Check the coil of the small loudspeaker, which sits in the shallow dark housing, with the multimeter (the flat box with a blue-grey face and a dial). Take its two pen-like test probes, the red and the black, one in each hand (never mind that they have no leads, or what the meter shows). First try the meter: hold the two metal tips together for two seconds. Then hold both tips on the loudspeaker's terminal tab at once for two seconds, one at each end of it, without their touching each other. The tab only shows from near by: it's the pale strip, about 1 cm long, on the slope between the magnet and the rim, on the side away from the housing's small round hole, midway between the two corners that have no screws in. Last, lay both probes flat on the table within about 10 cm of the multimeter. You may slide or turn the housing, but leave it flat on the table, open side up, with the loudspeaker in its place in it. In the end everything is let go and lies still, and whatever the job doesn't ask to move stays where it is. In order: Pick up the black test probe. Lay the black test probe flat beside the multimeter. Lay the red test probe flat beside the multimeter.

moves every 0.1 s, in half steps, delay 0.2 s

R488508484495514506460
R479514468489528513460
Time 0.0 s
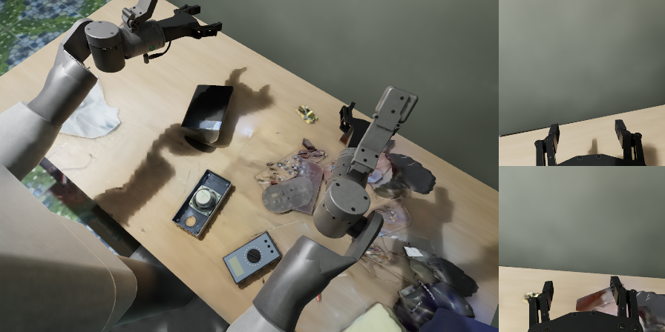C567 R561617335545529584588499453072e484609213 L474616404569526567569501428073e379612298

R465514466488530518464
R465512466488530518483e446502514
R468512466489532515493e453500514
R467514467489530515500
R463514470490530517500
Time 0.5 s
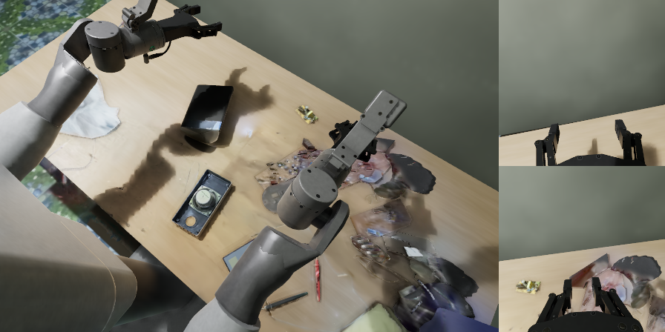C567 R555622324563547562569503428025e471610218 L474616404569526567569501428073e379612298

R465514466488532518500
R465514466488532518500e479496522
R469512468489530515500
R467514462488528514500
R460520452489530515500
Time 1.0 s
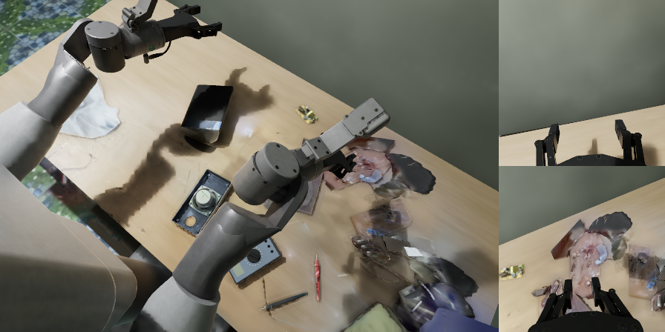C567 R548626315569562538546503411025e462609224 L474616404569526567569501428073e379612298

R474510472493518507500
R476514470496508505500
R470524452496508505500e488498457
R464530440496510505500e481496447
R478520459497506502500
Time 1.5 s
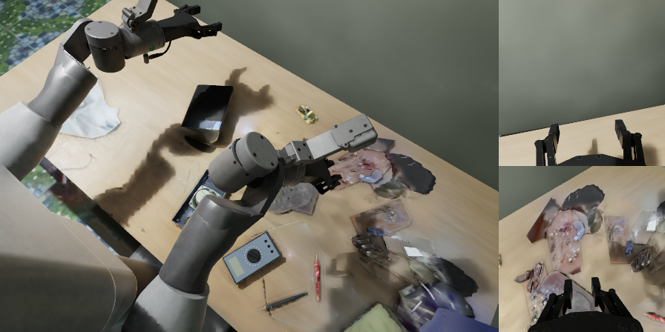C567 R540631305568570523531501405025e460609221 L474616404569526567569501428073e379612298

R478520459
R472524448
R465532439
R477522458
R477522458
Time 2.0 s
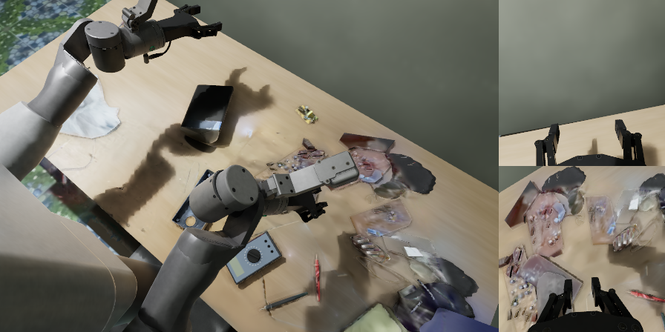C567 R534637292568570520528500404025e456607208 L474616404569526567569501428073e379612298

R474526450
R465534439e495472422
R477522458e502480449
R475522459
R472524451
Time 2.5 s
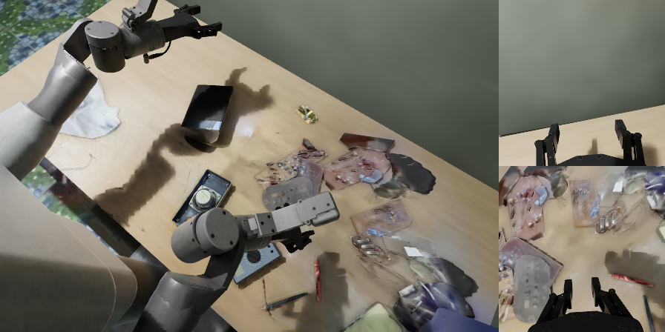C567 R528643281568570519528499404025e454601192 L474616404569526567569501428073e379612298

R465532439
R477522458
R475522459
R471524449
R464534437
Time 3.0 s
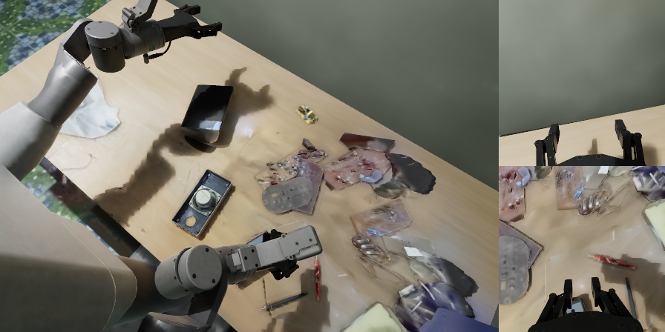C567 R522648270569570520528500404025e452593179 L474616404569526567569501428073e379612298

R477524458
R477526458
R474530450
R467536440
R476526456
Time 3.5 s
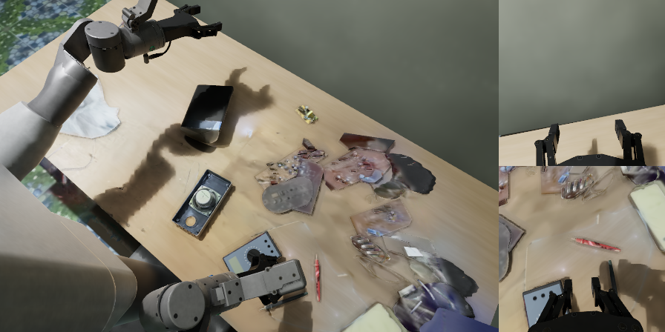C567 R516655258568570520528501404025e451584170 L474616404569526567569501428073e379612298

R481524467
R484524472
R484524472
R488518477
R490516480
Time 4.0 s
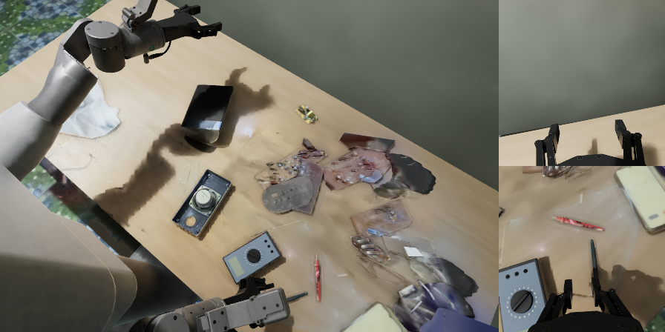C567 R511661249568570520528500404025e451578165 L474616404569526567569501428073e379612298

R493512483
R495510486
R496510488
R495510486
R493510487
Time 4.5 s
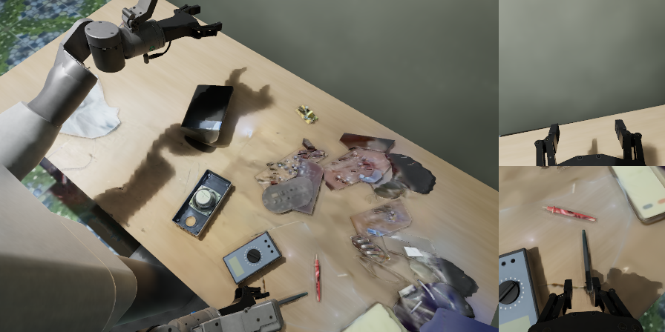C567 R509663246568570520528500404025e450576164 L474616404569526567569501428073e379612298

R496508491
R498504497
hold
hold
hold
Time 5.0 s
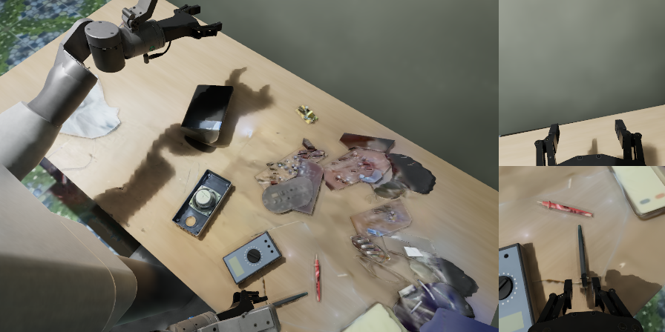C567 R508665244568571520528500404025e451576163 L474616404569526567569501428073e379612298

R504502499
R510504500
R516506501
R517506503
R515504504
R514504505500498500500
R515506504
R517506503
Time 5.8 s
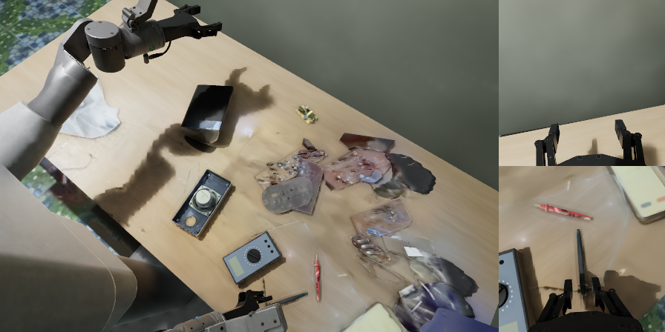C567 R511666245568571520529500404025e452577164 L474616404569526567569501428073e379612298

R515506504
R512504503
R512506503500498500500
R512510503
R514510502
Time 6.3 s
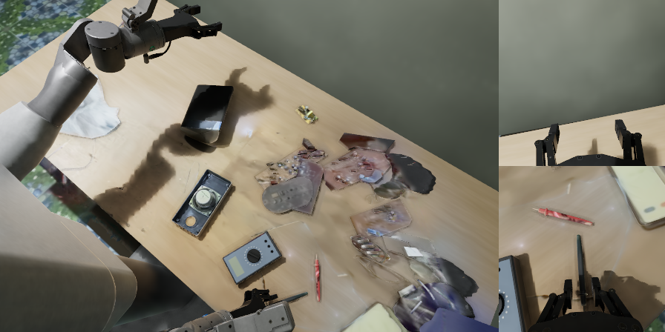C567 R514668245568571520529500404025e453579164 L474616404569526567569501428073e379612298

R511510502
R510508503
R506506501
R503506500
R501508502
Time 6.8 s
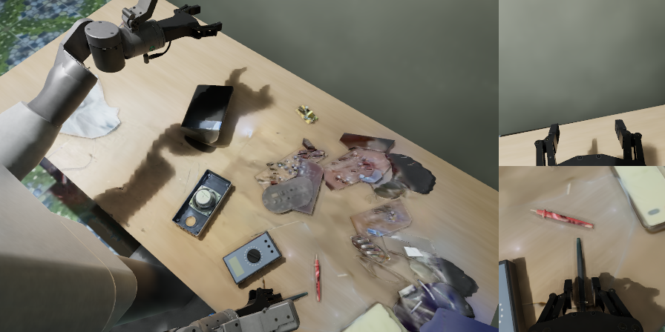C567 R516670246568571521530499405025e454580165 L474616404569526567569501428073e379612298

R501508502
R501508502
R500508503
R500510503
R500500500
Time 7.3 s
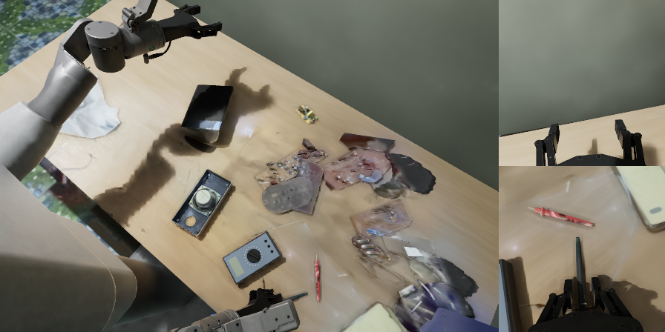C567 R517672246568570521530499405024e455581165 L474616404569526567569501428073e379612298

R500500500500500500500
hold
hold
hold
hold
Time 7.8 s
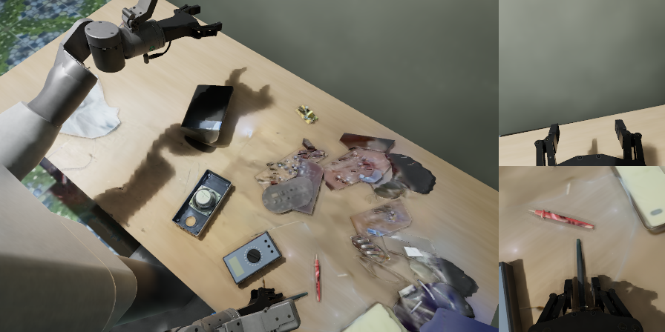C567 R517672246568570521530500404024e455581166 L474616404569526567569501428073e379612298

R498502501500500500490
R498504501500500500490
R500502500500500500479
R500502500500500500484
R500500500500500500490
R500500500500500500490
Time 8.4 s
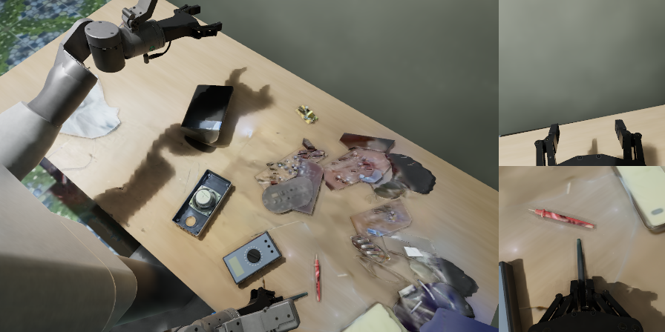C567 R517672246568570521530500405010e455581165 L474616404569526567569501428073e378612298

R500500500500500500490
R498470501503486500490 L494504472501512504460
R498440501503472500490 L487508445500526510460
R502446496500476497490 L486510456500520510465
R498456504502474499490 L484508455501520509484
R493454510504468499490 L486510436500528510494
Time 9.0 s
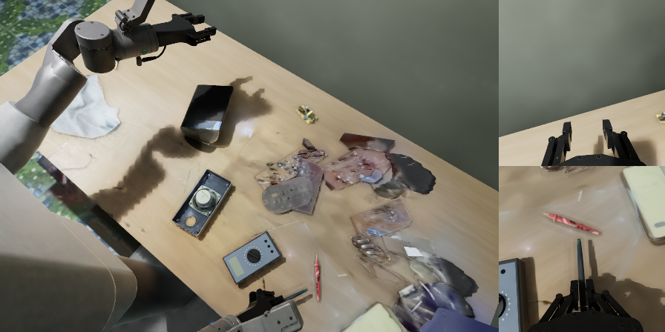C567 R517664246565570531542501409010e460574159 L472617397576530559560504420031e371611299

R498466504503478498490 L485510459501518509500
R491484511500478497490 L485508459501520509500
R484488526503468498490 L485508439501530512500
R490490517502478499490 L483508460501518509500
R490492517502478499490 L485508459500518507500
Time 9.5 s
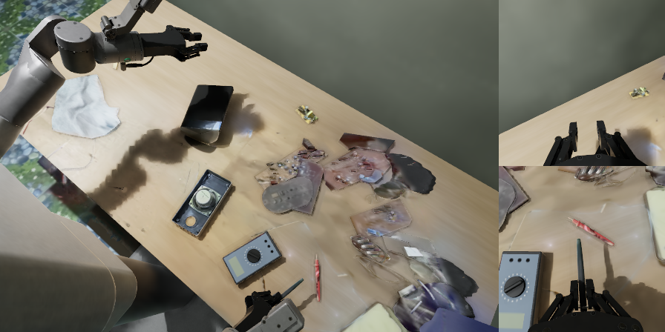C567 R514658251555568548564503423010e469566153 L469619383584536540540508409026e360607300

R481492528503468498490 L485508439500528510500
R488494518503476498490 L486506461501520509500
R489496515502476499490 L487508458501520509500
R482496526502468499490 L484510437501528512500
R490496517500478497490 L487506458501518509500
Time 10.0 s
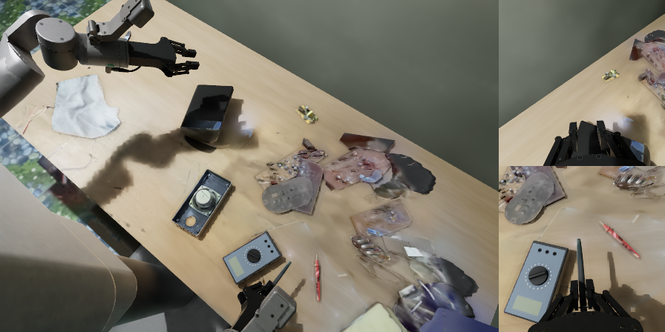C567 R510657256544566561579505438010e479562152 L467620372588542524521511403026e350602302

R491496519503478498490 L488506459500518507500
R483494527503468498490 L485510439500528510500
R492496520502478496490 L490508458501520509500
R491496521503476498490 L496512456501520509500
R481494528504468499490 L498518435500528510500
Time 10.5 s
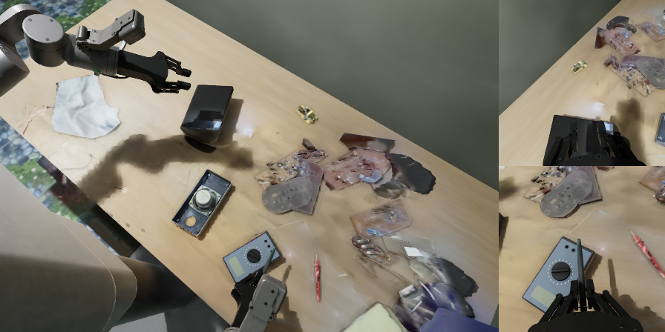C567 R506656261530565570591504458010e489560153 L463622359587549507501513401026e343597306

R492494520503478498490 L498512457500520507500
R492494520503478498490 L504514458501520509500
R483494527503468498490 L508522443501528512500
R491494521503476498490 L507516455500520507500
R491496521503478498490 L508516457500520507500
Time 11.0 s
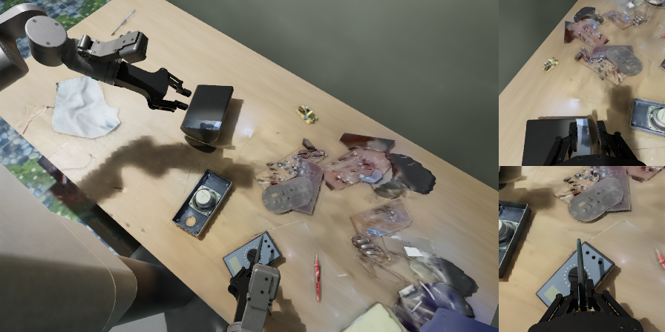C567 R501655267511562577598505482010e497560155 L464626345582556488478511403026e342594311

R482496526503470498490 L509524441500528510500
R488494521503476498490 L508518457500522507500
R491496521503476498490 L508518457501520509500
R482496526503468498490 L509524444503526510500
R491494521503478498490 L508516457500520507500
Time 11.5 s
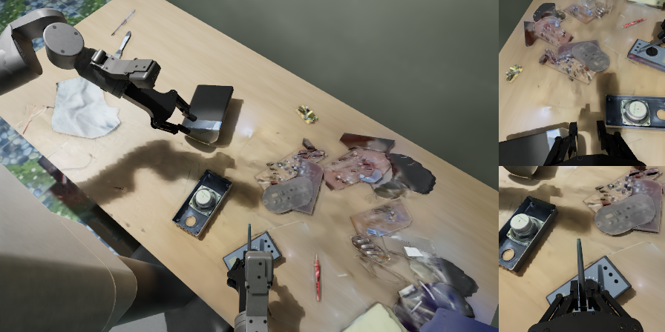C567 R497654272494561579600505504010e505561159 L465631334574562474460509409026e344593317

R490496524503478498490 L508516457500522507500
R478498528503468498490 L509522444500528510500
R490496524503478498490 L510514456500520507500
R490496527503478498490 L510516456500520507500e525496531
R477500534503468498490 L511522440500528510500e537496540
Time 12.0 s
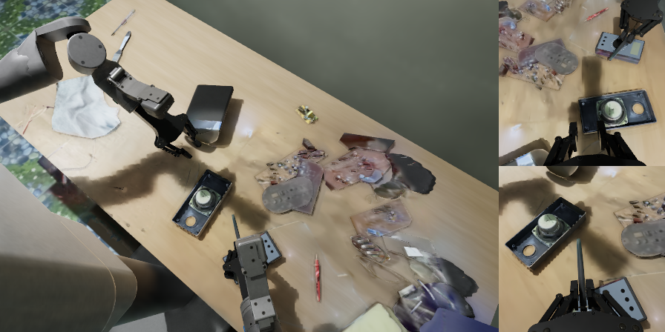C567 R493654278477559577596503527010e510565163 L467636321562567460441506419026e351594323

R488498531505478496490 L506518456500522507500
R491498531504482499490 L513520461501516504500
R479502530503476500490 L519530452502516506500
R483500535506478498490 L523528444499518506500e544506520
R492500523503488498490 L513516466500510503500e526494523
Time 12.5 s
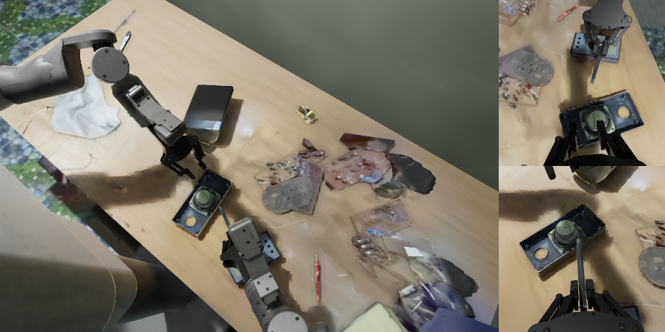C567 R487655284459558571587502549010e513572169 L470642309549571450427502431026e358594329

R493500517502490499490 L513516481
R490500517502488499490 L513520481501502502500
R491500519503488500490 L516520478
R493500515503490500490 L515516484
R495500514502494499490 L512514486e513498508
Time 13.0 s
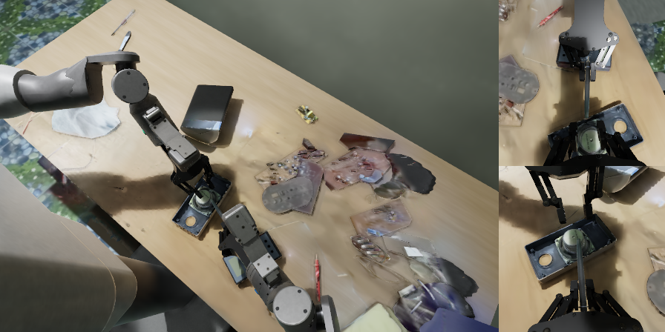C567 R484655288451556567581501558010e514578174 L473647302545572447424500435026e364596331

R494498509502494499490 L509510489e511496512
R493500507502494499490 L504510492
R496500508502494499490 L505510494
R494500509 L509510491500502500500
R496500508502496499490 L509508491
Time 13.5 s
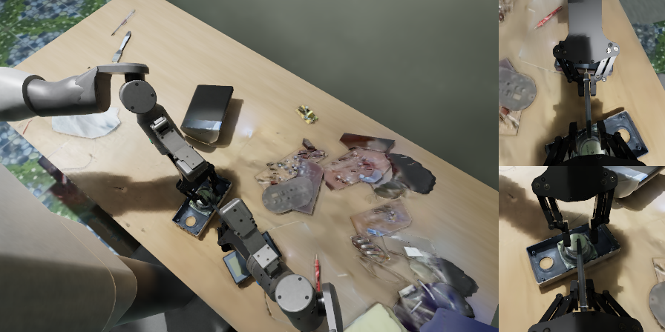C567 R483655290448556564578500563010e514580177 L476650299545572447424500435026e366596331

R498500504 L505504494
R500498503
hold
hold
hold
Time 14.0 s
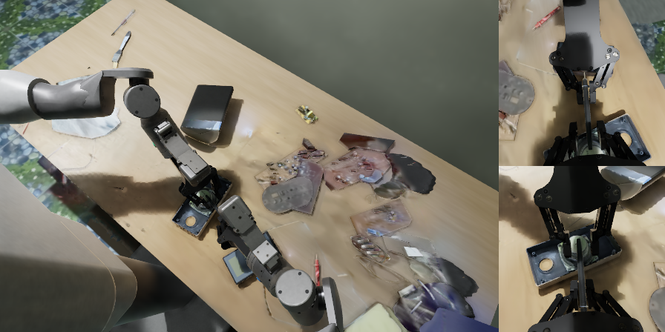C567 R482655291447556564577499564010e514581178 L477651298545572447423500436026e368597330

L504504495
L504508492
L503508488
L503506490
L503506490
L506508491
L504506492
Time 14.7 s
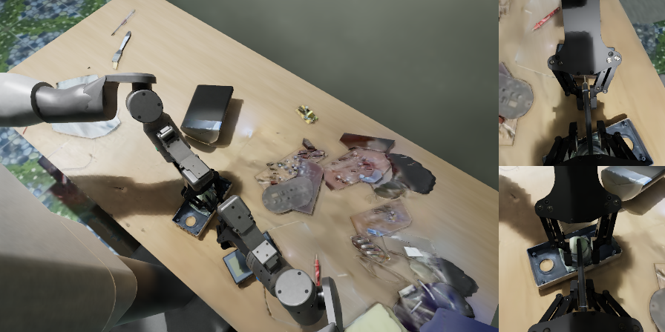C567 R482655291447556564577499564010e514581178 L478653296545572447423501436026e369598330

L499504496498500501489
L499502498498500501489
L499502498498500501493
hold
hold
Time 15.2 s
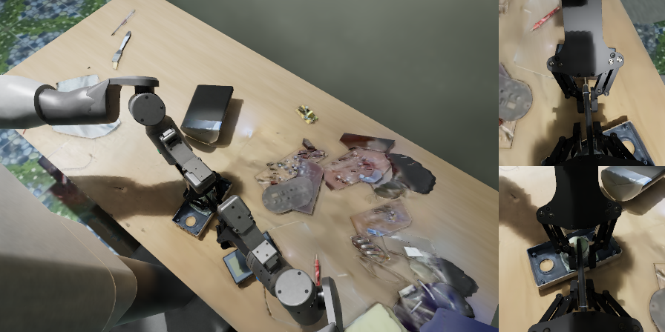C567 R482655291447556564577499564010e514581178 L478654295545572447423500436016e369598329

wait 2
L500500500500500500485
L500500500500500500485
L500500500500500500494
L501500502502500499495
L501500502502500499495
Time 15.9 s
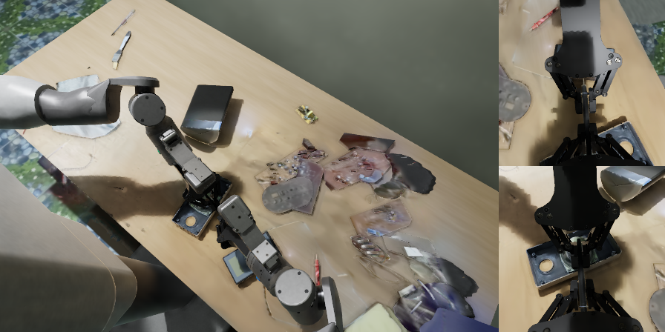C567 R482655291447556564577499564010e514581178 L478654295544572446423500436006e369599329

L500500500500500500495
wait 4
R500500500498500501515
R500500500498500501515
R500500500500500500512
hold
hold
hold
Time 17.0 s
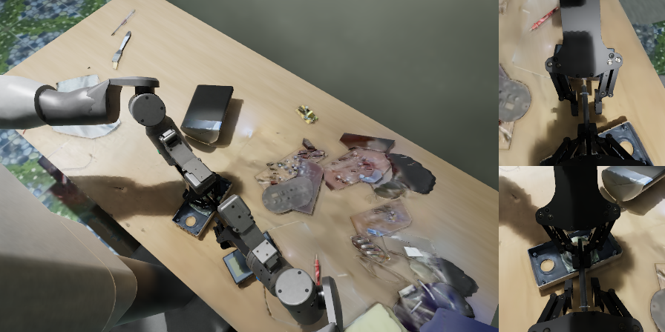C567 R482655291447556563576499564023e515580177 L478654295545572447423500436006e369598330

hold
R522488482500504500500 L488498514502500503495
R540474463500508500500 L474498526504498505495
R546474457499508498500 L472498533504498505495
R547486456499514498500 L472498533505498506495
R556498455499520498500 L471498536507498510495
R550504456497520500500 L476496535507498510495
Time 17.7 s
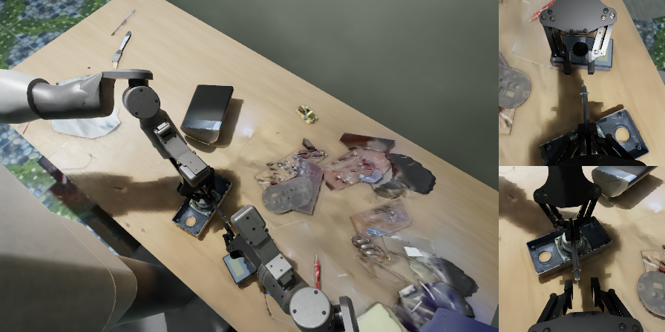C567 R491650285452555568582499558023e517571172 L473653300542575449424498435006e367596332

R551506458497522500500 L481496531507498510495
R557506456497524500500 L482496533508496511495
R551508458496520501500 L487496529508498511495e504476529
R551510458497520500500 L486498528507498513495e508474531
R557508456497524500500 L483498532509498513495
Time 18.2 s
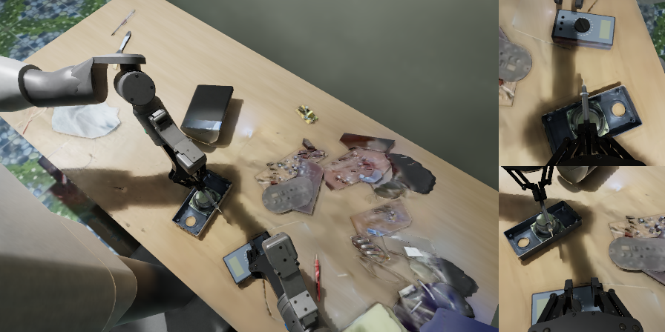C567 R506650274468556577592499538023e519558167 L468652308535582455426494433006e366592336

R550510456497522500500 L484498526508498511495
R548512458497520500500e491480487 L486498525507498510495
R554514456497522500500e484488485 L486498528507498513495
R555514460497522500500 L486498528508498511495e509470530
R552522460498520501500 L488496528508498511495e511466532
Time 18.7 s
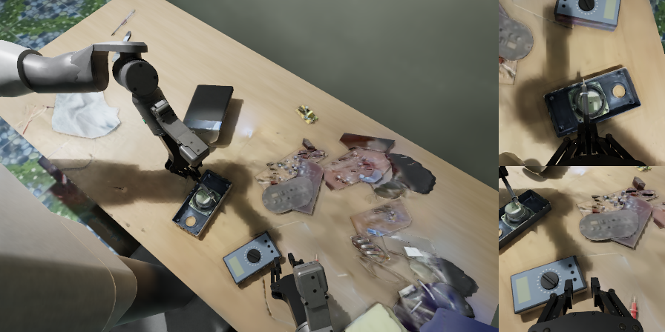C567 R520652265485557581598499519023e519552164 L465652315527588460429491430006e368587341

R552528460500518500500 L483498532508498511495
R549530462497514500500 L487498527507498510495
R529516479500508500500 L490500517505498506495
R524512485500506500500 L492500513505498506495e507476520
R524516482500508500500 L491500514503500508495e508472521
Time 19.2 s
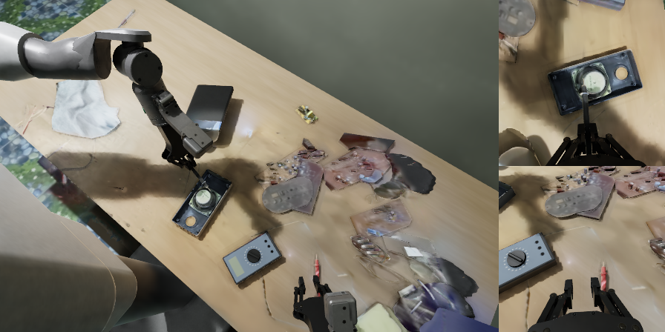C567 R530657257494557582600499507023e516553162 L462651320522591465431489429006e370583346

R525514484500508500500 L491500521505500506495
R518512487 L493500515504498505495
R515508489500504500500 L491500509
R515508489 L493500507502500503495e505480514
R513508491500504500500 L493500507e506476515
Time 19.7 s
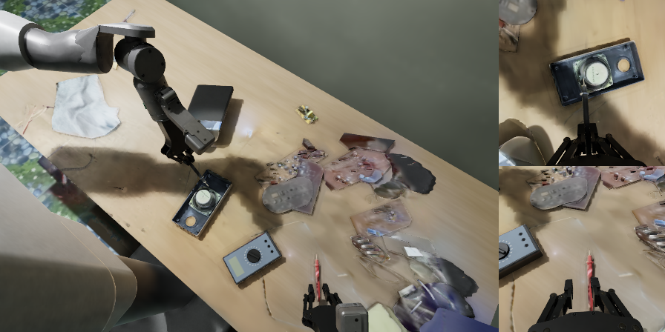C567 R535661254498557582600499502023e514556162 L461651323518593468432488428006e372579349

R513508493 L497500512505500504495
R511506495500504500500 L495502511
R511504495 L496500505
R506502495
Le502490506
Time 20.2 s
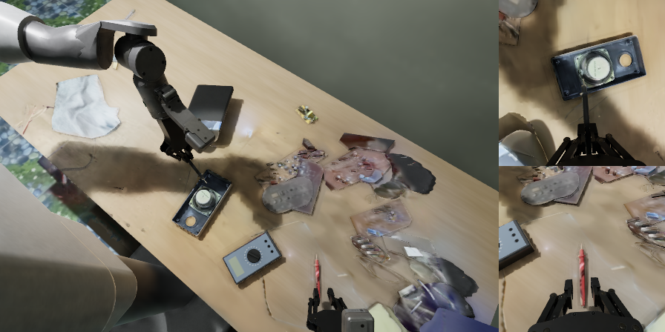C567 R538662252501558582600499500023e513557162 L460651324516594469433488427006e372576351

Le504490505
L498500504
hold
hold
hold
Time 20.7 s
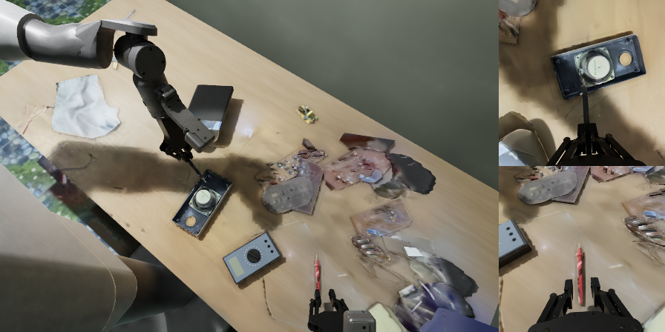C567 R538662252501558582600499499023e513557162 L460651325516594469432488427006e372575351

hold
hold
hold
R499504506
R500508510
R498512511500502500500
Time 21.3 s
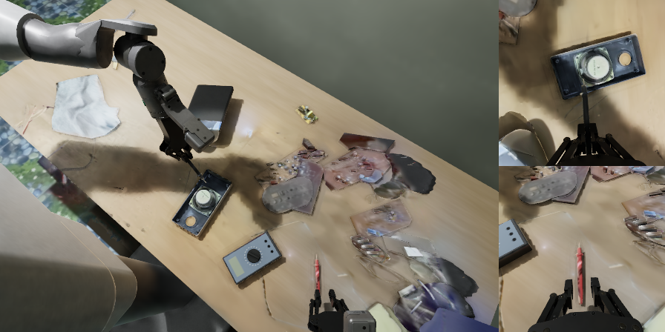C567 R538663252501557582600499499023e513558162 L460651324516594469433488427006e372575351

R500512510
R500510507
R501508509
R500510510
R498512511
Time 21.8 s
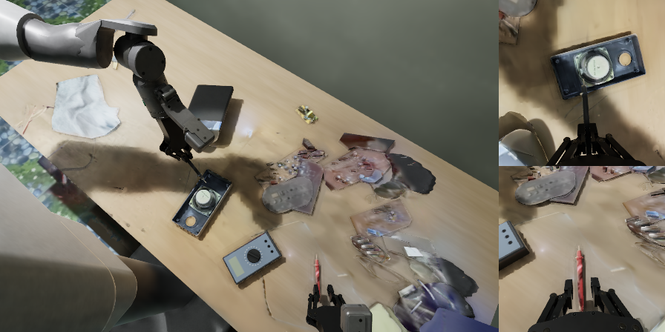C567 R538665254502557582600499498023e512561162 L460651324516594469433488427006e372575351

R498512511
R499510508500502500500
R499510506
R499514506
R500514507
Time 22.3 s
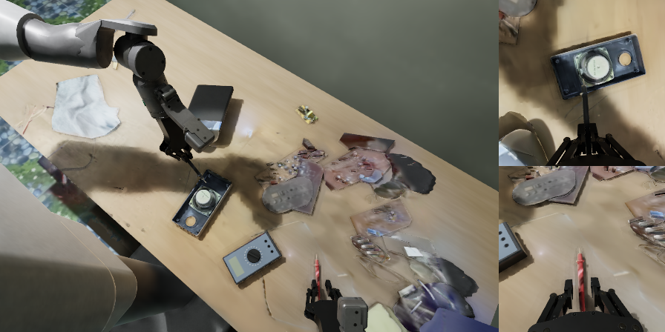C567 R538668257502557582600499498023e510565163 L460651324516594469433488427006e372575351

R500514507
R499512506
R500510503
R498508501
R499508498
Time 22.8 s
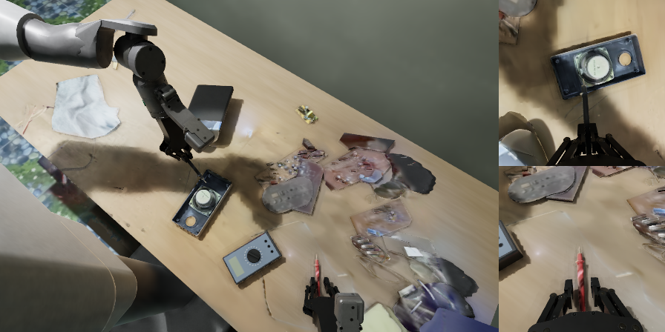C567 R538671258503557582600499497023e509568164 L460651324516594469433488427006e372575351

R499508498
R500508500
R499510498
R500500500
R500500500500500500500
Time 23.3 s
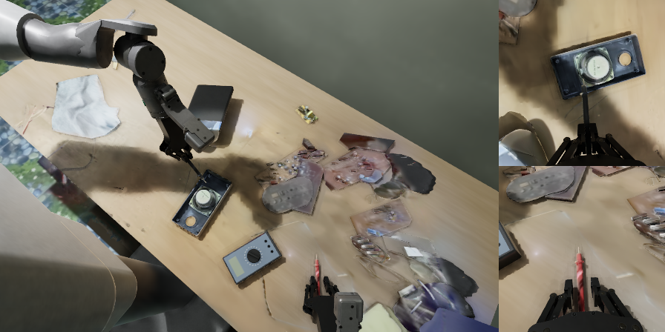C567 R538671259503556583600499497023e509570165 L460651324516594469433488427006e372575351

hold
hold
hold
hold
R497502500500500500491
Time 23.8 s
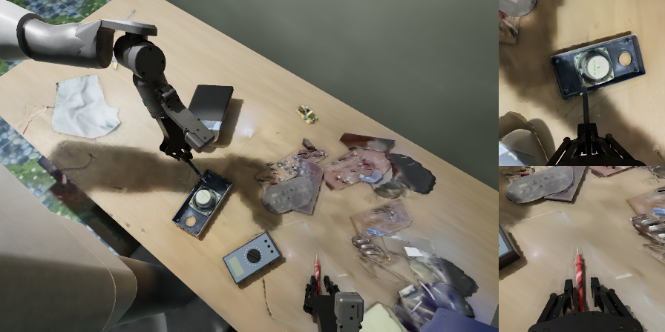C567 R538671259503556583600499497023e509570165 L460651324516594469433488427006e372575351

R499504498500500500491
R500504500500500500479
R502502499500500500483
R500500500500500500491
R500500500500500500491
R502502499500500500491
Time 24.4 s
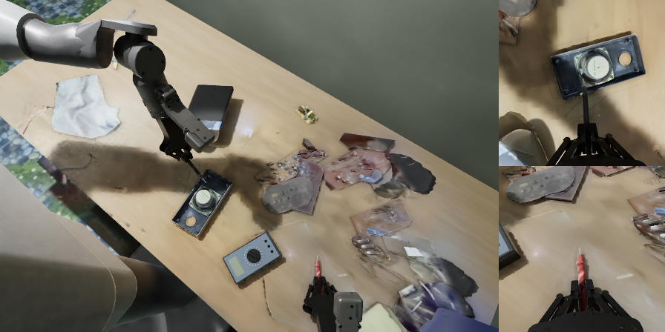C567 R538672259503556583600499498009e511566165 L460651324516594469433488427006e372575351

R495454504494498505491
R490408507487496507491
R466410527480486510491
R438444540473482517491
R434466548473484517491
R438478550475486516491
R458482540484490509491
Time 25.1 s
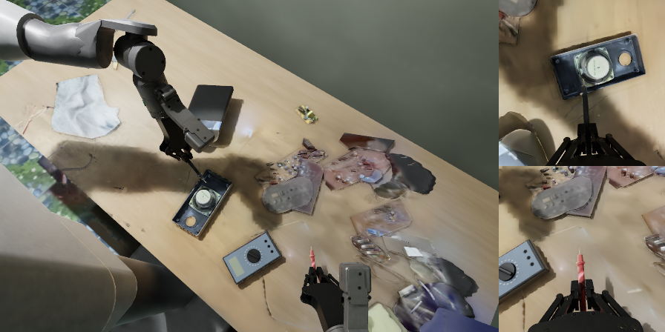C567 R529657265489571569599511504009e522551167 L460651324516594469433488427006e372575351

R461478545487488509491
R451484548479488515491e497558512
R463478551487492509491
R464476556489492508491
R453482551481488514491
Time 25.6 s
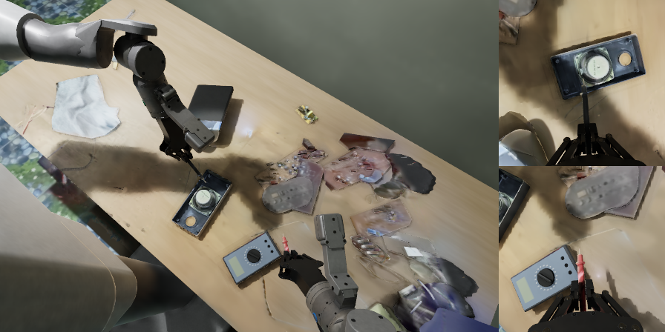C567 R518654274475581553597524509009e525557173 L460651324516594469433488427006e372575351

R461478553488490511491
R467478553487492509491
R454484548479490512491
R461480548488492511491
R464486549488492511492
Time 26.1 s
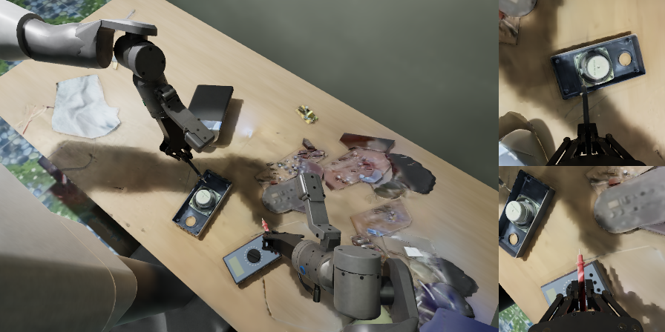C567 R506652282461586533592537511009e527572184 L460651324516594469433488427006e372575351

R455496547479490512491e542510596
R456494549484490512492e556480595
R472502543484490505492
R466508545481490508492
R463506544483490507492
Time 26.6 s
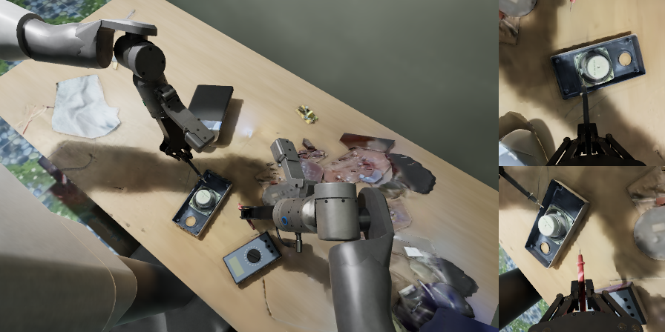C567 R494651292449585517586550511009e534576204 L460651324516594469433488427006e372575351

R485504531491494501492
R488504524494494502492
R481504521491496504492e509482557
R476502522491496504492e508480559
R490504520494496502492
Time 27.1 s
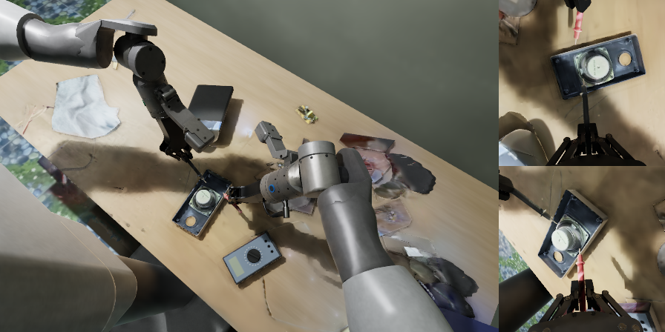C567 R486652300443582504582557510009e538572222 L460651324516594469433488427006e372575351

R492504516494496502492
R489502513
R488500511497498502492
R490502510495498504492e505476534
R491500511e505472538
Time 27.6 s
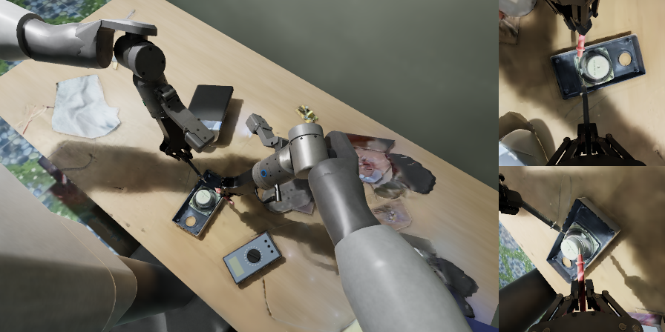C567 R482653303441581498581558509009e539570232 L460651324516594469433488427006e372575351

R498500511497498500492
R501502504
R500500503
hold
hold
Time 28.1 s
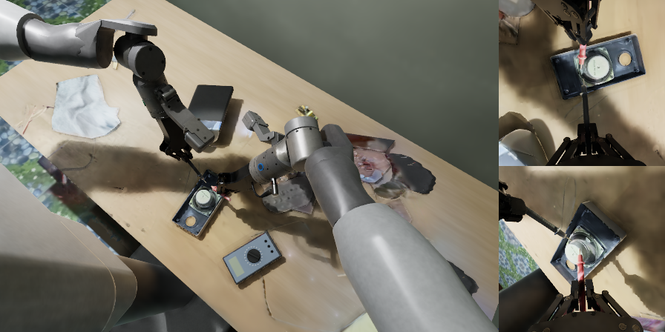C567 R481653304440580496580560509009e539567238 L460651324516594469433488427006e373575351

hold
R495502504 L504506499
R490506503 L509508499
R487508502 L512510496
R490506503e504478519 L511510495
R494504505e506468525 L507508493
R506506505 L503506490e509494506
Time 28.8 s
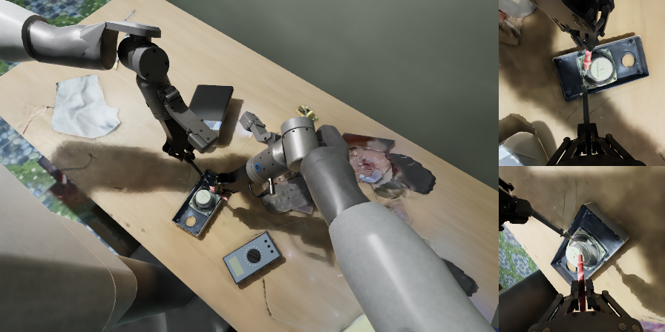C567 R478654305439579496579561508009e539566239 L462652324516594470433488427006e374575352

R505502506 L499504491e506492505
R504500505 L496502498
R504500502e503478515
Re504478512
R506500501
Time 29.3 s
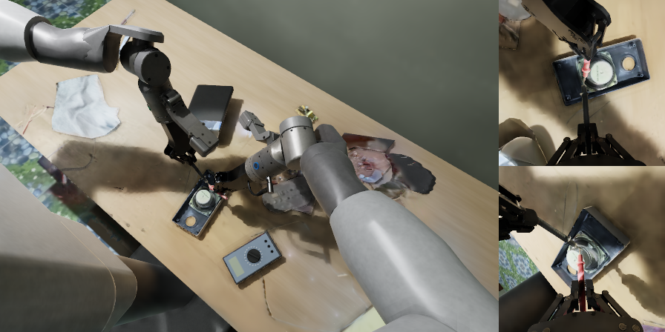C567 R479655306439579496579561508009e539563242 L462653323516594470433488427006e375575352

hold
hold
hold
hold
hold
hold
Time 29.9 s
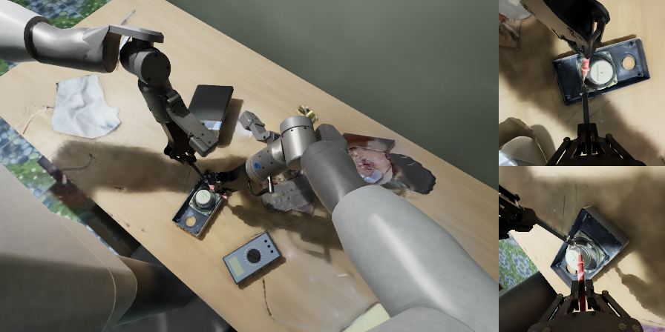C567 R479655306440580496580560509009e539561243 L462653323516594470433488427006e375575352

hold
hold
hold
hold
hold
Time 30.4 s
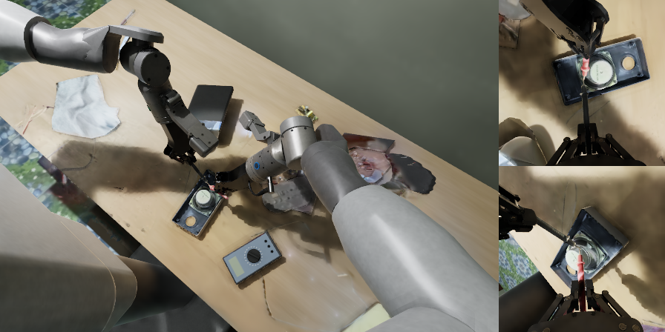C567 R479655306440580496580560509009e539561243 L462653323516594470433488427006e375575352

hold
hold
hold
hold
hold
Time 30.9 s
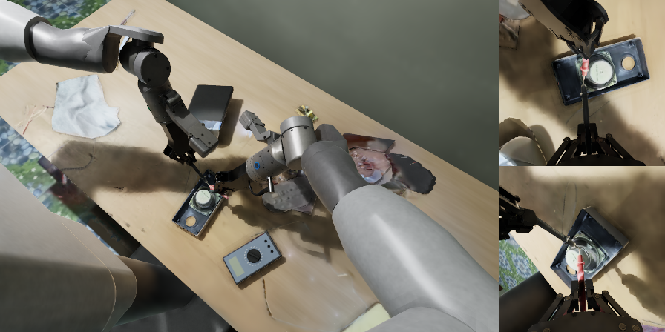C567 R479655306440580496580560509009e539561243 L462653323516594470433488427006e375575352

hold
hold
hold
hold
hold
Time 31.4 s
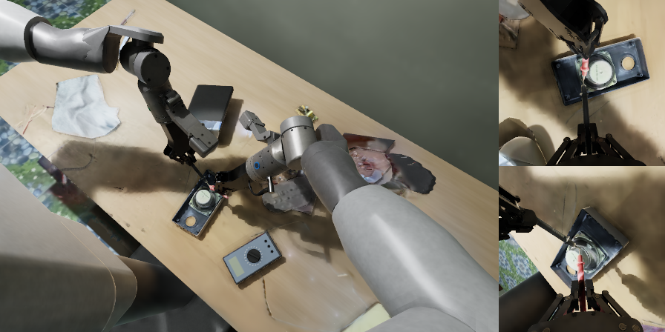C567 R479655306440580496580560509009e539561243 L462653323516594469433488427006e375575352

hold
hold
R502494496500500500508 L496496505501500502508
R506490491 L493494510
R509502491 L497504510
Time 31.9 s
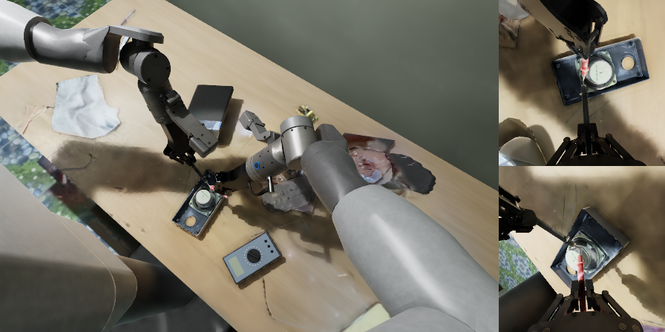C567 R479654306440580496579560509009e540560244 L461653323515594469433487427006e374575352

R504514492e501482512 L503512510
R501518492e500480517 L505514506
R505516489 L505514504
R501510492 L505508504
R497510492 L504508502
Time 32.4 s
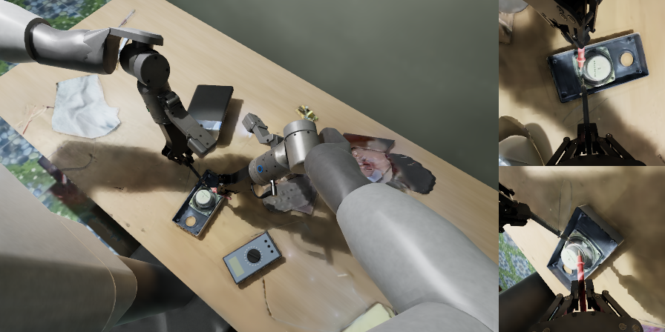C567 R481657305440580497580560509009e540558245 L460655323515594469433487427006e374575352

R494514492e497492512 L506510501
R495518489e496492515 L504512499
R499510491 L506508501
R498504494 L507502503
R498500497 L506500505
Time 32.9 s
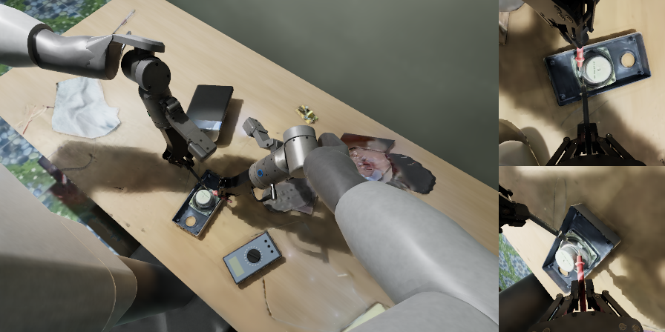C567 R481659304440580496580560509009e540557246 L459658322514594469433486427006e374576351

R498502497 L506500505
R498502497 L506500505
R496500495 L506500505
R496500495 L504498505
R498500497 L502498503
hold
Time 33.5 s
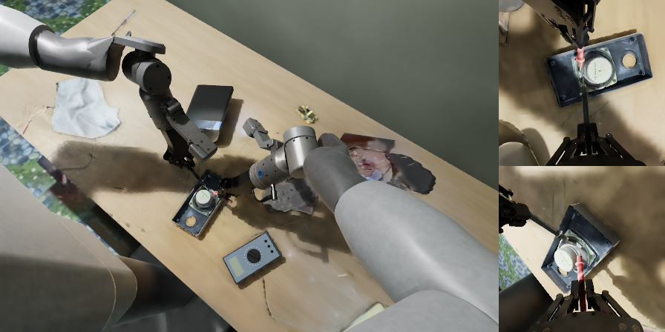C567 R481659304440580496580560509009e539557247 L460658323515594469433487427006e374577351

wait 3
R500502500 L500500500
R500504500 L500502500
R500506500
R500506500 L497502500
R498504501 L497504500
R500502503e498488514 L499504498
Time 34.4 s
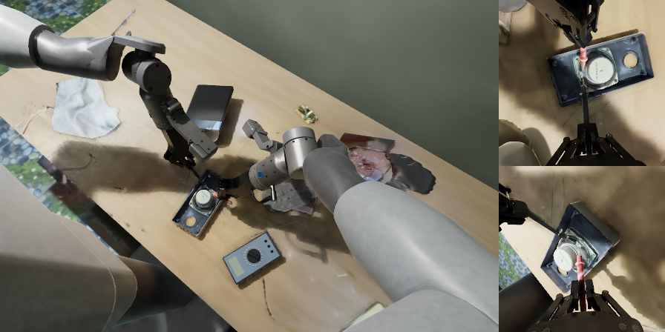C567 R481660304440580496580560509009e539557247 L460658323515594470433488427006e374577351

R500502503e498486514 L497504500
R504502502 L498504501
L500504500
hold
R501502502
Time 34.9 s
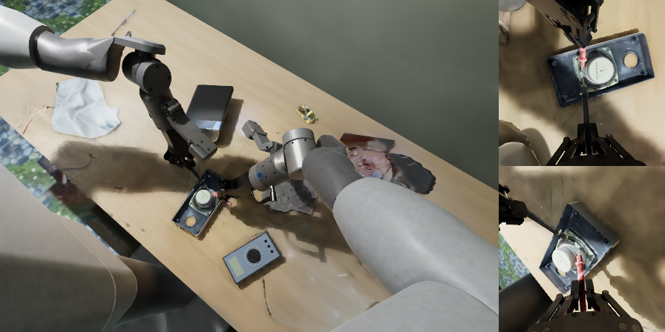C567 R481661304440580496580560509009e539556248 L460658323515594470433488427006e374577351

L499502498
L499502498
R500502500 L502502499
Re498490511 L500502500
Re498488511
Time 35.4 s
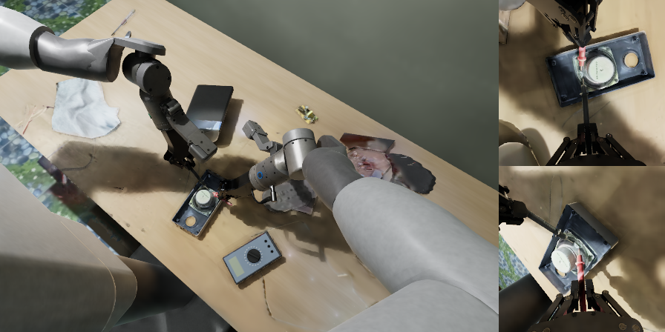C567 R481661304440580496580560509009e539556249 L460659323515594470433487427006e374577351

hold
hold
hold
hold
hold
hold
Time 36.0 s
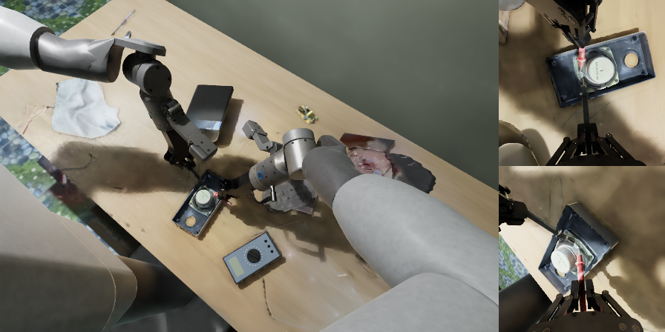C567 R481661304440580496580560509009e539555250 L460659323515594470433487427006e374577351

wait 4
L500502500
hold
R498500501
R498502501
L502502499
hold
hold
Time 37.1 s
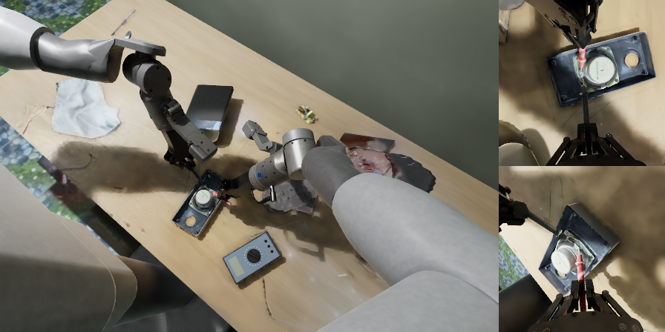C567 R481661304440580496580560509009e539555250 L460659323515594470433488427006e374577351

hold
hold
hold
hold
hold
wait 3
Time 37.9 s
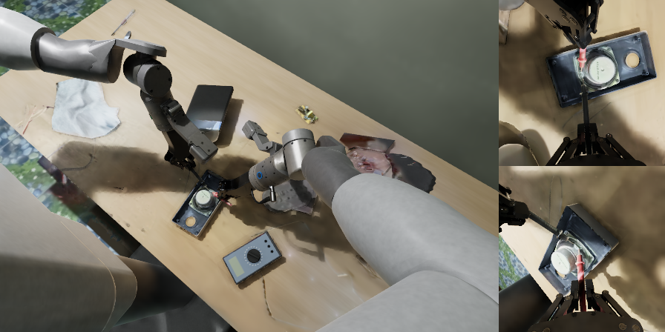C567 R481661304440580496580560509009e539555250 L460659323515594470433488427006e374577351

hold
hold
hold
hold
hold
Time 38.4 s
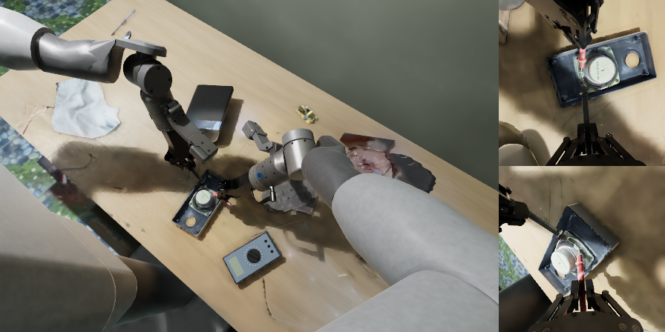C567 R481661304440580496580560509009e539555250 L460659323515594470433488427006e374577351

hold
hold
hold
hold
hold
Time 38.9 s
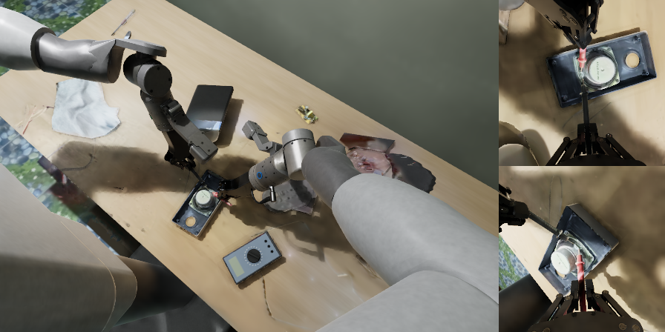C567 R481661304440580496580560509009e539555250 L460659323515594470433488427006e374577351

hold
hold
hold
hold
hold
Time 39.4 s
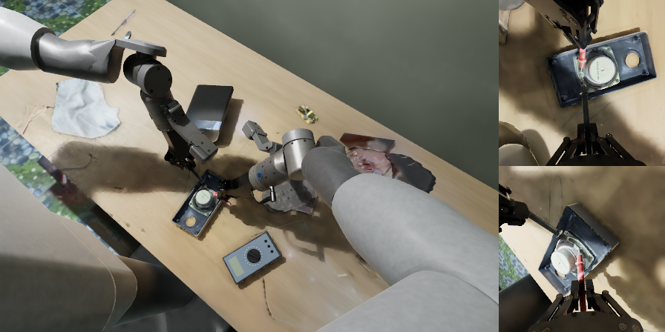C567 R481661304440580496580560509009e539555250 L460659323515594470433488427006e374577351

hold
hold
hold
R502500499
R500502497
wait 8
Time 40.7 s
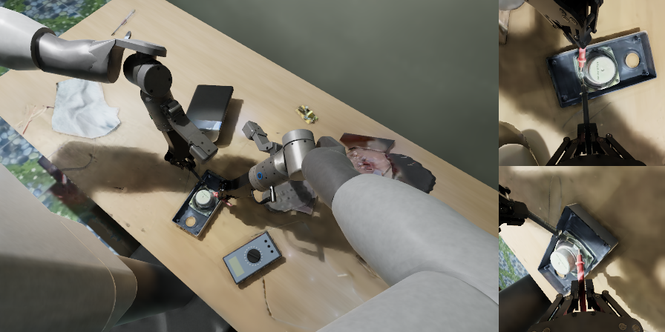C567 R481662304440580496580560509009e539555250 L460659323515594470433488427006e374577351

hold
hold
hold
hold
hold
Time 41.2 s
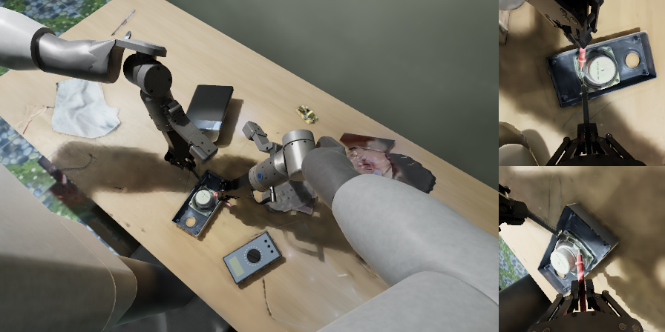C567 R481662304440580496580560509009e539555250 L460659323515594470433488427006e374577351

hold
hold
hold
hold
hold
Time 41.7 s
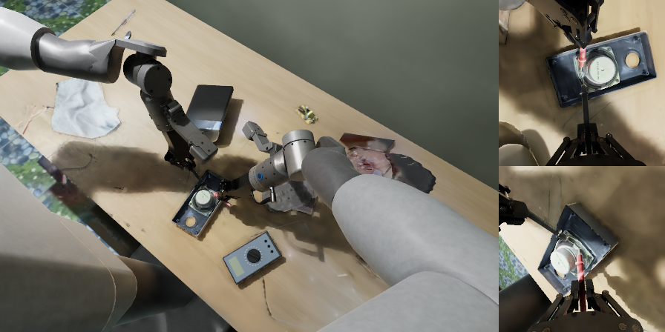C567 R481662304440580496580560509009e539555250 L460659323515594470433487427006e374577351

hold
hold
hold
hold
hold
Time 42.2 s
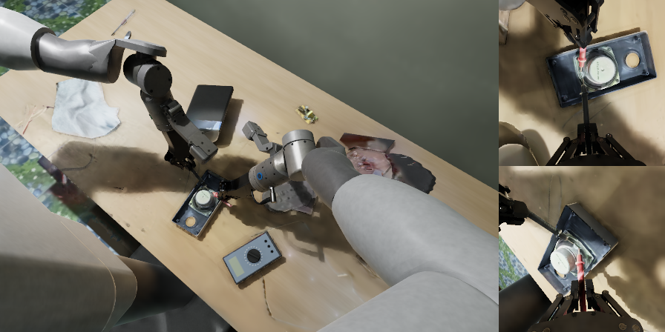C567 R481662304440580496580560509009e539555250 L460659323515594470433488427006e374577351

hold
hold
hold
hold
R513462498505504496500 L501470509499498498500
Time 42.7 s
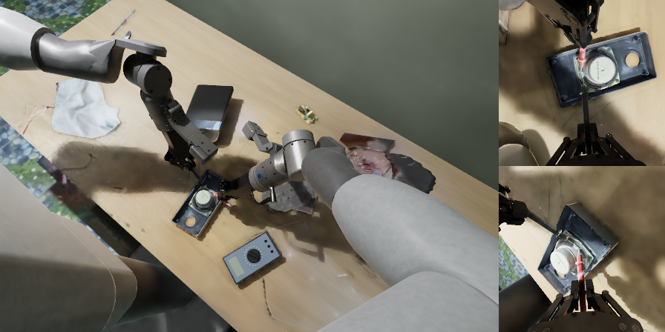C567 R481662304440580496580560509009e540553247 L460659323515594470433488427006e374577351

R527426493507508493500 L505440516
R534442485515514487500 L520450508500488490500
R530480473522518482500 L532474487498482484500
R526498457522520482500 L525498467495482484500
R524498455522522482500 L527506466495480484500
R524498455522522482500 L525510462495480484500
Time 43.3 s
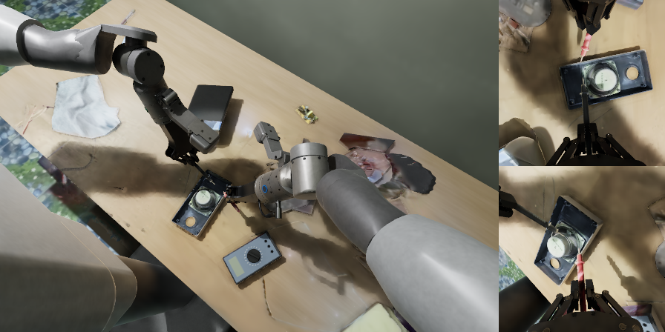C567 R489654298453587515588547505009e545547230 L466651321527592471440493421006e371579349

R523500454522520482500 L528508460494482482500
R522502452520520483500e489506399 L530508459493482483500
R522502452520522483500e484506406 L530508459494480485500
R522502455520524483500 L530508459495480484500
R522504452520522483500 L530508459494482482500
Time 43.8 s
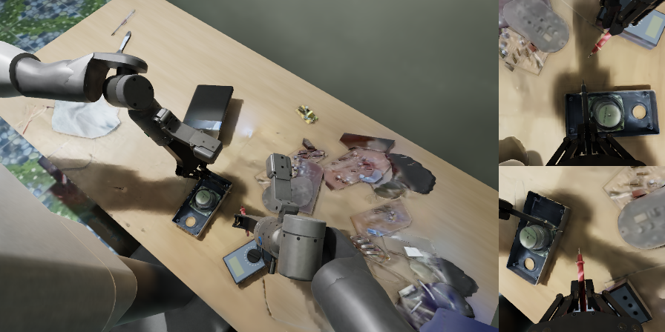C567 R497654288475588541595529495009e545546206 L473654313546585475454498411006e366589339

R522506449519522482500 L530508459493482483500
R521508448519522482500 L530508459494480485500
R520508449518522484500 L530508459495480484500
R523508446518522484500 L530508459494482482500
R524508448519522482500e484516472 L528508460493482483500
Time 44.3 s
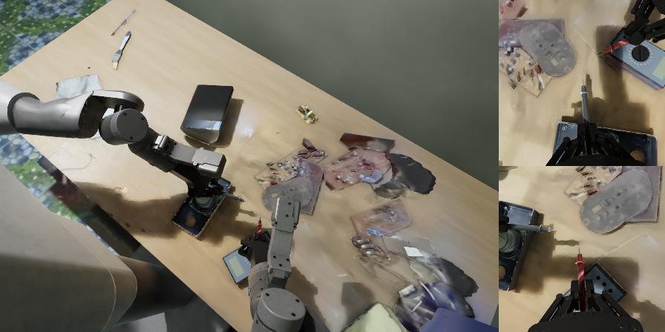C567 R505655277501579561597514480009e540547191 L482656303563576482471501404006e363598326

R523512446517522483500e487526482 L527510463494480485500
R523514444517522483500 L531518461497482485500
R524514448519520482500 L531528458495482486500
R521534448514516485500 L522540462494490492500
R521548450507512490500 L514542472
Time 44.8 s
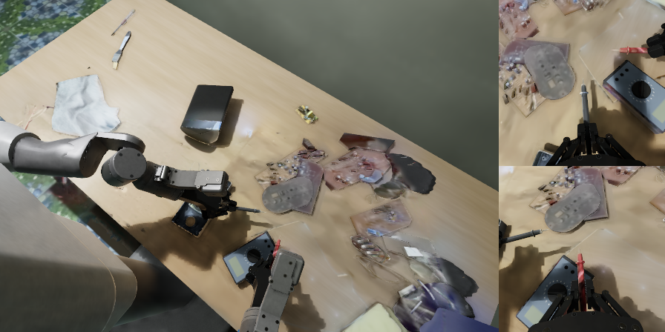C567 R513654266528563573593502462009e538552187 L491659294576564491488501401006e362605313

R517542463505508494500e490540503 L511534487500498500500
R510538476e488530497 L507524493
R508536484 L504518495
R506530491 L502516496
R506524495 L505512496
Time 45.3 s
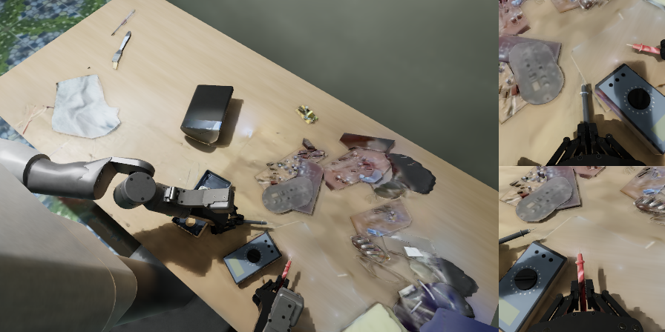C567 R517664257536558573590499456009e536561190 L493666290577563492490500401006e365608307

R505520496 L503508498
R502512499 L502504499
R501510502 L501504502
R502512503 L501508502
R502516503 L501508502
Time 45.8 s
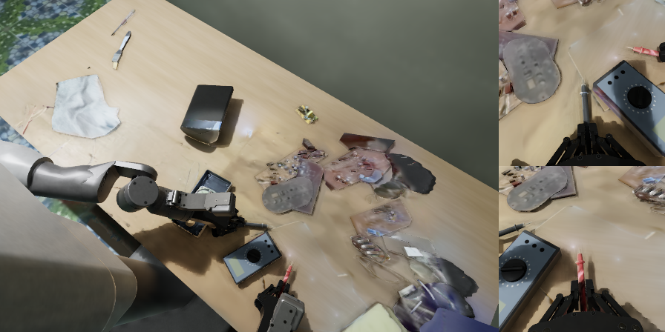C567 R518668256536558573590499456009e536564191 L493669289577563492490499401006e366608306

R501516502 L501508502
R500510503 L503506500
R500504503
R501502504
R502502503
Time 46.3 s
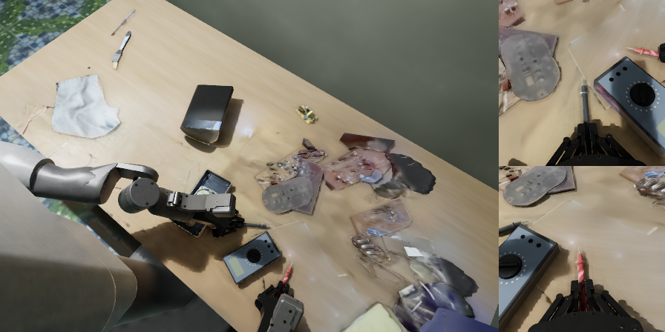C567 R518671256536558573590499456009e535566192 L493671289577563492490499401006e366608306

hold
hold
hold
hold
R500500500500500500515 L500500500500500500519
R500500500500500500515 L500500500500500500519
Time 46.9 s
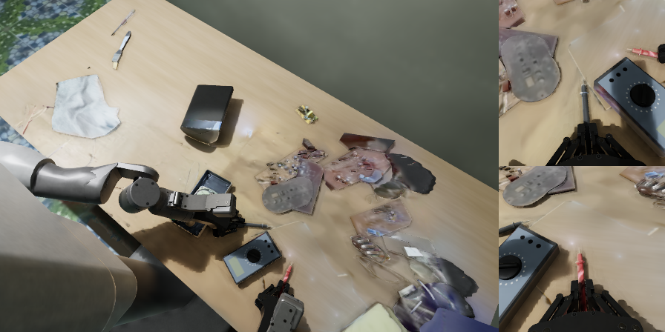C567 R518671256536558573590499456009e535567192 L494670290577563492490500401006e366608306

R500500500500500500511 L500500500500500500513
hold
hold
hold
hold
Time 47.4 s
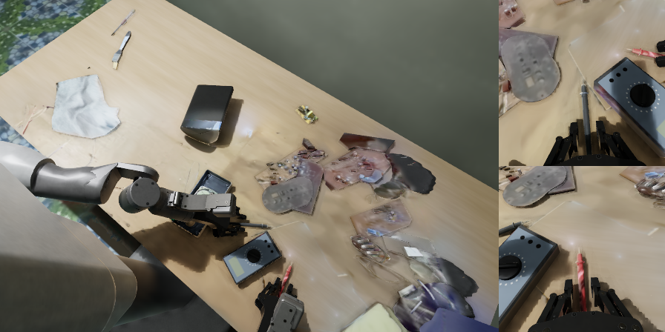C567 R518671256536558573590499456023e535564191 L494670290577563492490500401024e365608307

R495464489 L488462501
R489428478 L477426502
R488414467 L467410506
R486414463 L462414505
R492450476 L475450506
R500486490 L491484504
L495502504
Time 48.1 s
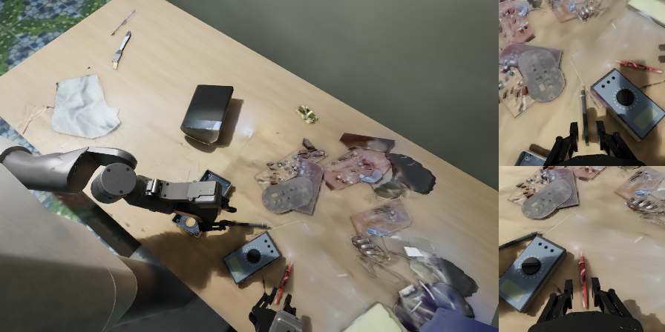C567 R515654250536558574590500457023e535553183 L488652290578562491489500401024e359605308

L496502501
L496502501
L497502502
L497502502
hold
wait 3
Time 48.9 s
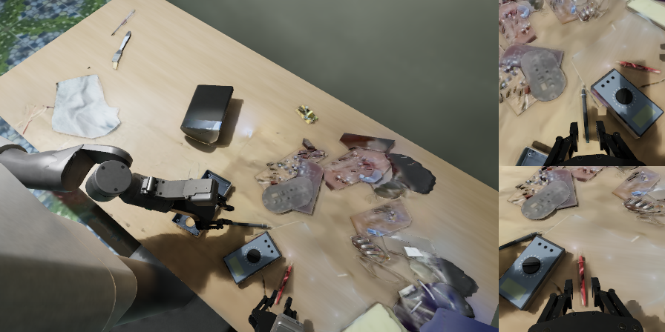C567 R515654250536558573590499456023e535552183 L487652290577563492489500401024e358604309

hold
hold
hold
hold
hold
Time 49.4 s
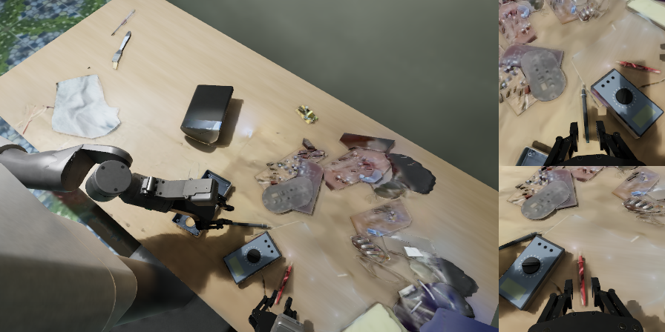C567 R515654250536558573590499456023e535552183 L487652290577563492489500401024e358604309

hold
hold
hold
hold
hold
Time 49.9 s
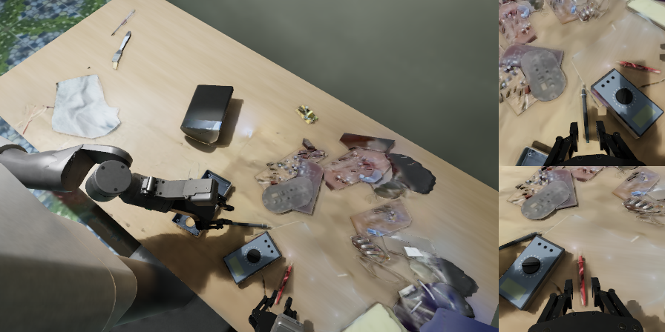C567 R515654250536558573590499456023e535552183 L487652290577563492489500401024e358604309

done
